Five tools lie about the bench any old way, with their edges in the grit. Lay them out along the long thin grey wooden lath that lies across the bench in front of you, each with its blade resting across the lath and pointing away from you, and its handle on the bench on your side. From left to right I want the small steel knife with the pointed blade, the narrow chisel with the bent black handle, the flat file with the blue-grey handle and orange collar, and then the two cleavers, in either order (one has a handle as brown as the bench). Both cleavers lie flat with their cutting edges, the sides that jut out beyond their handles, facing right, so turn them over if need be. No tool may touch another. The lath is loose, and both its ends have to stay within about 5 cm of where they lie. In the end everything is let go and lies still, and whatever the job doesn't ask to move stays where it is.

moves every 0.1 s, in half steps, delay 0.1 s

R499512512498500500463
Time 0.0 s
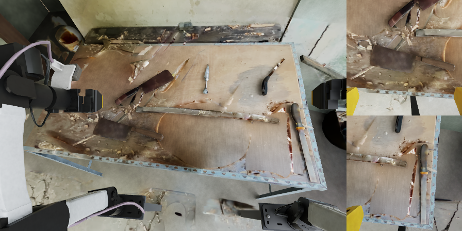C560 R590603315502589546600502494094 L415602327502588547600502492094

R498524524496502500463
R497540542494504500483
R494550555492504501500
R494554557492506501500
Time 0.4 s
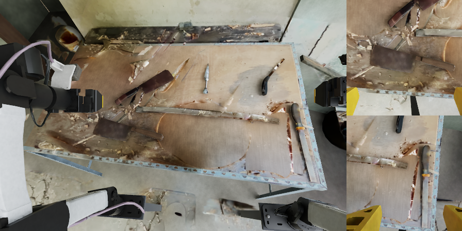C560 R590607320501589545600502494058 L415602327502588547600502492094

R494556557490508501500
R494554557490508501500
R496554558492508501500
R496556558492508501500
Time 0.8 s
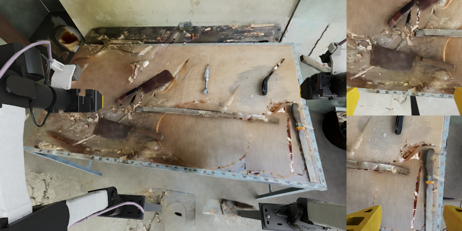C560 R589617330501592540600502492058 L415602327502588547600502492094

R494556557492508501500
R492556557490508501500
R492556557490508501500
R495552563494508500500
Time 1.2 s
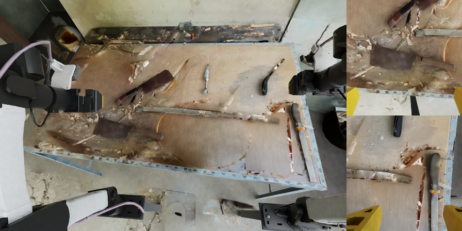C560 R588630340501595532599503489058 L415602327502588547600502492094

R495542567498508500500
R495534571498508500500
R494530575500506500500
R494532577502506500500
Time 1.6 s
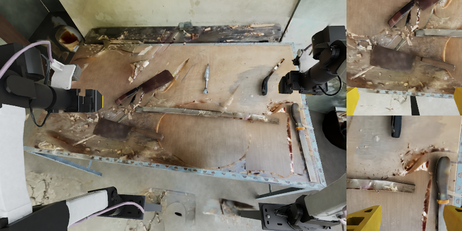C560 R588639347501597526599503486058 L415602327502588547600502492094

R494534575500506500500
R494534577500506500500
R494534577500508500500
R492536577500508500500
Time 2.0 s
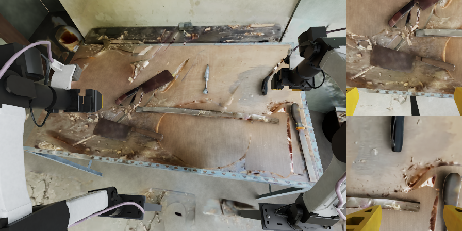C560 R587649357500598522599503483058 L415602327502588547600502492094

R492536575500506500500
R491534569500506500500
R492528559498506500500
R492522551
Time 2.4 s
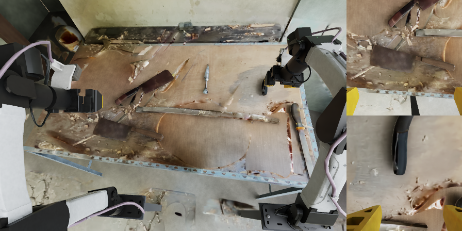C560 R587658367500598519598504480058 L415602327502588547600502492094

R493508539
R492504533502502498500
R494502531
R494504533
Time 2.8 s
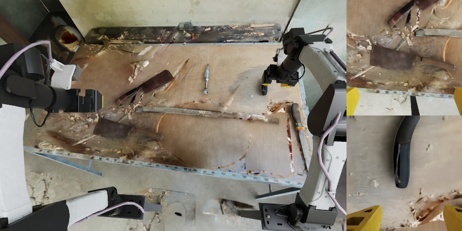C560 R586661372500599517598504479058 L415602327502588547600502492094

R494508527502502500500
R492506527
R492504527502502500500
R492504527
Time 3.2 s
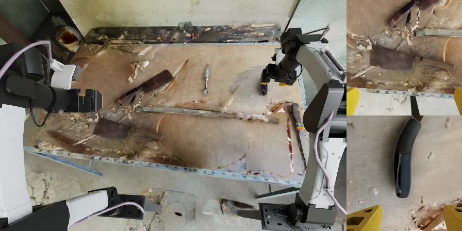C560 R586664375500599516597504478058 L415602327502588547600502492094

R490504525502502500500
R491500519
R491496515
R491492513
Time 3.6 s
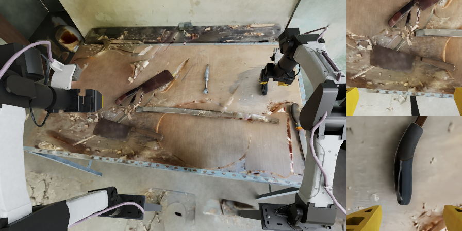C560 R586665376500599515597504477058 L415602327502588547600502492094

R493492513
R493492513
R491492513
R493494511
R496500504
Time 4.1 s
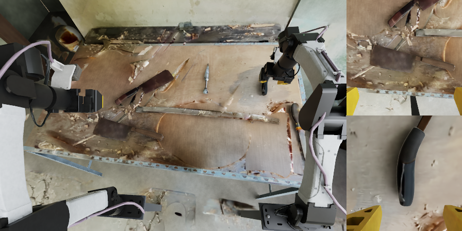C560 R586664378500599517597504477058 L415602327502588547600502492094

hold
hold
hold
R504518500
R506532498500504498500
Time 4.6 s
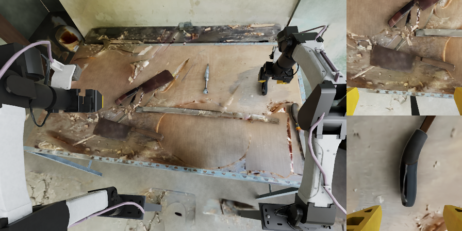C560 R585664378500599517597504477058 L415602327502588547600502492094

R506552498
R505558490494504500500
R504550496
R504544494
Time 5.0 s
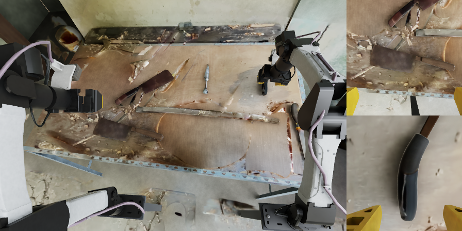C560 R586670380501598519597504476058 L415602327502588547600502492094

R503544492494500500500
R503540492
R503536492
R503534492
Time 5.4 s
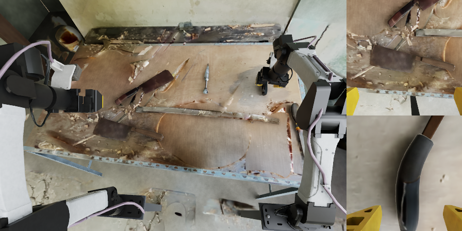C560 R586674380501598519597504476058 L415602327502588547600502492094

R503532492
R503532492
R503534492
R503530490
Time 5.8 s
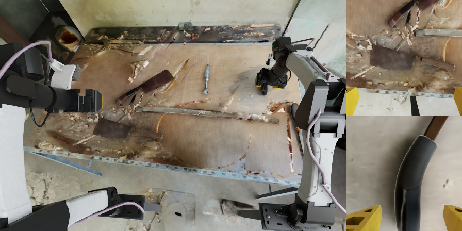C560 R586677381501598519597504476058 L415602327502588547600502492094

R503524488
R503520488
R503516490
R503516490
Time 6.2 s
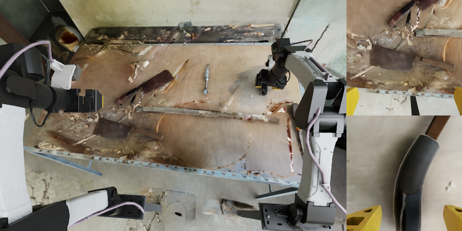C560 R586678381501598518597504476058 L415602327502588547600502492094

R503516490
R503512492
R504508494
R504504498
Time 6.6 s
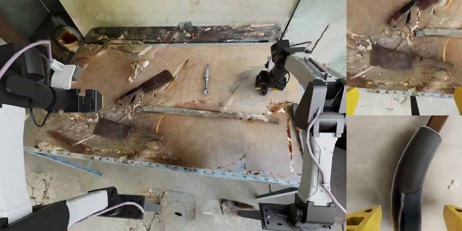C560 R585680380501599517597503476058 L415602327502588547600502492094

hold
hold
hold
R500498500500500500460
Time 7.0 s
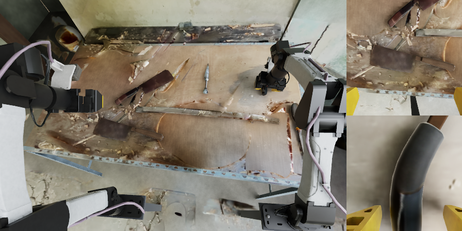C560 R585680380501599516597503476058 L415602327502588547600502492094

R500498500500500500460
R500498500500500500465
R500498500500500500476
R500498500500500500476
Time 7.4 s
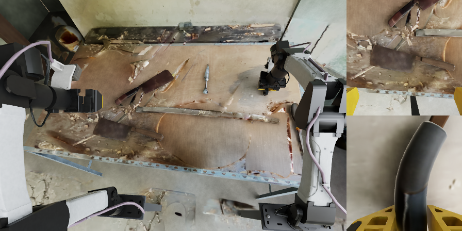C560 R585680380501599516597503476025 L415602327502588547600502492094

R500498500500500500476
R501484508504500500490
R501470516508500499490
R501450516510500499490
R501430516510500499490
R500412506506500500490
R500398498504500500490
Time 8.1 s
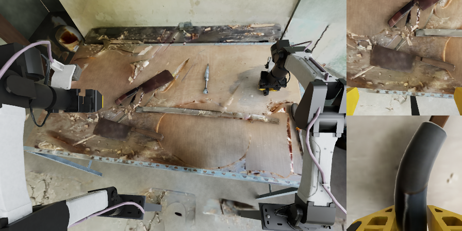C560 R585678378501599514597503476025 L415602327502588547600502492094

R500416506508500499490
R501436516514500499490
R501446520514500499490
R501448518514500499490
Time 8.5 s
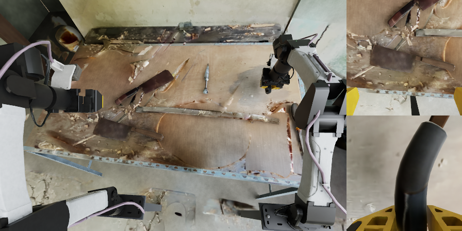C560 R585673376500599511597502476025 L415602327502588547600502492094

R501448518514500499490
R501452516514500499490
R501452516512500499490
R501456514512500499490
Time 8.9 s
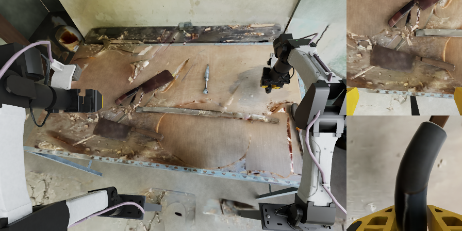C560 R585672377500599511597502476025 L415602327502588547600502492094

R501460512510500499490
R500476504
R500492502
R500504498
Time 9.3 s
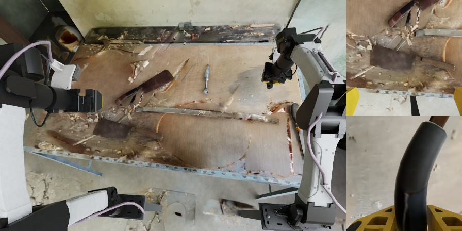C560 R586666379501599517597503476025 L415602327502588547600502492094

R500506498
R500506498
R500506498
R500506498
R500506498
R500504498
R500504498
R500504498
R500504500
R500504500
R485504491 L502508502498496500460
R471504484500496500490 L504516502496490500460
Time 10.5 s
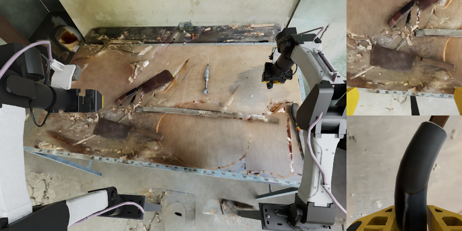C560 R586666379501599517597503476025 L415602327502588547600502493083

R451506468500492500490 L506528504494484500482
R429500457500488498490 L507532508492478501500
R416494454500488498490 L506534506492474501500
R414494454502488500490 L505534508492470501500
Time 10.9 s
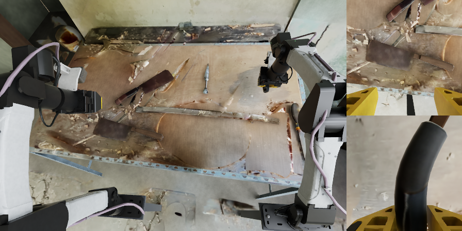C560 R577667374501599517598503481025 L417607327499591542600501500055

R420498452502490500490 L503538508490470501500
R426502449500492498490 L503538508490470501500
R428504449498492498490 L503538508492470501500
R426504449500492498490 L503538510492470501500
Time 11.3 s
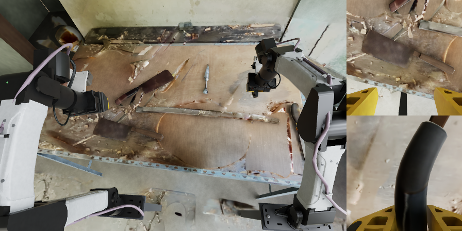C560 R566666368500598518599503488025 L418613327495593536599501512055

R426506449500492498490 L505538508492468501500
R426506449500492498490 L505538508492468501500
R428506449500492498490 L505538508492470501500
R428506449500492500490 L503536510492470501500
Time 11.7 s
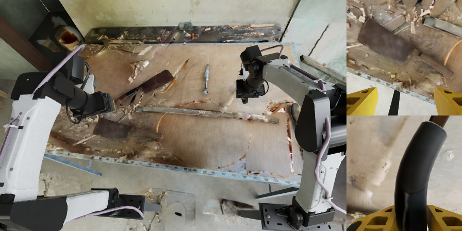C560 R552666361499598519600502496025 L420620328491595529596501527055

R430506449500492498490 L505538510492470501500
R430506449500492498490 L507538510494470498500
R430506449502492498490 L507538508494470498500
R430508447502492498490 L507538508494470498500
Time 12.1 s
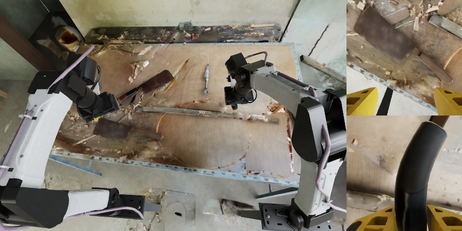C560 R541666355498598519600502502025 L421626329489597523592501539055

R432508447500492498490 L507540508492470499500
R432508447500494498490 L507540508492472499500
R434508449500494498490 L507540508494472498500
R434508449502494498490 L509538507494472496500
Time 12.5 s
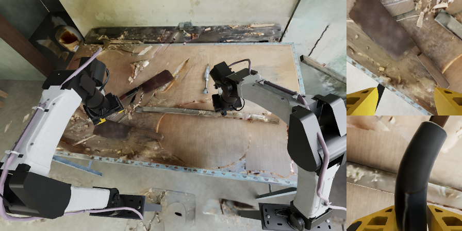C560 R527666347497598520600501510025 L422633329488598516585502553055

R434508449502494498490 L509538507494472496500
R436508449502492498490 L511540507494472496500
R436510449502492498490 L513542507494472494500
R436510451502494498490 L515542507493472492500
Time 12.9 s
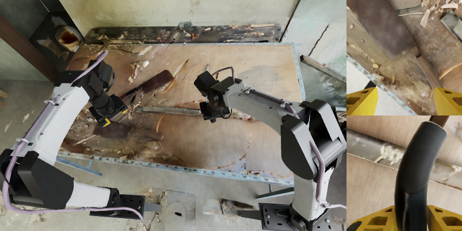C560 R514666340495598521599501517025 L423639330488599510576503564055

R436510451500494498490 L517542507493472492500
R434512453502494498490 L516542505493474492500
R432512455502494498490 L516542505493474490500
R431514459502494496490 L516542505493474490500
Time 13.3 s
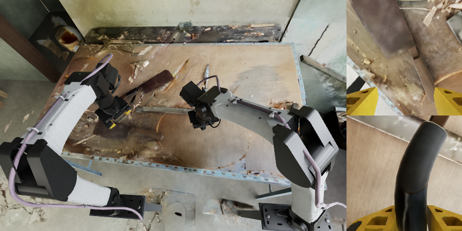C560 R503666332494597521597501523025 L425646331490599505567503574055

R429518461502492496490 L516542505493474490500
R429530461500492494490 L516542503493472490500
R433544459497494492490 L516542503493472490500
R433550459497494492490 L516542503493472490500
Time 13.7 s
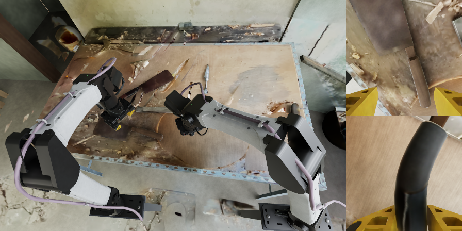C560 R492664326491597523596502529025 L427651332494600502558502582055

R441556464500494494490 L514540503493474490500
R452558472500496494490 L514536503495476490500
R462558481500498494490 L512530501495480492500
R475556492 L510528501495482492500
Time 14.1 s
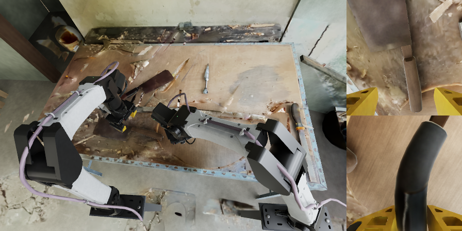C560 R482669320491597522594501534025 L429657332498600499547502588055

R486554499 L508528501495484492500
R492552501 L508526501496486494500
R496552498 L508522499496488494500
R500552496500502494490 L506518500498490496500
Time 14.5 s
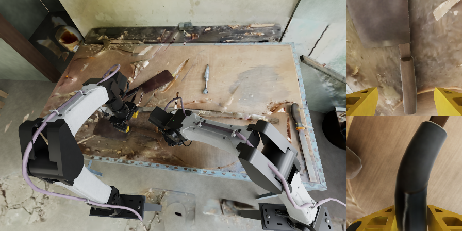C560 R479673320490597523594501534025 L430660333501600498541502591055

R502554494499502492490 L504518500498490496500
R505558492497500490490 L504518500498490496500
R507562489497500490490 L504518500496490496500
R507558489497500490490 L502516498496492496500
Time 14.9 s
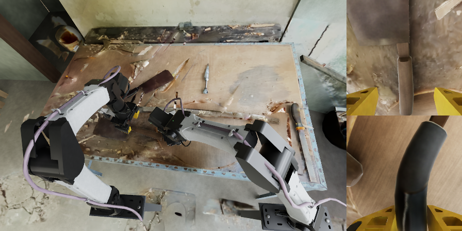C560 R478675321489596524594502534025 L431662333503600498536501593055

R511552487495500490490 L500512500
R515552485495500488490 L500508500
R513552485495500488490 L498508500
R513552485495500488490 L498508500
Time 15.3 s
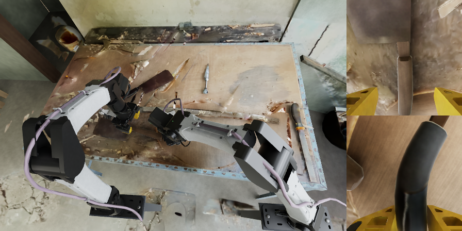C560 R478675322489596524594502534025 L431663333504600497535502594055

R513550485495500488490 L498508500
R513542487495500490490 L498506498
R509526489 L498504498
R504510496
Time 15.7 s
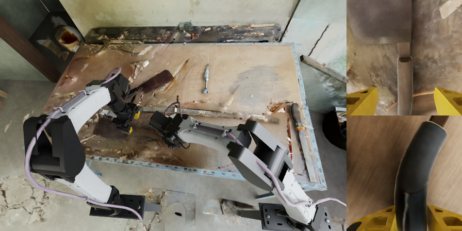C560 R479680320493597523594499534025 L431664332504600496534502594055

R504510496
R504510496
R504510496
R504510496
R504510496
R504510496
R504510496
R504510496
R504508496
R504510496498502500536
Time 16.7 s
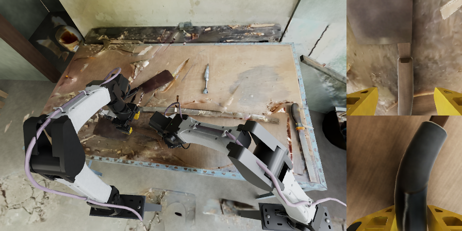C560 R479680321493597523594499534025 L431664332504600496534502594055

R504510496498500500536
R506506496498500498526
R502502496
R500502496
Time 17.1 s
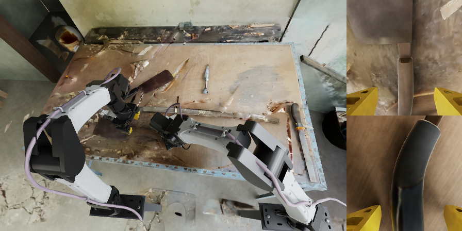C560 R479681321493597524594498533059 L431664332504600496534502594055

R500502496
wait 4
R492486501500500504500 L500516500
R484472505503500508500 L502532500
R484456505505500508500 L504550496
R484444505505500508500 L504556494
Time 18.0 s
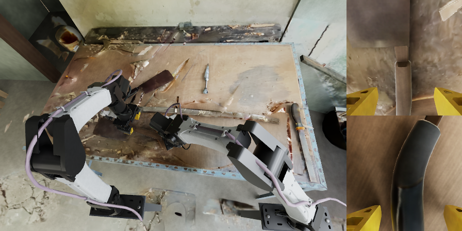C560 R480681320493597523594498533059 L431669333505600497534501594055

R482434507507500510500 L505550492
R479424512509500511500 L505538492
R479416514509500513500 L506528496500502502500
R477408516511500515500 L506522498
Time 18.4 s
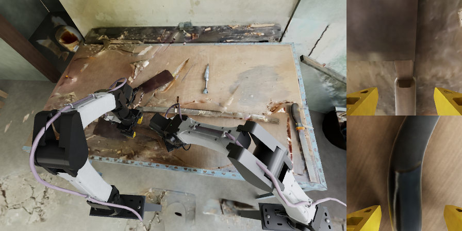C560 R482681317498598519594496534059 L431676332504600497533501594055

R475406518513502517500 L506518498
R474406522513502517500 L504512496
R475406520513502517500 L504510498
R477408518513502515500 L504510500
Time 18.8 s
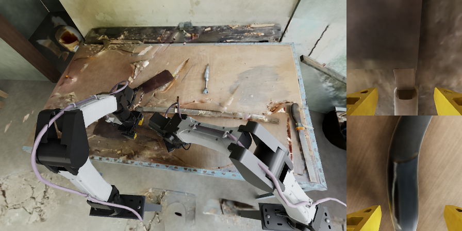C560 R482678317498598518594495535059 L431679332504600497533501594055

R483410515511502513500 L506510500
R481410517513502515500 L506510498
R477414520513502517500 L506506498
R476418522515502519500 L506502498
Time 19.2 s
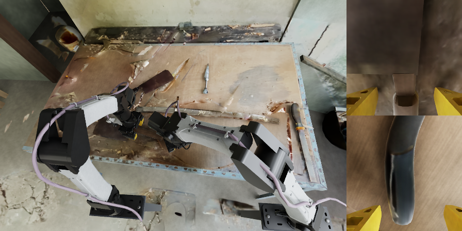C560 R483677316501599517594493535059 L431680332504600497533502595055

R476420522515502519500 L506502498
R478422522513502517500 L506500500
R477426520513502517500 L506500500
R476426522513502517500 L504500500
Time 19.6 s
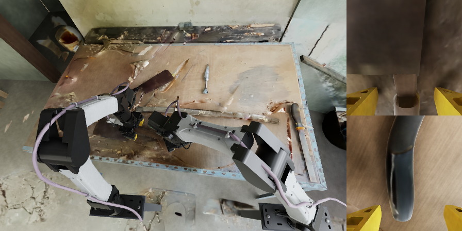C560 R483675316500599517594494535059 L431681332504600497533502594055

R481434517513502515500
R487454513509502509500
R497482508504502504500
R500502504
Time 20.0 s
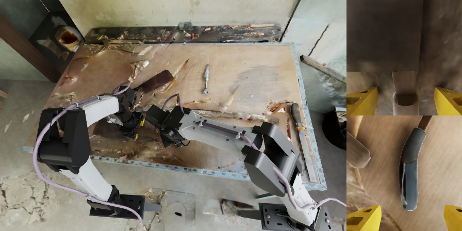C560 R479666318492597522594500534059 L432681332504600497534502594055

R504508502
R504508502
R504508502
R504508500
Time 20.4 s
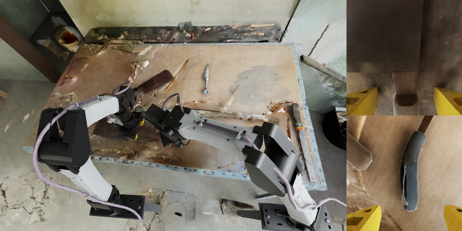C560 R479666319492597523594500534059 L432681332504600497534502594055

R504508500
R504508500
R502508500
R502508498
R502508500
R502508500 L500500500500500500460
R502508500 L500500500500500500460
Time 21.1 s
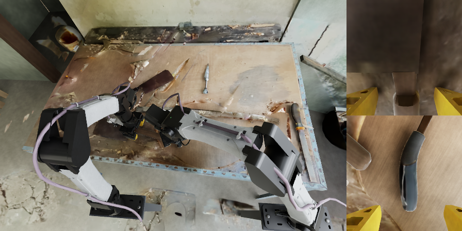C560 R480666319493597523594499534059 L432681332504600497534502594044

R502508500 L500500500500500500468
R502508500 L500500500498500500477
R502508500 L500500500500500500477
R502506500 L500500502500500500477
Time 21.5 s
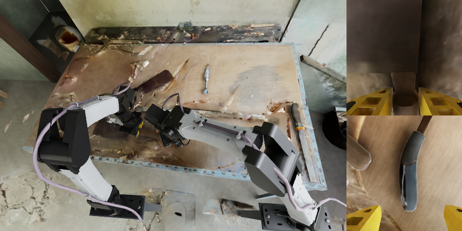C560 R480666319493597523594499534059 L432681332504600497533502594024

R502506500 L501486510504500500490
R502506500 L501474518508500497490
R502506500 L502456524510500497490
R502506500 L502436526510500497490
L501414518508500499490
L502396522510500497490
L503404534518500497490
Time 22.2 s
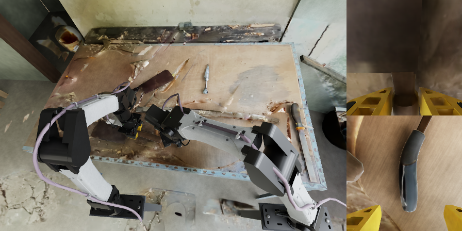C560 R480666319493597523594499534059 L431678327503599488533510594024

L503420542524500496490
L503430544526500496490
L503434540524500496490
L503436540524500496490
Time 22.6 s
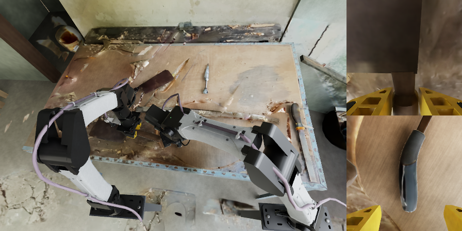C560 R480666319493597523594499534059 L431675327502599486533512594024

L503436540524500496490
L503442536524500496490
L502456524518500497490
L501478510508502499490
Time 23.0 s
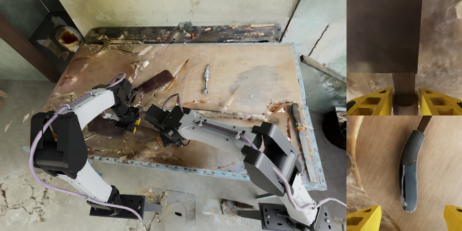C560 R480666319493597523594499534059 L432669332503600495533504594024

L500494502
hold
hold
hold
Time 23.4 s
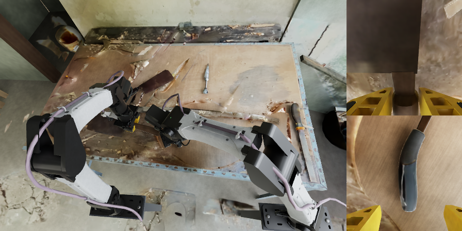C560 R480666318493597522594499534059 L432667332504600496534502594024

hold
R508494505499504508500
R519490513495508518500
R536474519492512531500
R542444531491518545500
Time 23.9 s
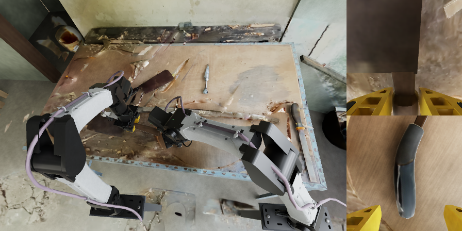C560 R484673319491598520595502531059 L432667332504600496534502594024

R539418535492520553500
R534416530490520557500
R534428522486518555500 L510498501508504497490
R535436517484516555500 L522496500516510495490
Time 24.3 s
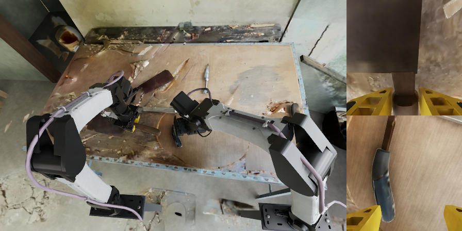C560 R492666327473594520595523519059 L432667332504600497534502594024

R533436518484516555500 L536490495525518490490
R531432518486516557500 L551486480527526486490
R529428518486516559500 L558488470527530482490
R529428518486516559500 L560492473527530482490
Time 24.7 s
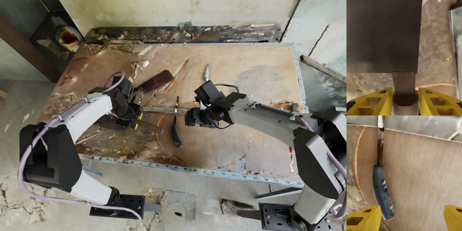C560 R500662333453587519588547504059 L437664335509599513542485590024

R531430518486514557500 L558494476529532480490
R531430516486514557500 L558494476528532478490
R531428516486514557500 L560492475528532476490
R533426516486514559500 L562492477526534474490
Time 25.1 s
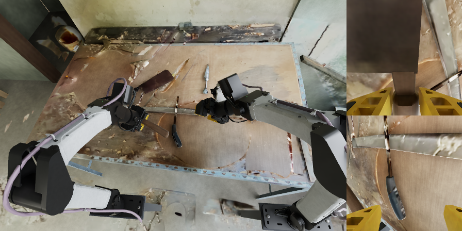C560 R508658339435573521573567489059 L445662335521593530551464578024

R533424516486514559500 L567490479526536472490
R535424513486512557500 L569488479528536470490
R535426513486512557500 L571486479528536468490
R535426513486512557500 L572484477528538466490
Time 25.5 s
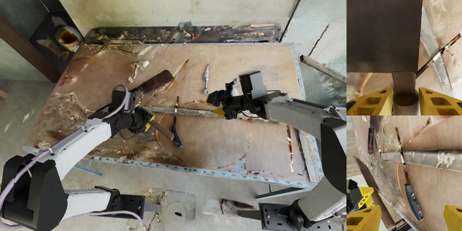C560 R518653346420553528548585477059 L455660335538582542556443561024

R537428511484512557500 L572482477525540464490
R539434511480512556500 L574480474525540464490
R541440511478510556500 L576478472523542462490
R543448511476510554500 L578474470523544460490
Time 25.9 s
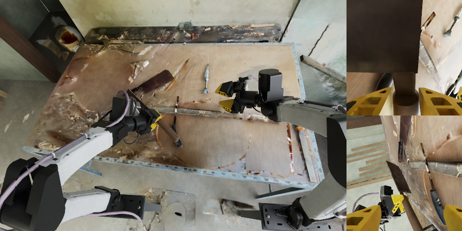C560 R526643353412529538520594473059 L463658336556569547553427543024

R511474491477496540500 L578474468523544458490
R482496471480482528500 L578480466519546458490
R454502453495468518500 L577492462513546459490
R440500442507460514500 L575500456507546457490
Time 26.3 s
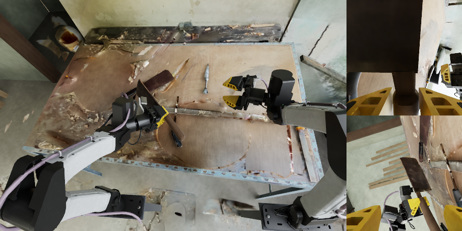C560 R528641354409517539504595469059 L472651338572550548544413523024

R431502431513454511500 L573500452505546458490
R434504425517452511500 L571498451503548458490
R440508420517450511500 L569494451503548458490
R446510418517450509500 L566496447501548458490
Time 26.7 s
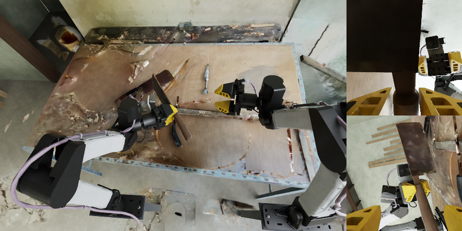C560 R519641346403508522504598480059 L483649338587528540528404507024

R450512416517452507500 L556500448495544464490
R453512413519452507500 L548504448490542471490
R459514411521452506500 L537502459490534477490
R465516410523452506500 L530494470497528480490
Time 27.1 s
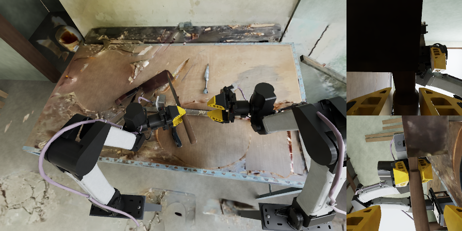C560 R510644334400502499503600491059 L492648334597508524508400502024

R463510431516464505500 L520490478499520488490
R460504453510476503500 L513490483502514494490
R450498470506486502500 L507492485504510496490
R446496478504492500500 L507494485506510496490
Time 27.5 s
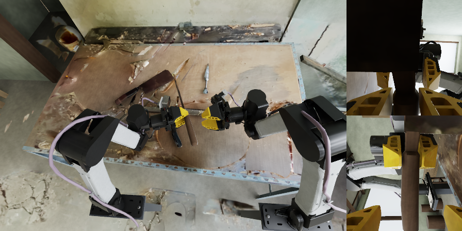C560 R504646325401501485501600497059 L494648334598505519504400505024

R457492489 L507494487508508497490
R460490499 L507494487508508497490
R462486505508500503500 L505496490508508497490
R460486503508500503500 L503496492506506498490
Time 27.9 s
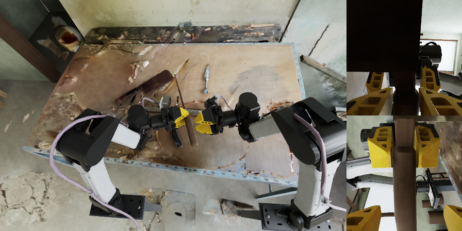C560 R499647322401502483503600495059 L495647333598503517503400504024

R462484505508500503500 L502500496
R468480506508500503500
R471478508508500503500
R473480508506498504500
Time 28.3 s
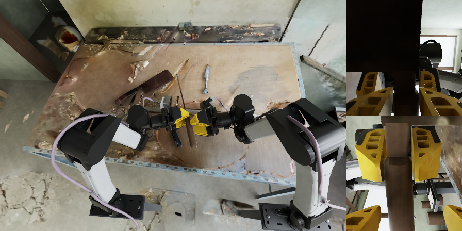C560 R495648321401502483503600496059 L495647332599502515502400502024

R470480506506498504500
R470482504506498502500
R474480506506498502500
R481480507508498503500
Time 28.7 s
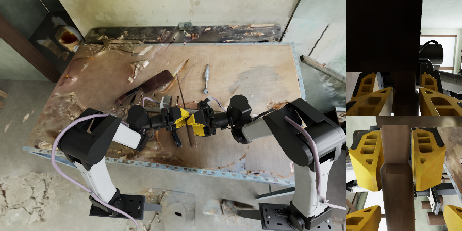C560 R492648321401502483503600495059 L495647332599502515502400502024

R486476507510498505500
R486478507510498505500
R488480505508498503500
R488482505508498503500
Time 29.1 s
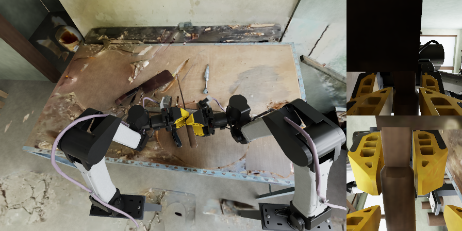C560 R491647322401502483503600496059 L495647332599502515502400502024

R490484503506498504500
R494488502
R496492502
R498496500
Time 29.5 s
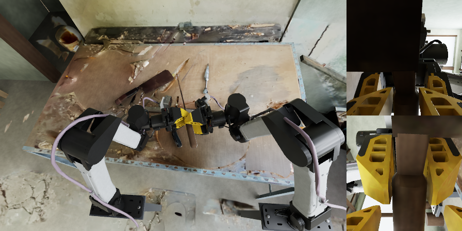C560 R490646322401501483502600498059 L495647332599502515502400502024

hold
R500498500500500500460
R500500500500500500460
R500498500500500500463
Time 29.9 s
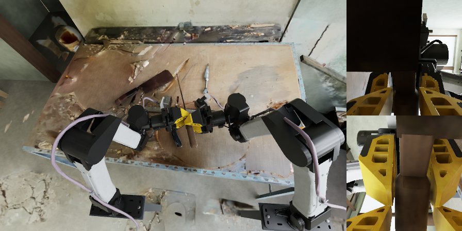C560 R490646322402501483501600499032 L495647332599502515502400502024

R500500500500500500474
R500500500500500500475
R500500500500500500475
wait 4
L500500500500500500527
L500500500500500500527
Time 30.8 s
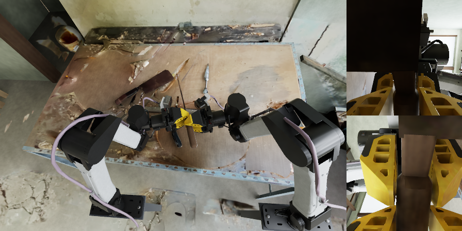C560 R490646322402501483501600499026 L495647332599502515502400501026

L500502500498500502520
R502488498506500502490 L500510498494500502500
R502488498506500502490 L498510498
R502486498508500503490 L498506498
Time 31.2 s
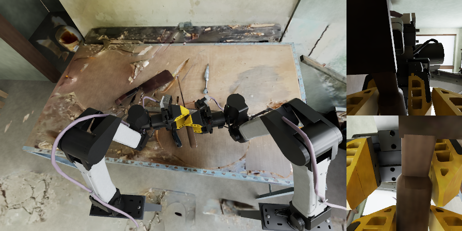C560 R490647322401502483503600494026 L495646332599501515501400500050

R502486498508498503490 L482506495
R502488498508500501490 L465506493
R502488498508500501490 L441508486
R502488500506500502490 L417508484
R504486502 L421512510502492506500
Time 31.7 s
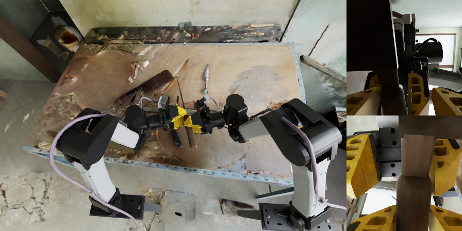C560 R489648322402502483503600495026 L491645332599501515501400498050

R504486504 L438520531503490510500
R512488501508502495490 L457536545505490514506
R522492498509504489490 L466532561513488513506
R538494495517506481490 L471530572517486515500
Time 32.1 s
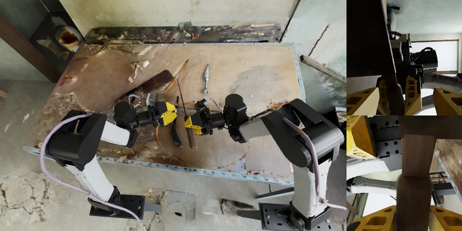C560 R490650321402506483508599490026 L481645339597503522505400494054

R548488496528506478490 L471542574515484517500
R554484498538504477490 L472552578513482519500
R554492498538500477490 L470556580512482521500
R550494496539496479490 L468558583514482523500
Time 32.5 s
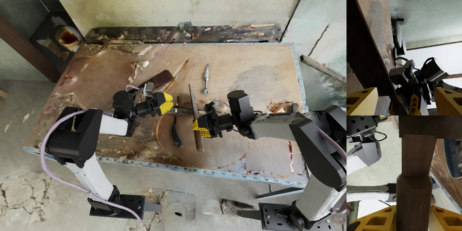C560 R499654319404527489528595485026 L478645351596508529513402484055

R546488499537494479490 L466556585516480525500
R542482501531494480490 L464560583516482529500
R540478505527496480490 L462562583514482531500
R539476509525496480490 L458562581516484533500
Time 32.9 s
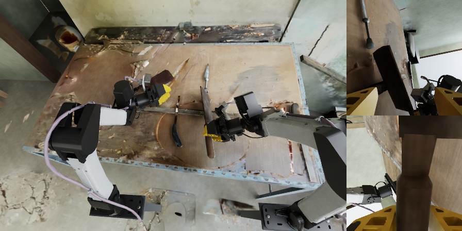C560 R509660316413548492549587492026 L475648365591516538526406477055

R537476513521498480490 L456564580517484535500
R537474513519498481490 L452568578515486537500
R537476515517500481490 L450570576515486539500
R535476515515500481490 L443570574515490543500
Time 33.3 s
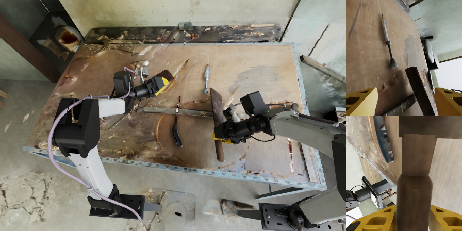C560 R520664313426567496568573494026 L469651379584528546545416469055

R535476515514502479490 L439572573516492547500
R535480515510502477490 L433572569516494549500
R537482515510504477490 L431572563516498551500
R539486517508506475490 L428574554512502553500
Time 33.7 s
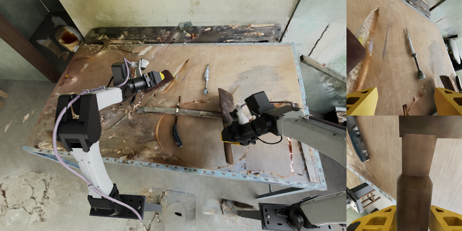C560 R528666312439579498579561496026 L462654389576540551561429465055

R541488517508508475490 L427574548510504555500
R543492513504508474490 L427572540510508555500
R545496513504510472490 L426570534508512554500
R547498511502510470490 L424570524504516554500
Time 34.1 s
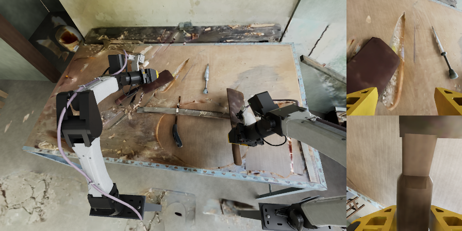C560 R536668311454589501589546495026 L453656397565556552576450459055

R549500510502512468490 L423570518502518552500
R553502510501514466490 L423568510500522552500
R555506510501514464490 L424566504498524550500
R557510508499516464490 L425564496496526548500
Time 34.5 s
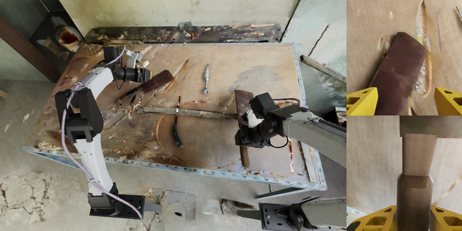C560 R544670310471596502595529493026 L444657400553570548582472450055

R558516504497516462490 L425562490493528547500
R560524500497518460490 L426562481489530545500
R560532498495520462490 L430560479489530541500
R552532494494520468490 L445560484490524531500
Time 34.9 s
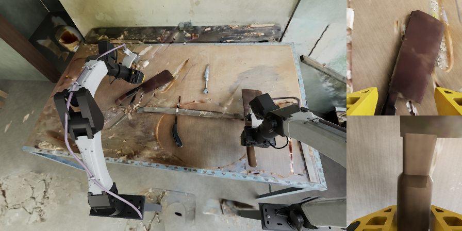C560 R553672311489599505599512491026 L434658398541582539577492437055

R539538489490518475490 L452558481488522525500
R529540490491516481490 L458560475483520519500
R525542492491516485490 L460558475483518517500
R523540488489516487490 L462558479485514513500
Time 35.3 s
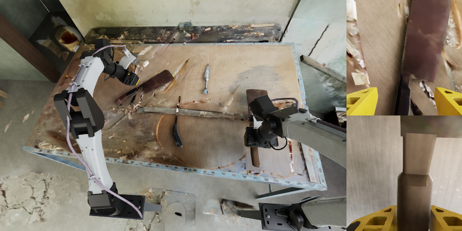C560 R556674311495600506599505490026 L430657396535587535570500429055

R521536488489516487490 L469558482485512511500
R519536489489514489490 L472558480485510509500
R519534489489514489490 L474558480482508507500
R519536489489514489490 L472556476482508507500
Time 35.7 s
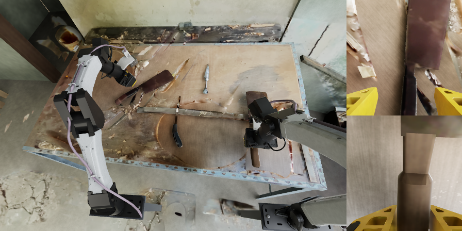C560 R556677311496600506599504490026 L426657394531590531564504423055

R517534487489514489490 L472556480482506505500
R517530487489514489490 L477558482484504503500
R519526487489514489490 L483558487484500501500
R519524489491514489490 L487560487484498499500
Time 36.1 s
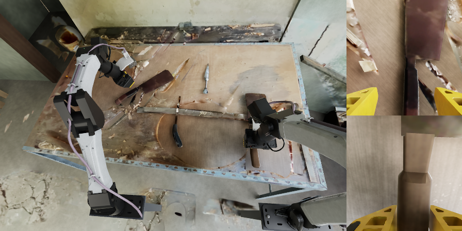C560 R556678311497600505599504489026 L425656393529591530561506421055

R519524489491514489490 L489560487484498497500
R517524489491514489490 L489560485484498497500
R515520489491514491490 L491550487486498497500
R511514489494510494490 L495530490490498497500
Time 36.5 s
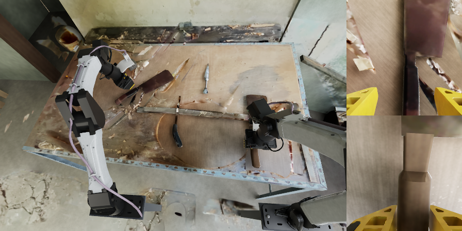C560 R557679311499600505599502487026 L424661393529592526561503421055

R509512487492508497490 L500512494
R505510488492506499490
R501508488494502498490 L502496502
R499506492 L502494502
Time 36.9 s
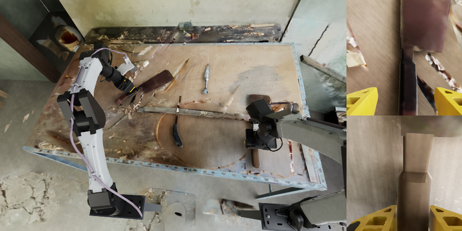C560 R558680311501600505599499484026 L423665391529593523561500421055

R501506492 L502496502
R499504492 L502496502
R499504492
R500502494
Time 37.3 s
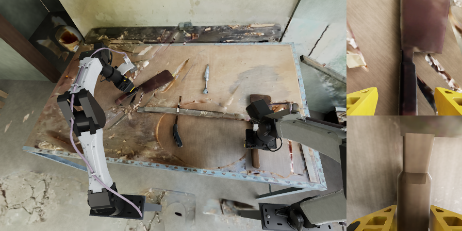C560 R559681311502600504599499483026 L423664392530593523561500421055

R500500494
R500500496
R500500496
R500500496
hold
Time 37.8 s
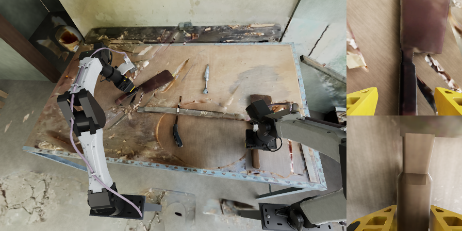C560 R559681310502600503598498483026 L423664392530593523561500421055

hold
R498500498500498502535
R498500498500498502535
R498500500500498502525
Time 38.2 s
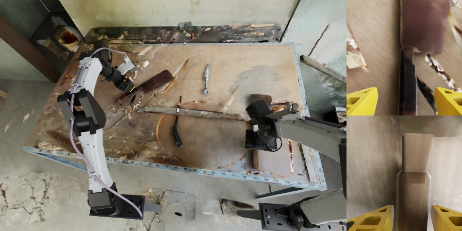C560 R559681310502600503598498483047 L423664392530593523561500421055

hold
hold
hold
hold
hold
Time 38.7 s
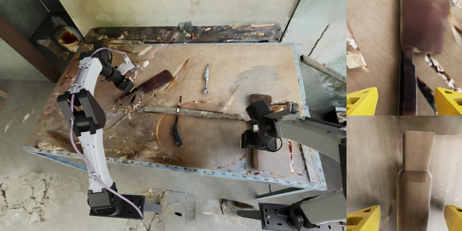C560 R559681310502600502599499483059 L423664392530593523561500421055

hold
hold
R497482508504500502500
R495464516508502501500
R490436523510502503500
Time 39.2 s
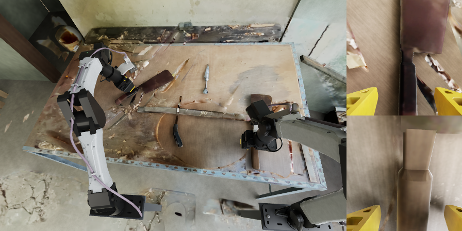C560 R559681309502600502599498484059 L423664392530593523561500421055

R487414535514502503500
R472416560520502504500
R460430575522502502500
R452454578520502499495
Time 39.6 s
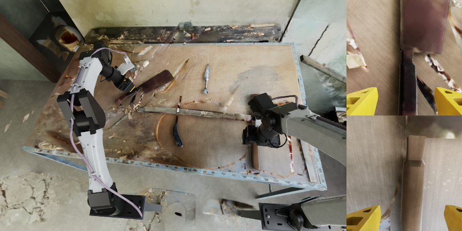C560 R556670313500600506599501485059 L423664392530593523561500421055

R452472576516504497495
R455488574514506493500
R458492575514506493500
R454490584518506493500
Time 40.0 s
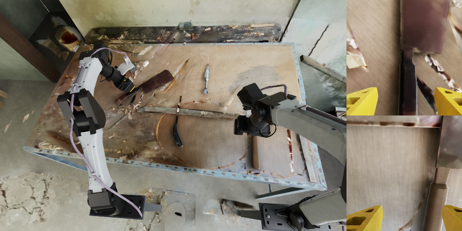C560 R550667321501599511599500486055 L423664392530593523561500421055

R453490590522506494500
R449490594524506494500
R451490592524506494500
R451490592524506494500
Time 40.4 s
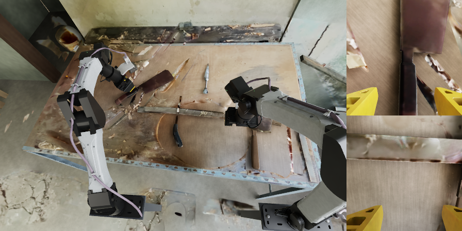C560 R541667334503598519599499486055 L423664392530593523561500421055

R451490592524508496500
R449492592524508496500
R449492592524506496500
R449492590524506494500
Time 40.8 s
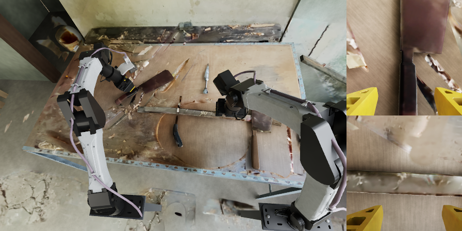C560 R534667347504596528599500486055 L423664392530593523561500421055

R449492592524506496500
R447492592524506496500
R449492590524506496500
R450494584522506496500
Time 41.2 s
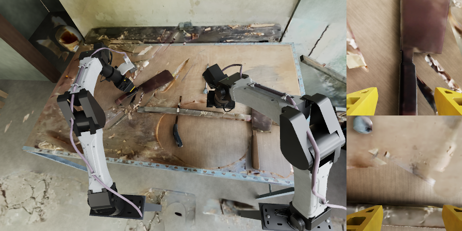C560 R527667358505593535599500486055 L423664392530593523561500421055

R455494574520506497500
R463494563518506497500
R475496544514506497500
R479496538512506497500
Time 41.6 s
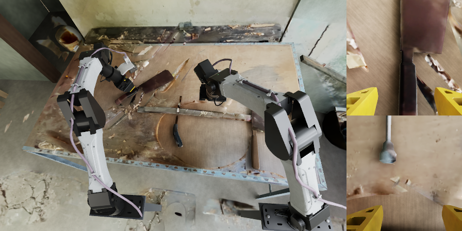C560 R521667367506590542599500486055 L423664392530593523561500421055

R479496536512506497500
R477498536512506497500
R478500530510506497500
R480502528508506497500
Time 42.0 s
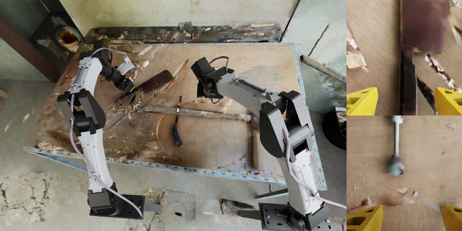C560 R519666372507589546599500486055 L423664392530593523561500421055

R482500527508506497500
R482500527510504497500
R482500525510504497500
R484500521508504497500
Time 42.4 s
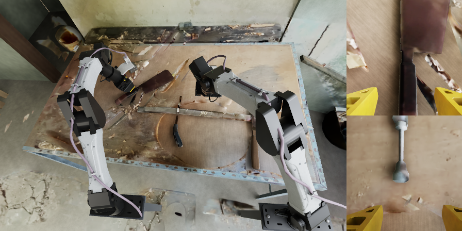C560 R518667374507588547599500485055 L423664392530593523561500421055

R485500517508504499500
R489500513506504498500
R491500513506504498500
R491500513506504498500
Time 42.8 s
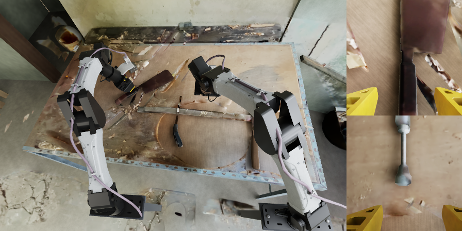C560 R517667375508588548599500485055 L423664392530593523561500421055

R491500513506504500500
R493502509
R494500506
R496498506
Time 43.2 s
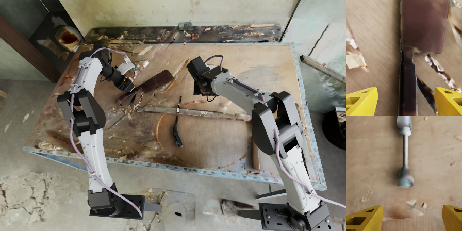C560 R516667376509587549599499484055 L423664392530593523561500421055

R498498504
hold
hold
hold
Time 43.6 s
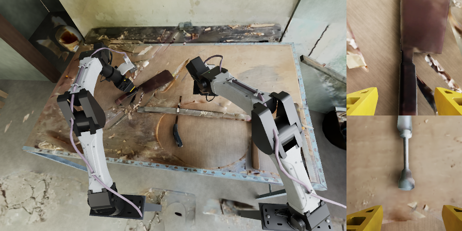C560 R516667377509586550599499483055 L423664392530593523561500421055

hold
R500514506
R503528514
R505544520
R510550521498498498500
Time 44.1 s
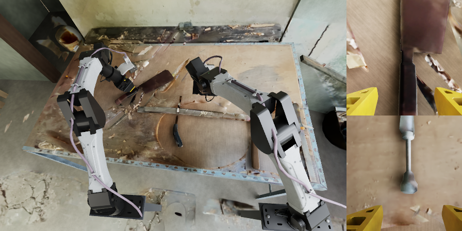C560 R515670378508586551599500483055 L423664392530593523561500421055

R512544523
R511528519
R513518519
R513514519
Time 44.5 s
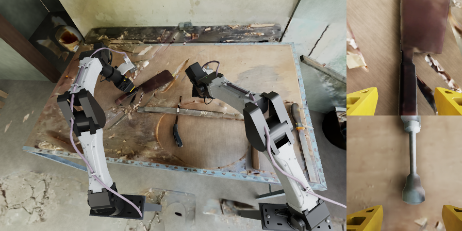C560 R514676380509586550599499483055 L423664392530593523561500421055

R513514519
R513518515498496500500
R513516513
R513516513
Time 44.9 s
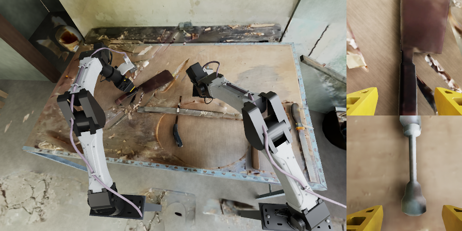C560 R515678382509586551599500483055 L423664392530593523561500421055

R511516513
R509512513
R509508509
R509504507
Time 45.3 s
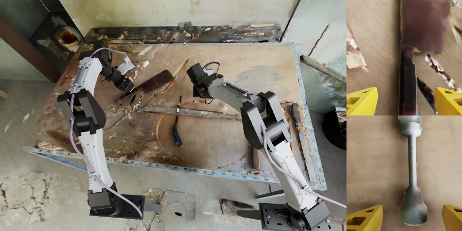C560 R515681383509586551599499484055 L423664392530593523561500421055

R509502507
R509500507
R508502505
R510502503
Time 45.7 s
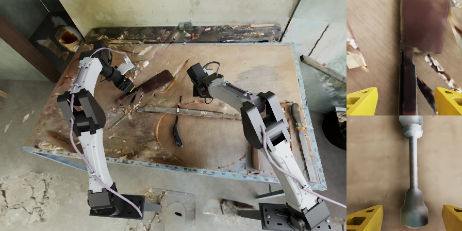C560 R515680383508586551599500484055 L423664392530593523561500421055

R506504502
hold
hold
hold
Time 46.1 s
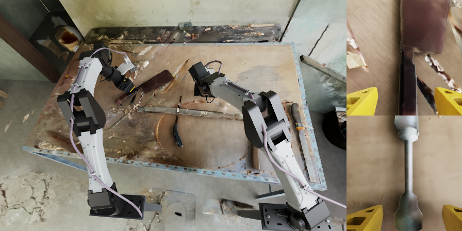C560 R517681384508586550599500485055 L423664392530593523561500421055

R500502498500498500460
R500502498500498500460
R502502498500500498467
R504504496498500498477
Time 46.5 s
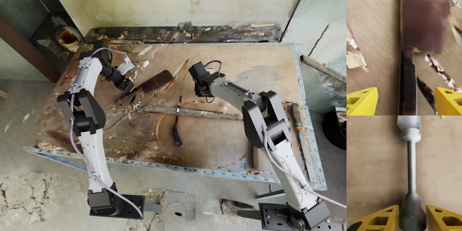C560 R516680384507586550599500486024 L423664392530593523561500421055

R502502496498500498477
R504502496498500498477
R498486500502500500490
R494470504506500502490
R494450500506500504490
R494430498508502503490
R499412486504502500490
R504396476500502498490
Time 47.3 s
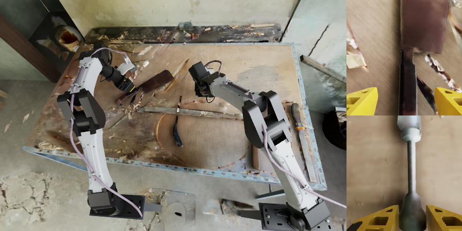C560 R517680382509587548599498486024 L423664392530593523561500421055

R497400488506502504490
R486406505515502507490
R481414511517500509490
R483420511515500509490
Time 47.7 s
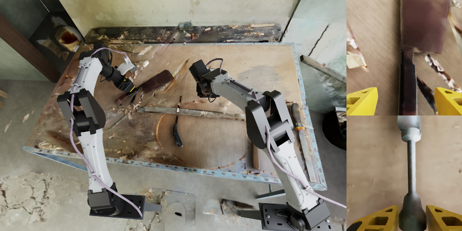C560 R519677379511589544599495486024 L423664392530593523561500421055

R483420511515500509490
R483420511515500509490
R483426513515500509490
R485442511513502507490
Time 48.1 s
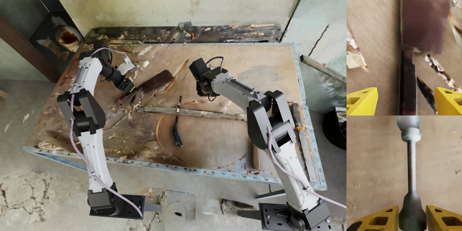C560 R518673380510588546599496486024 L423664392530593523561500421055

R492470505506502504490
hold
R506516498
R506516498
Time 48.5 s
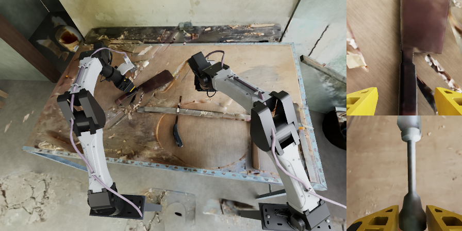C560 R516665381507586551599501486024 L423664392530593523561500421055

R504516498
R504516498
R504514498
R504514498
R504514498
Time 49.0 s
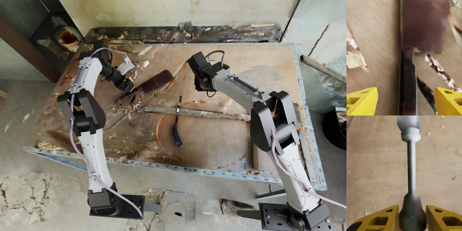C560 R516665381507586551599500485024 L423664392530593523561500421055

R504514498
R502514498
R491514487
R478512474
R457512455498500502490
R441510440
R435496439502502506490
R434476443509504509490
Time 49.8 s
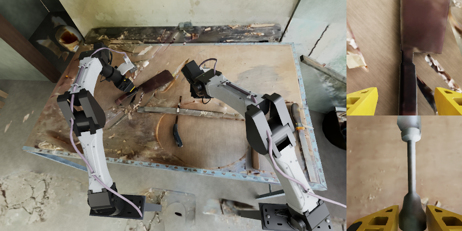C560 R510671374509588548599498486024 L423664392530593523561500421055

R440464446511506511490
R442456450511506511490
R442456450511506511490
R442460448511506511490
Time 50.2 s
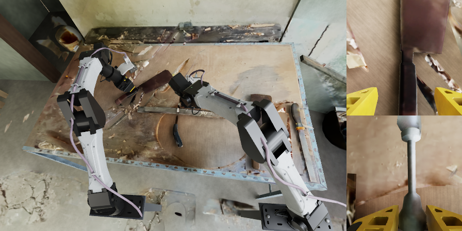C560 R499671364507587549599500486024 L423664392530593523561500421055

R442466446511506509490
R442466446509506509490
R444466446509506509490
R446468446509506509490
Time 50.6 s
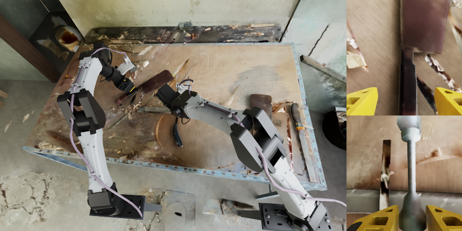C560 R488671354505586551599503486024 L423664392530593523561500421055

R444466448509508511490
R444466448509508509490
R440466450509506511490
R432464455511506513490
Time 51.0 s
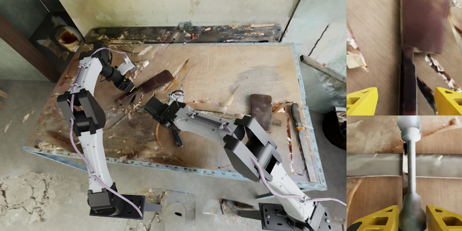C560 R479670343504586552599504485024 L423664392530593523561500421055

R434474455509506511490
R434486455507508510490
R434508455507508508490
R436524455504506506490
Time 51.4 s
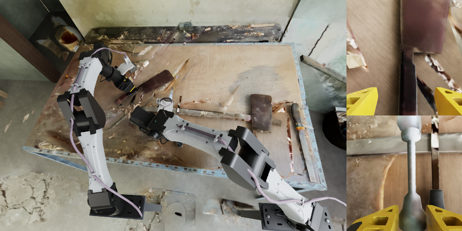C560 R468665335500584555598510485024 L423664392530593523561500421055

R443540466504506504490
R452542481504506504490
R465540493504506502490
R480536503504506502490
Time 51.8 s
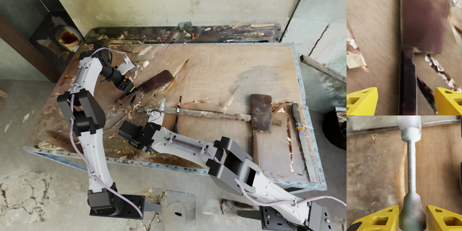C560 R459670328498583556598512484024 L423664392530593523561500421055

R487530509
R489526513
R489522513
R489520513
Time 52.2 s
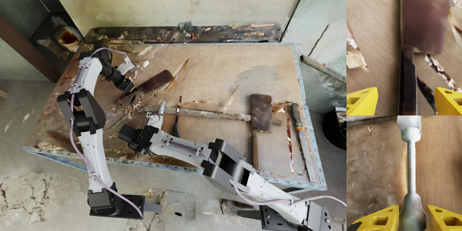C560 R457675328500583556598512482024 L423664392530593523561500421055

R491520513
R491520515
R493522515
R493518515
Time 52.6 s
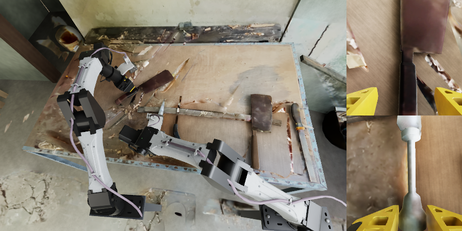C560 R457678328499583556598513482024 L423664392530593523561500421055

R495512514
R497508514
R497508514
R499508512
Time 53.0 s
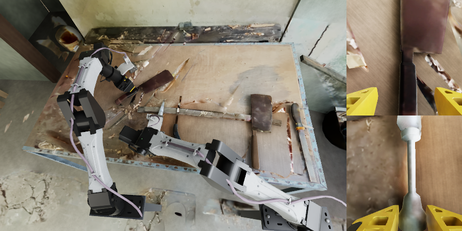C560 R456679329499583556598513482024 L423664392530593523561500421055

R499508512
R501508508
R500508506
R500508502
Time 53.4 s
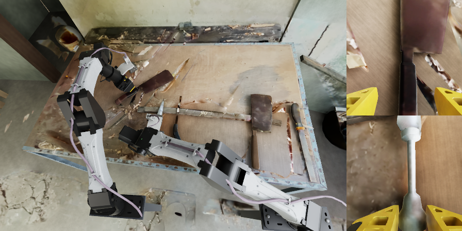C560 R455679330498582557597514482024 L423664392530593523561500421055

R502506502
R502508500
R502508500
R502506500
R504506498
R504506498
R504506498
R504506498
R504506498498500498531
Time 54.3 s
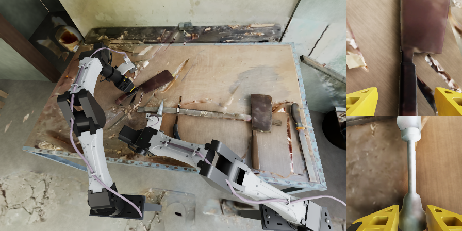C560 R455679330498582558597514482024 L423664392530593523561500421055

R502506498498498498531
R502506498498498498523
R502502498
R502504498
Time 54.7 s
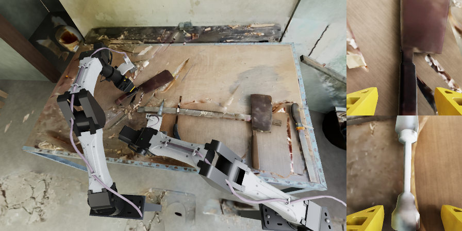C560 R455679330499582558597514483053 L423664392530593523561500421055

R502502498
R502502498
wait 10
R498488498500500504500 L504514504
R492474497503502508500 L511530507
R495456492503502508500 L517552509500498500500
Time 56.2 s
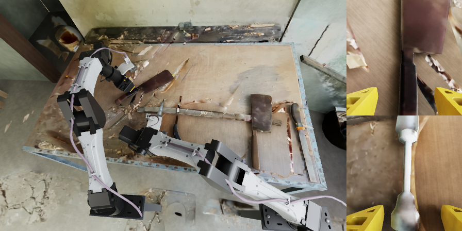C560 R455679330498582558598514483053 L423664392530592524561501421055

R495442488503500508500 L522570502
R493436486503500508500 L520568495492498501500
R493424486505502510500 L524556496494500500500
R491414489509502511500 L524556494492500501500
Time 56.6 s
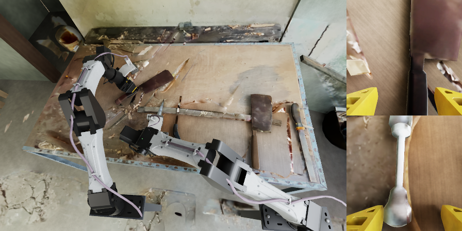C560 R457679328500584555598511483053 L423669395529592528563503422055

R489406493511502511500 L524554494492500499500
R490402495513502511500 L519552493492500499500
R484406499513502515500 L517552489490502499500
R482408499515502515500 L517552489490502501500
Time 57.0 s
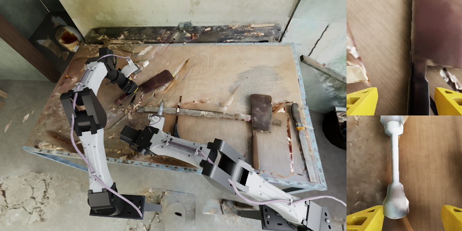C560 R459677327502585552598508483053 L424672396529591529563504423055

R488410495513502511500 L519550491490502501500
R491414493513502509500 L519548491490502501500
R489414493513502509500 L519548491492502501500
R484416495515502511500 L518542493492502501500
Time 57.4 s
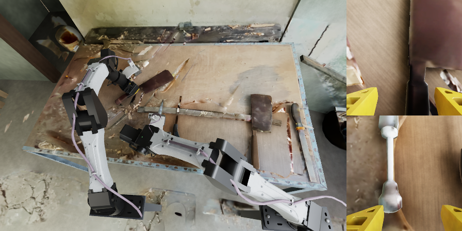C560 R461675326504586552598507482054 L425674396529592528563503423055

R480416498515502513500 L515538491492502501500
R474416500517502517500 L515536489492502499500
R472416502517500517500 L515534489492502499500
R474416500517500517500 L515534489492502501500
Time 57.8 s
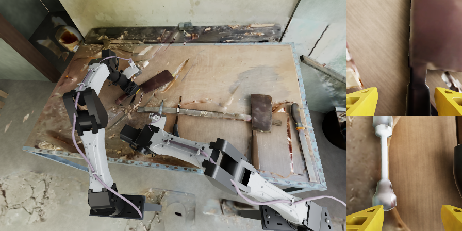C560 R462675325505586551598505482054 L425675396529592528563504423055

R474416500517500515500 L515534489492502501500
R478428502515500513500 L513532489492502501500
R484452503511502509500 L507524491
R490478507506502506500 L502512496
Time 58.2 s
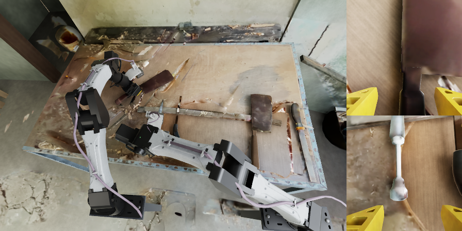C560 R459667324500584555598511483054 L427678395529592525563501422055

R496492506
R498498504
hold
hold
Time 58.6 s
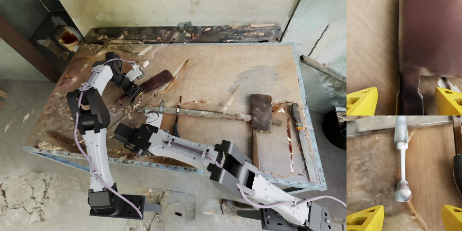C560 R459665325500582557598512482054 L427679395529593524563501422055

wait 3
R500504502
R500504500
R500504500
R500504500
R500504500 L498498500502500500460
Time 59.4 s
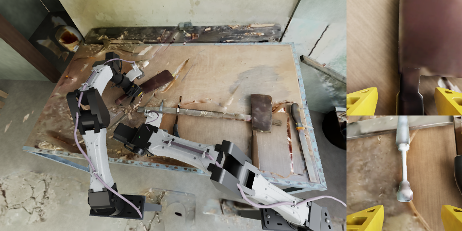C560 R458664325499582557598513482054 L427679395529593524563501422055

R500504500 L498498500502500500460
R502506500 L500496500500500500466
R502506500 L498496500500500500477
R502506500 L496496500500500500477
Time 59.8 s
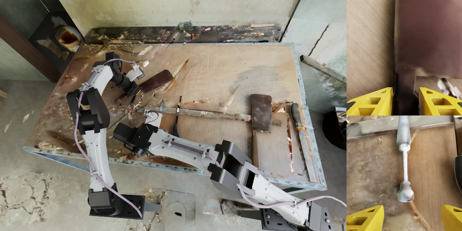C560 R458664325499582557597514482054 L427679395529592524563501422024

R504506500 L498496500500500500477
R502506500 L494482506504500500490
R502506498 L493468515508500501490
R502506498 L493448513510500501490
R502506498 L491428513510500501490
R502506500 L490408503506500500490
R502506498 L490388499506500500490
R502504498 L489398515516502501490
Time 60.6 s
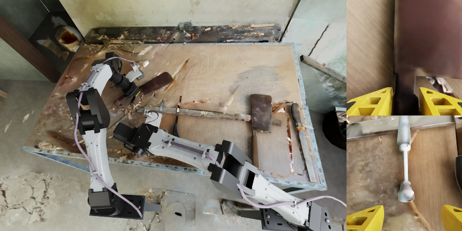C560 R458664325499582557597514482054 L427677389529595515563493423024

R502504500 L492410531524502498490
R502506500 L495416535524502498490
R502504500 L497416534524502496490
R502504498 L497416534526502496490
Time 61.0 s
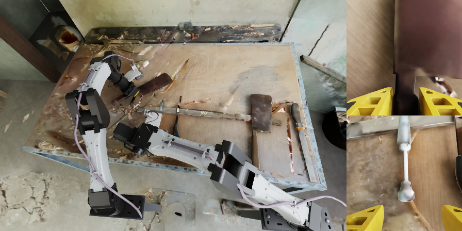C560 R458664325499582557597514482054 L426676389527595514563493423024

R502504498 L498422532524502496490
R502504500 L500428528522502494490
R502504500 L502430524520502495490
R502504500 L505442518516502495490
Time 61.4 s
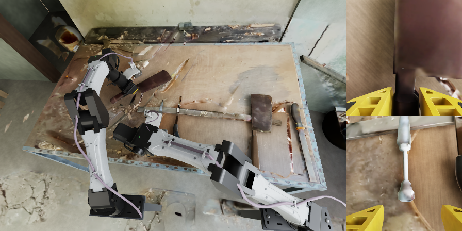C560 R458664325499582557597514482054 L425671392528594520563498422024

R502504500 L507462510510502497490
R502504500 L504488504
R502504498 L502508500
L502516498
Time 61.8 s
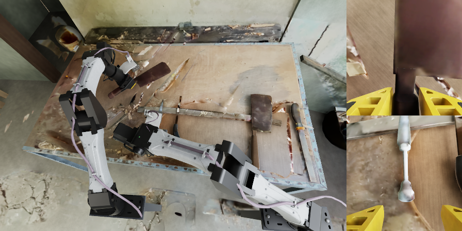C560 R458664325499582557597514482054 L426664393530592525562501422024

R502504500 L502516498
R502504500 L500516498
L500516498
L500514498
L500514498
L500514498
L500514498
R518502499498500500500 L513514489496496500490
R534502499494500500500 L527514480496494500490
R556488498490498503500 L541514461494488500490
R565454505493498509500 L562494445494486500490
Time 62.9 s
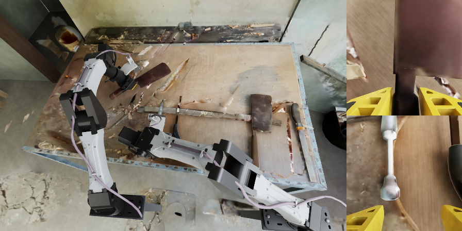C560 R463672323503585553598508482054 L426669393529592525563501423024

R571436509493496513500 L574466446502484498490
R569440509493496513500 L574450450506482498490
R570456503489494509500 L566454449504480498490
R572470499486492507500 L560470445500478498490
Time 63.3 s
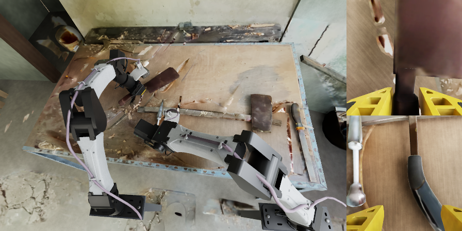C560 R477668324502588548598509480054 L438669386528592526567501426024

R570474499486492507500 L558484444496478500490
R570470499488490507500 L558492442496476500490
R568468499489490509500 L558488444498476500490
R568468499489490509500 L556484444498476500490
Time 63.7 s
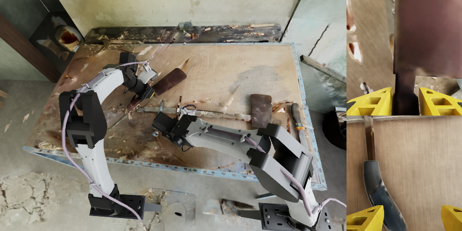C560 R493668323502592539598506480054 L451668378527592528573500431024

R566470501489490509500 L554480446500476502490
R566472501491490509500 L552482448502476502490
R566474499491490509500 L552484446502476502490
R568474499489490509500 L550488446500476502490
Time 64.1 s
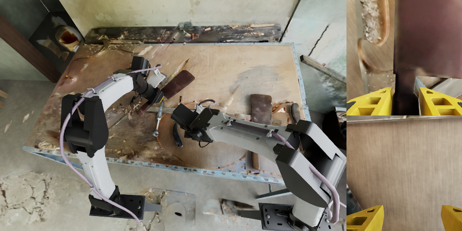C560 R506668323501595532598506480054 L460667371525592530577500436024

R566474501489490509500 L550490446500474502490
R568476499488490507500 L548490448502474502490
R570478495488488505500 L546488448502474502490
R572480495488488505500 L544488451502474504490
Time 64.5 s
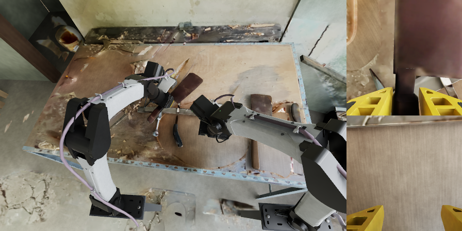C560 R519667323500597525598505480054 L472667363523592530581499442024

R572480497488488507500 L545488453504474504490
R572482497488488507500 L543488453506472504490
R570482495490488507500 L543490453506472504490
R568482495490486505500 L541488455506472504490
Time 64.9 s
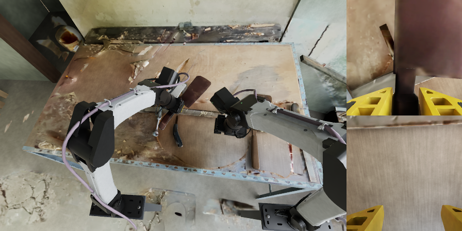C560 R533666322499599516598504480054 L483667356521593531585498448024

R570482495490486505500 L539488457506472504490
R570482497490486507500 L537488457506472504490
R572484497490486507500 L537488459506472504490
R570484499490486507500 L537488461508470503490
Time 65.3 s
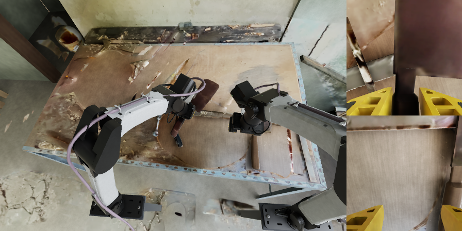C560 R547666322499600508598503480054 L493667348519593532589498454024

R570484499490486505500 L539486463508470503490
R568484501492486505500 L544484469510470503490
R569482505494486506500 L546486474510472503490
R569482509494486506500 L551490478512472503490
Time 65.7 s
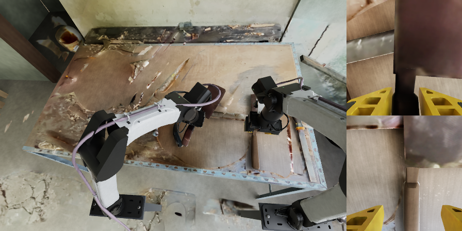C560 R563666320500600498598500481054 L504665338517593534592497462024

R571482513494486506500 L549502478510470505490
R570482519494486504500 L544516475509470509490
R570486521494484504500 L544520475509470509490
R572488521494486504500 L545518479511472507490
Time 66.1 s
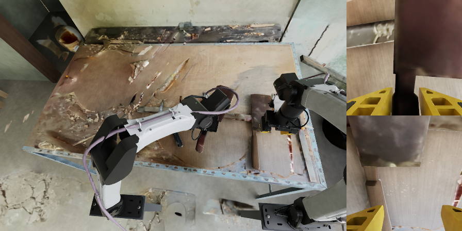C560 R575666318499600491598500482054 L514664332514593535595497468024

R576488520494486502500 L547518480513472507490
R580488520494486502500 L547518482513472507490
R580488520494486500500 L541532487515472507490
R578488520496486500500 L534542493515474507490
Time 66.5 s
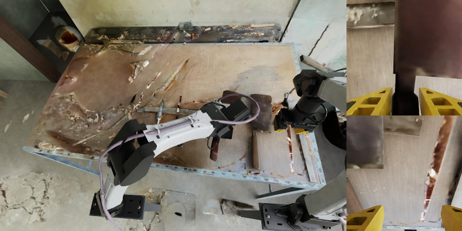C560 R588666318497598483599501484054 L524667325511593535597497476024

R558490520500488498500 L514538503515478509490
R550490518500488498500 L497534514513482509490
R545490517498490498500 L488528523515486509490
R546490519500492498500 L486524527515488509490
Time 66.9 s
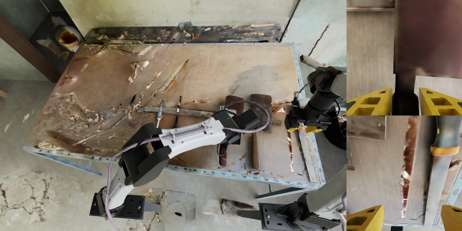C560 R597665318497598478599500487054 L529673322509593535598497482024

R541492517500492498500 L486524527515490509490
R533490516500492498500 L486524525515492509490
R529492516502494500500 L486524525515492509490
R527492516502494500500 L484524523515492509490
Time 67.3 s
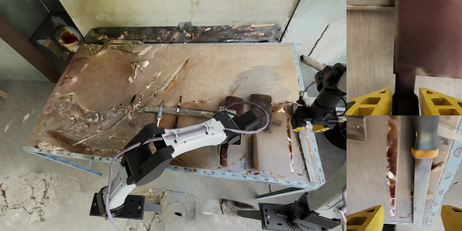C560 R602665318498597476599499489054 L530675322509593536598497483024

R527492514 L480526522513492511490
R525492516502496498500 L477528520513492513490
R525492516 L475530518513492513490
R519492517 L475526520513492513490
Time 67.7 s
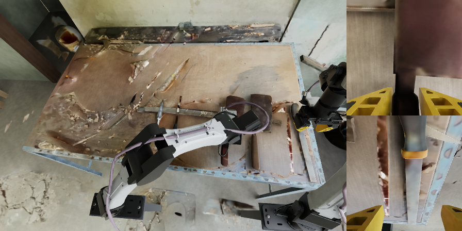C560 R605665318498597475599499489054 L531676323510593536598496483024

R513492515 L475522520513492513490
R509492513 L473522518513492513490
R509492515 L473522518513492513490
R509492515 L473520518513492513490
R509492515 L473520516513492513490
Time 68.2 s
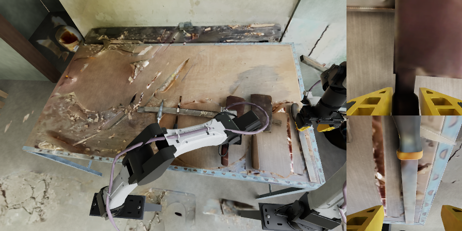C560 R606665319498597475599499489054 L531676323510592537598496483024

R507494512 L475520514511492511490
R504496506 L477516512509494509490
L481510507507496508490
L488506505504498506490
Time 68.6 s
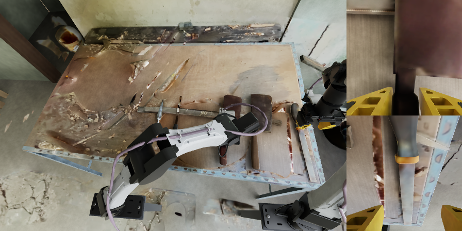C560 R607664320499597476600499490054 L529678325506591541599500486024

L492504501
L496502498
L498502498
hold
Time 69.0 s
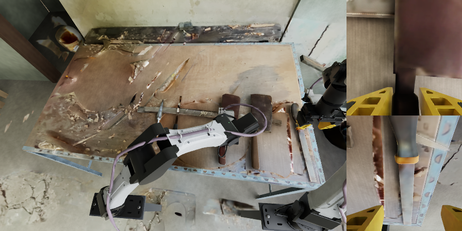C560 R607664320499597476600499491054 L528678325505590543599502486024

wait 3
L498502498498500500537
L498502498498500500537
L500502498498502500526
L502502496
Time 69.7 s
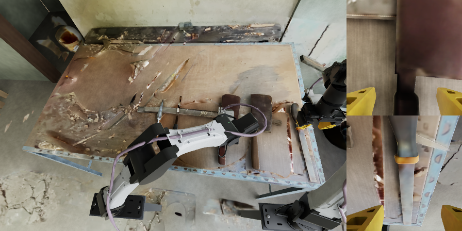C560 R607664320499597476600499491054 L528678326504590543599502487060

L502502494
L502502494
L502502496
L502502496
L502502496
L500502496
hold
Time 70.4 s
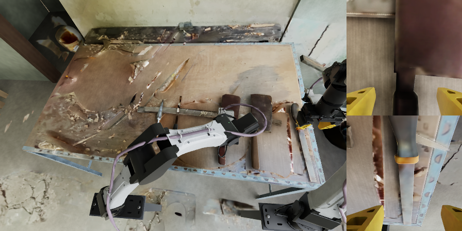C560 R607664320499597476600499491054 L528678325504590543599502486060

hold
hold
R500516496 L506488502502500498500
R499532492 L512472503504500494500
R499552482 L512456501503500492500
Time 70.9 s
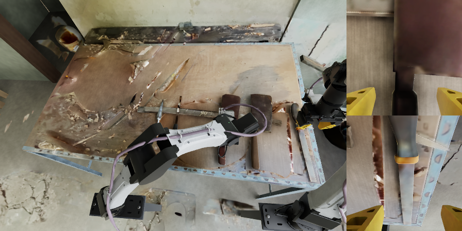C560 R608665321499597478600498490054 L528678325505591542599502486060

R496564470494498502500 L514442501503498492500
R494560468492498503500 L516434501505498490500
R494550472492496503500 L522422504507498487500
R494542476494496502500 L522418502507498487500
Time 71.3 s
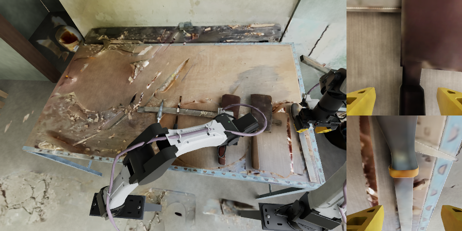C560 R608672319499597477599498490054 L526677324502591541599504486060

R494536478494498502500 L522420502507498487500
R494532478494498502500 L522428500507498487500
R492528479 L522438502507498487500
R493526481 L518442501507498487500
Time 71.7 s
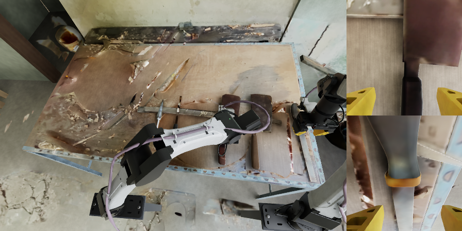C560 R608676318499597477600498490054 L526672324502591540599505486060

R493524481 L514442499505498490500
R495524480 L512442497505498492500
R495524480 L514442497505498492500
R495522480 L518446501505498490500
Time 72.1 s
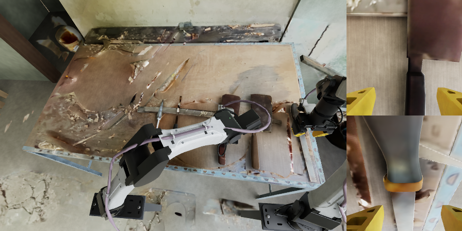C560 R608678318499597477600498490054 L525670323500592540599507485060

R493518482 L520450504507498487500
R493516482 L523452506507498487500
R493514484 L521454506507498487500
R493514484 L521454506507498487500
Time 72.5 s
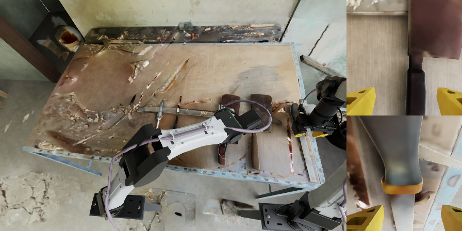C560 R608678318499597477600498490054 L525669322499592539599507485060

R493514484 L520456504507498487500
R495512486 L516460505507498489500
R497506492 L512472503505498492500
R498502496 L504490504
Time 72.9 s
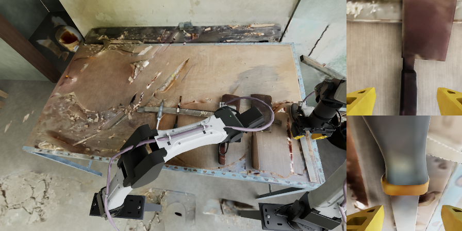C560 R607680316499597475600499491054 L527664323504591541599503486060

hold
L500504502
L500506502
L498506502
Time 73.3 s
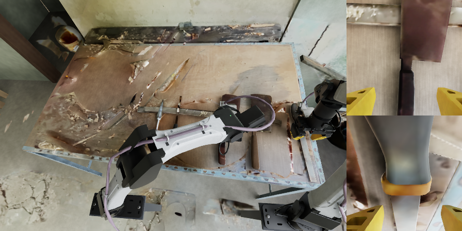C560 R607680315499597475600499491054 L527663323504591542599502486060

L500506500
L498506498
L498506498
L498506498
L498506498
L498506498
R500500502500500500460 L498506498
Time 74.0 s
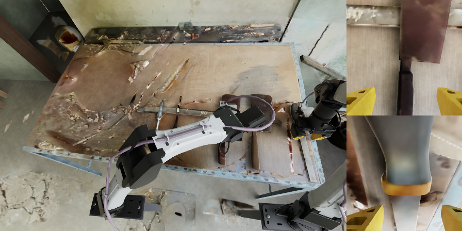C560 R607680315499597474600499491054 L528663323505590543599501486060

R500500502500500500460 L498506498
R500500502500500500468 L498506498
R500500500500500498479 L498506498
R500500500500500500479 L498506498
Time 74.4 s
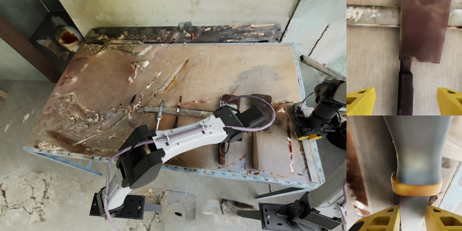C560 R607680315498597475600499491022 L528663323505590543599501486060

R502500500500500500479 L498506498
R505490510504500498490 L498506498
R507478519508500495490 L498506498
R508460523510500495490 L498506500
R510442527512500495490 L498506500
R508418521508500497490 L498504500
R503400512504500498490 L498504500
R505416514508500497490 L498506500
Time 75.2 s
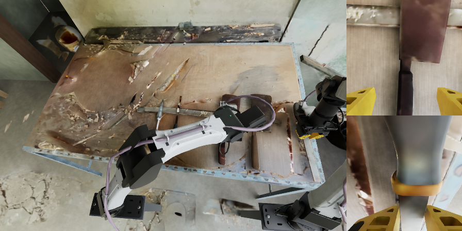C560 R607675314497595470600501491022 L528663323505590543599501486060

R508438523514502495490 L498504500
R508454523514502495490 L498504500
R505460518512502495490 L498504500
R505462518512502495490 L498504500
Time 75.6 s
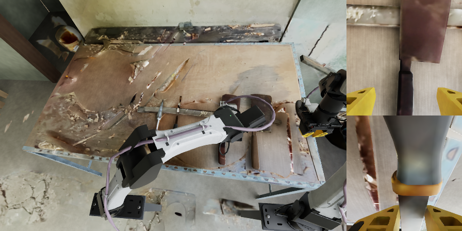C560 R607671315497595470600501491022 L528663323505590543599501486060

R505462518512502495490 L498504500
R505466518512500495490 L498504500
R503476512508500497490 L498504500
R500490506
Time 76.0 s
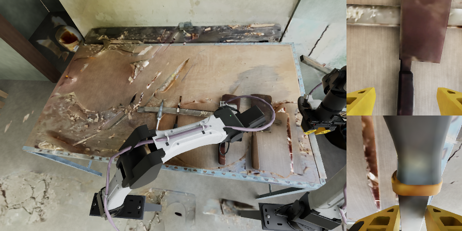C560 R608667317499597475600499491022 L528663323505590543599501486060

hold
hold
hold
R488502501500490500490 L486500501498500500510
R476502502500482500490 L474496500498500500510
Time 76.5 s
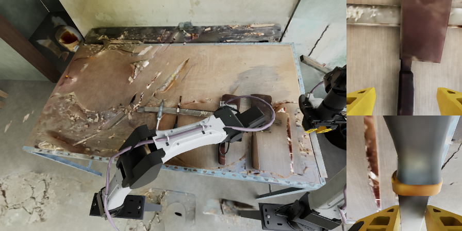C560 R608666317499597475600499491022 L527663323504590542599502486062

R458502503498466500490 L458486499500500500505
R446502502498454500490 L452462504
R440504498498446500490 L449440512503500490500
R441508494496444500490 L449430516503500488500
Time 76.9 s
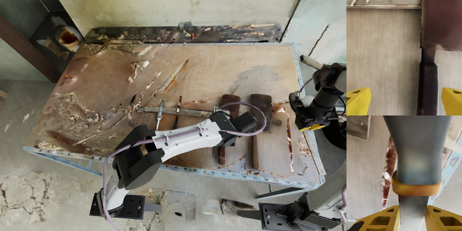C560 R600665320504597477599499510022 L518667321499592540599507487069

R443510492494444498490 L447438512503500490500
R445510492494444498490 L446450508501500492500
R445510492494444498490 L446454506501502492500
R447510492496444498490 L446454506501502492500
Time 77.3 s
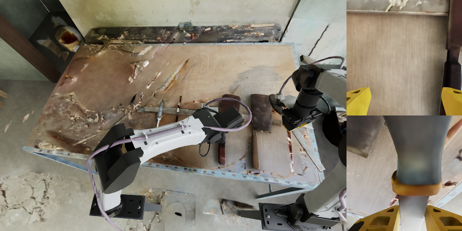C560 R591665321509597478594499534022 L509663322499591540599506488069

R447510492496444498490 L444452506501502490500
R447510492494442498490 L446452508501502490500
R449512492494442496490 L446454508501502492500
R449512494496442496490 L446456506501502492500
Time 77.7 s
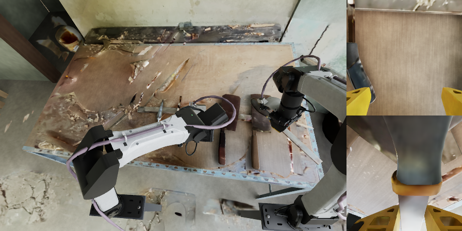C560 R580665322515597481581499559022 L499660322499592540599505489069

R451512494496444496490 L446460504501502492500
R451510494496444496490 L446460506501502492500
R451510494496444496490 L446460506501504492500
R452510496496442494490 L444460506501504492500
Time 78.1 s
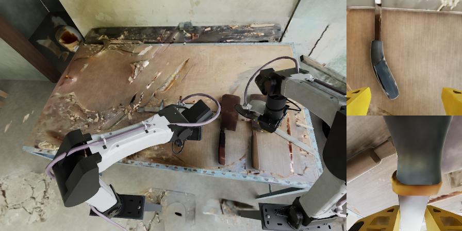C560 R570665322520597486562499579022 L489657322499592539599505491069

R452510496496442494490 L444460504501504492500
R452510498496442494490 L446462504501504492500
R452510502498442494490 L446464502502504494500
R450510506498442494490 L444466500502504494500
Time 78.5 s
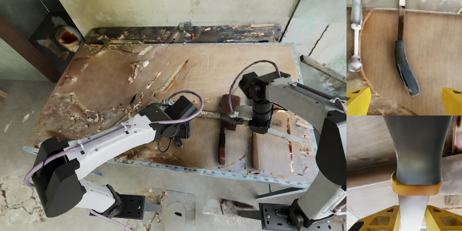C560 R561665322524597491537499593022 L478654323500592539600504492069

R450510508498442494490 L442466500500504496500
R449510510498442494490 L440468498
R447510516500442494490 L442470500500506496500
R445512518500442494490 L442470498500506496500
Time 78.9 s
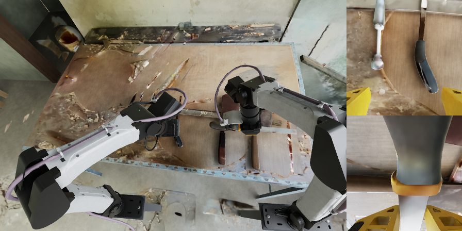C560 R551664322525597498510499599022 L468651324499592538600504493069

R447516516498442494490 L444470498500506496500
R447520514495442492490 L444470496502506496500
R447520514497442492490 L444472496502506496500
R445520516497442492490 L444472496500506496500
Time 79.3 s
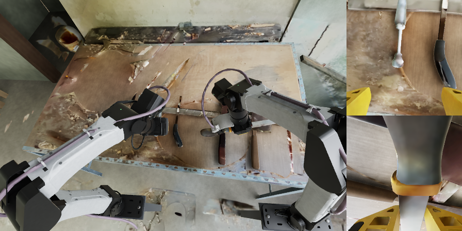C560 R542664323524597506482498598022 L458648324499593537600504494069

R445518516497442490490 L444472496500506496500
R445518516499440490490 L444474496500506496500
R443520516499440492490 L446474496502508496500
R445520514499440492490 L446474496502508496500
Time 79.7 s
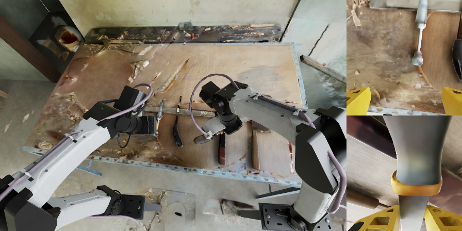C560 R531664324521597514453498588022 L446645325498593536600503496069

R445522516499440490490 L446474496502508496500
R443524516499440490490 L448474496502508496500
R441526516501440490490 L448474496502510496500
R441528516501440492490 L448474496502510496500
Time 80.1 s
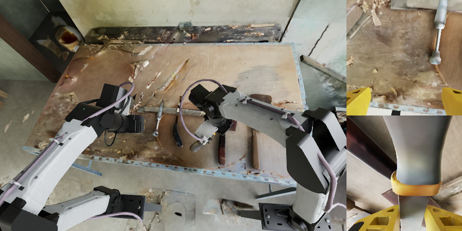C560 R523664325517597520433497574022 L436644325498593535600503497069

R443530516501440492490 L450470498502510496500
R443532516501440490490 L452468500504510494500
R443544516499442490490 L454462505508510493500
R447552514499446492490 L459456509510510493500
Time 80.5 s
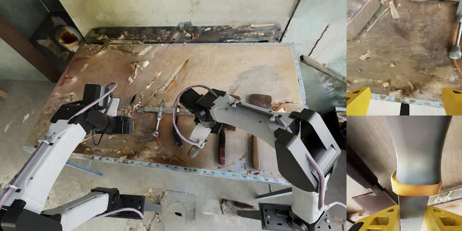C560 R512667327511596526413496549022 L424644323498595531600503498069

R461550511499458492490 L473454512512510495500
R478550506497470492490 L479452516514510495500
R486548505498480494490 L481454513514510495500
R490548507498486496490 L479456514512508497500
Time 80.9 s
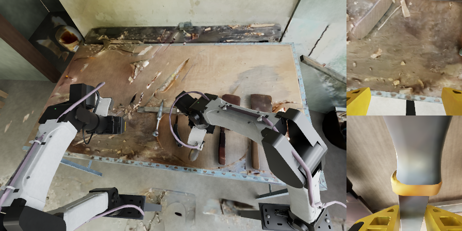C560 R508671329508596528407497536022 L419642323499595530600502497069

R496550500498490494490 L483458513512508497500
R500552498496492494490 L489462515512508497500
R504552496495494492490 L489464515512506495500
R507556491493494492490 L489464513510506495500
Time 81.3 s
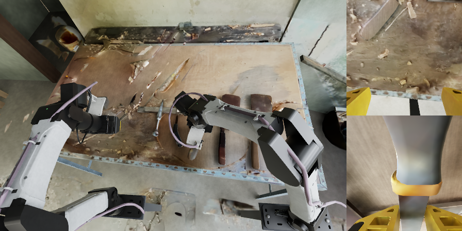C560 R506673331506595530406495533022 L415641323499595531600503496069

R509558491493494492490 L489464513510504495500
R511556489493494492490 L491468515510504497500
R513554487493494490490 L497470514510504497500
R515550487493496490490 L501472514510504497500
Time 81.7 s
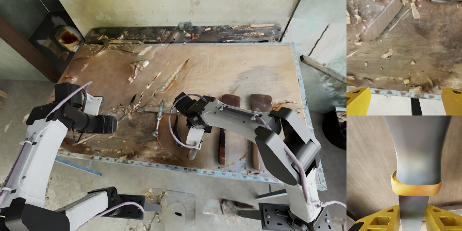C560 R506675331505595530406494533022 L413640323499595531600502496069

R513546489493496490490 L501472514510504495500
R513544489493496490490 L501472514510504495500
R513544489493496490490 L503472514510504495500
R513544489493496490490 L503472514510504497500
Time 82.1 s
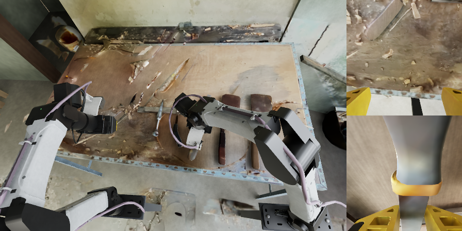C560 R506676331505595530405495532022 L413639323500595532600502495069

R511536489493496492490 L503476512508502497500
R510522493496498494490 L502486506
R504512496 L502492502
R504510496
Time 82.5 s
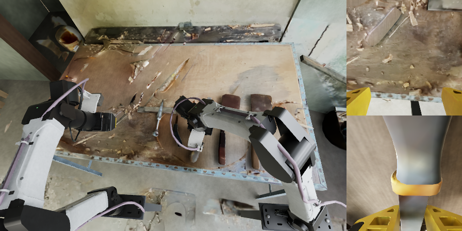C560 R507679330508596528405498531022 L413637325501594535600501494069

R504510496
R504510496
R504510496
R502510496
R502510496
R502508496
R502508496
R502508496
R502508498
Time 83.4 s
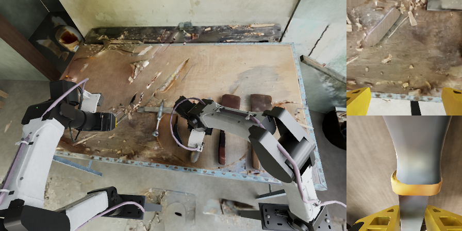C560 R507679330508596528405499531022 L413637325502594535600501494069

R502506498
R502506498
R502506496
R500504496
R500504496
R500504496
R498504498
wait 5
R498502498500500502539
R498502498500500502539
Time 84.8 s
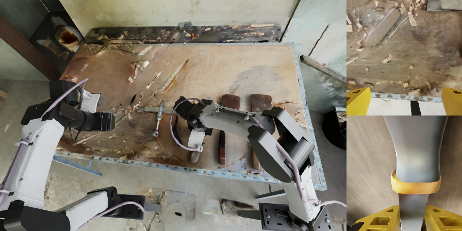C560 R507680330509596528405500531032 L413636325502594535600501494069

R500498498500500500528
R497482508506500504500
R497482508506500504500
R497482508
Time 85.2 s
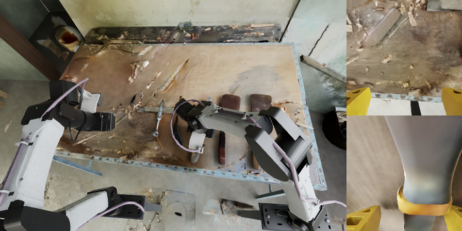C560 R508682329510596526405501531059 L413636325502594535600501494069

R496482506
R498482506
R498484506
R498484506
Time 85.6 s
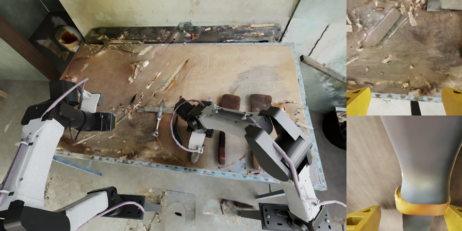C560 R508683329509596526405501531059 L413636325502594535600501494069

R498484504
R498484504
R496486504
R498490504
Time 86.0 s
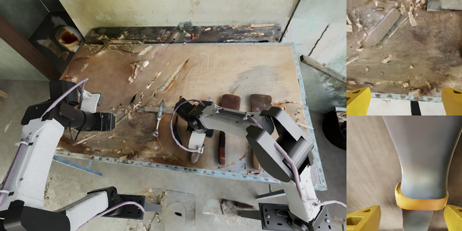C560 R508681329508596527405500531060 L413636325502594535600501494069

R498496502
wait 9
R492478507502500504500
R487460511506500506500
R485432509507504508500
R488412507507506510500
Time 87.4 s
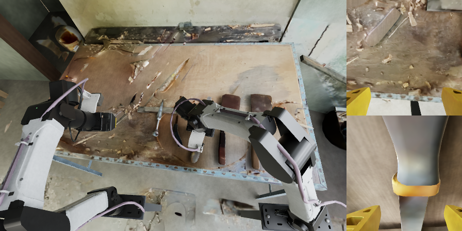C560 R507679329507596528405499531060 L413636325502594535600501494069

R510418499507522514500
R532434494505536516500
R551458484499548516510
R566482475493554513510
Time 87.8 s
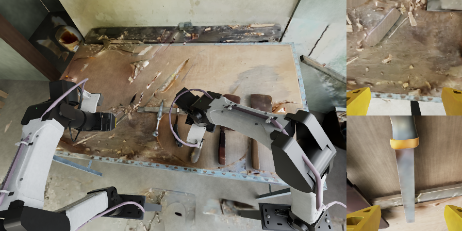C560 R508664330503595532408490538062 L413636325502594535600501494069

R570498471491556513505
R568500469491558515500
R564498473493558517500
R558496478495558518500
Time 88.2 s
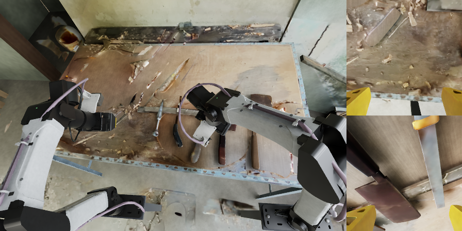C560 R519660327505595531422485560069 L413636325502594535600501494069

R556498478495556518500
R556502476495556518500
R556502478495556518500
R555500480496558520500
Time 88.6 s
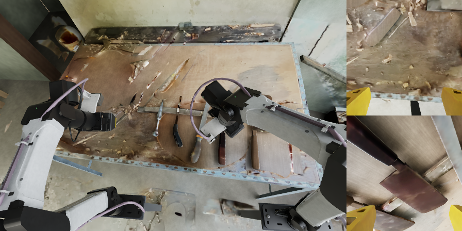C560 R530656325506595530445478581069 L413636325502594535600501494069

R553500482496558520500
R551502480498556522500
R551502480498556520500
R551502480496556520500
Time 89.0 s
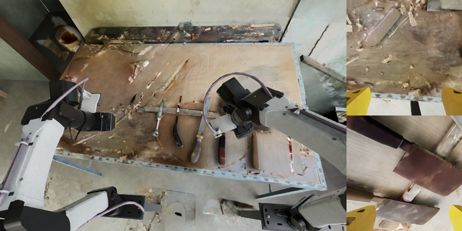C560 R539653323505595531471472592069 L413636325502594535600501494069

R551502482496556522500
R553504478496556522500
R551504478496556520500
R549504478496556520500
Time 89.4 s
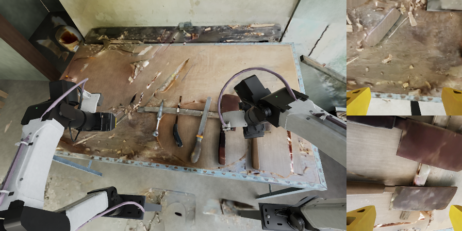C560 R547650323504595532497468595069 L413636325502594535600501494070

R549504478494556523500
R550506476494554523500
R550506476494554523500
R548506476494554523500
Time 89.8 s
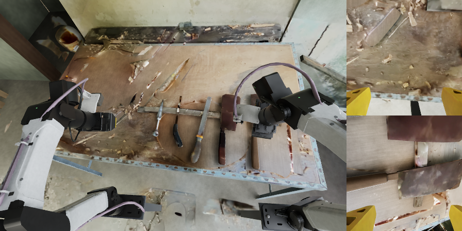C560 R557647322504594534529467590069 L413636325502594535600501494069

R548508476492554523500
R546508476492554523500
R547508478494554523500
R547506478494552523500
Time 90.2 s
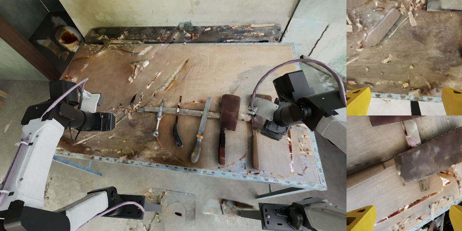C560 R565645320504594534552469580069 L413636325502594535600501494070

R547506478494552525500
R545506479494552525500
R543508479494552525500
R543506479494552525500
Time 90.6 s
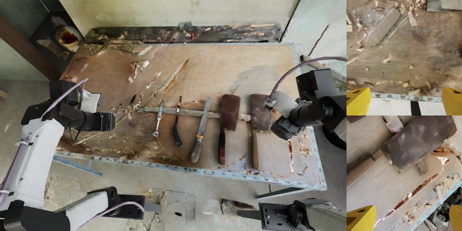C560 R576641318505594535576474559069 L413636325502594535600501494069

R543506481494554527500
R543504483496552526500
R543500485498552526500
R541496487498552526500
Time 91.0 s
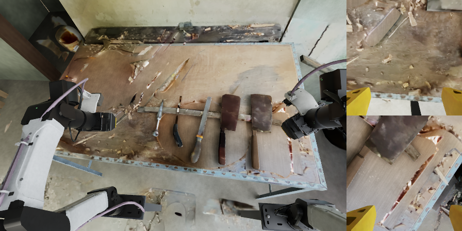C560 R584640316505594534590481539069 L413636325502594535600501494070

R537496489500550524500
R532492496502544522500
R526488500503536520500
R514490505503524516500
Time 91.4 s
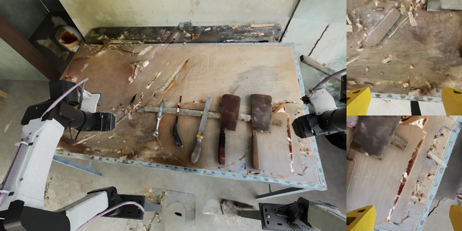C560 R592640313505595532598489516069 L413636325502594535600501494070

R511488507503520514500
R511490507503520514500
R515490507503520512500
R512490505501520512500
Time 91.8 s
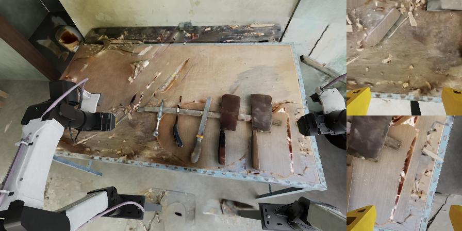C560 R596639313505594533600494505069 L413636325502594535600501494070

R512490505501520512500
R515492507501520512500
R511496507501516510500
R503498508501510510500
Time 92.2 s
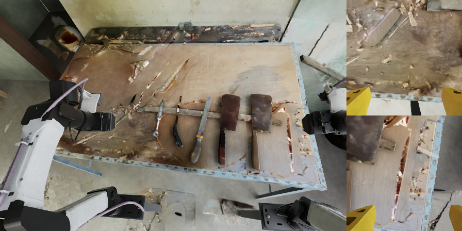C560 R598637312505594534600496497069 L413636325502594535600501494070

R499500510499506508500
R499500510499504508500
R499500510499504508500
R499502508499504508500
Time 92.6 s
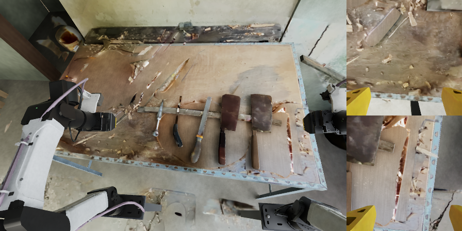C560 R598637313505594534600497495069 L413636325502594535600501494070

R498504506498504506500
R498502504
hold
hold
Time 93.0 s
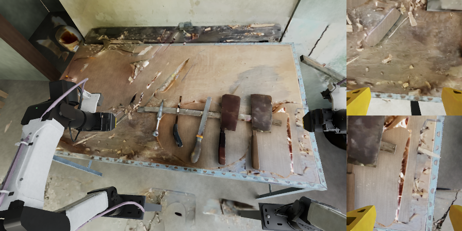C560 R598637313503594533600500493069 L413636325502594535600501494070

hold
hold
hold
hold
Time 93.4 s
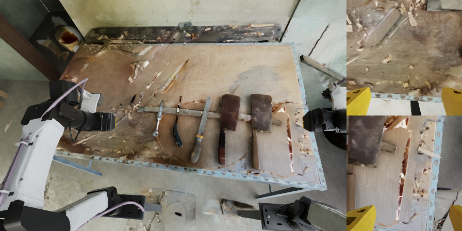C560 R598637313502594533600500493069 L413636325502594535600501494070

hold
hold
hold
hold
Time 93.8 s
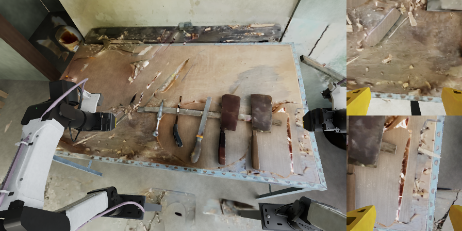C560 R598637313502594533600500493069 L413636325502594535600501494070

hold
hold
hold
hold
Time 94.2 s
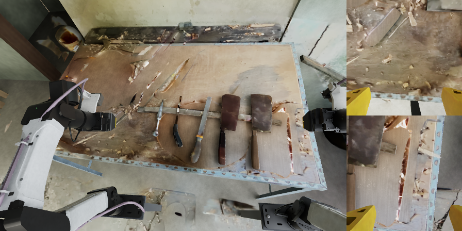C560 R598637313502594533600500493069 L413636325502594535600501494070

done
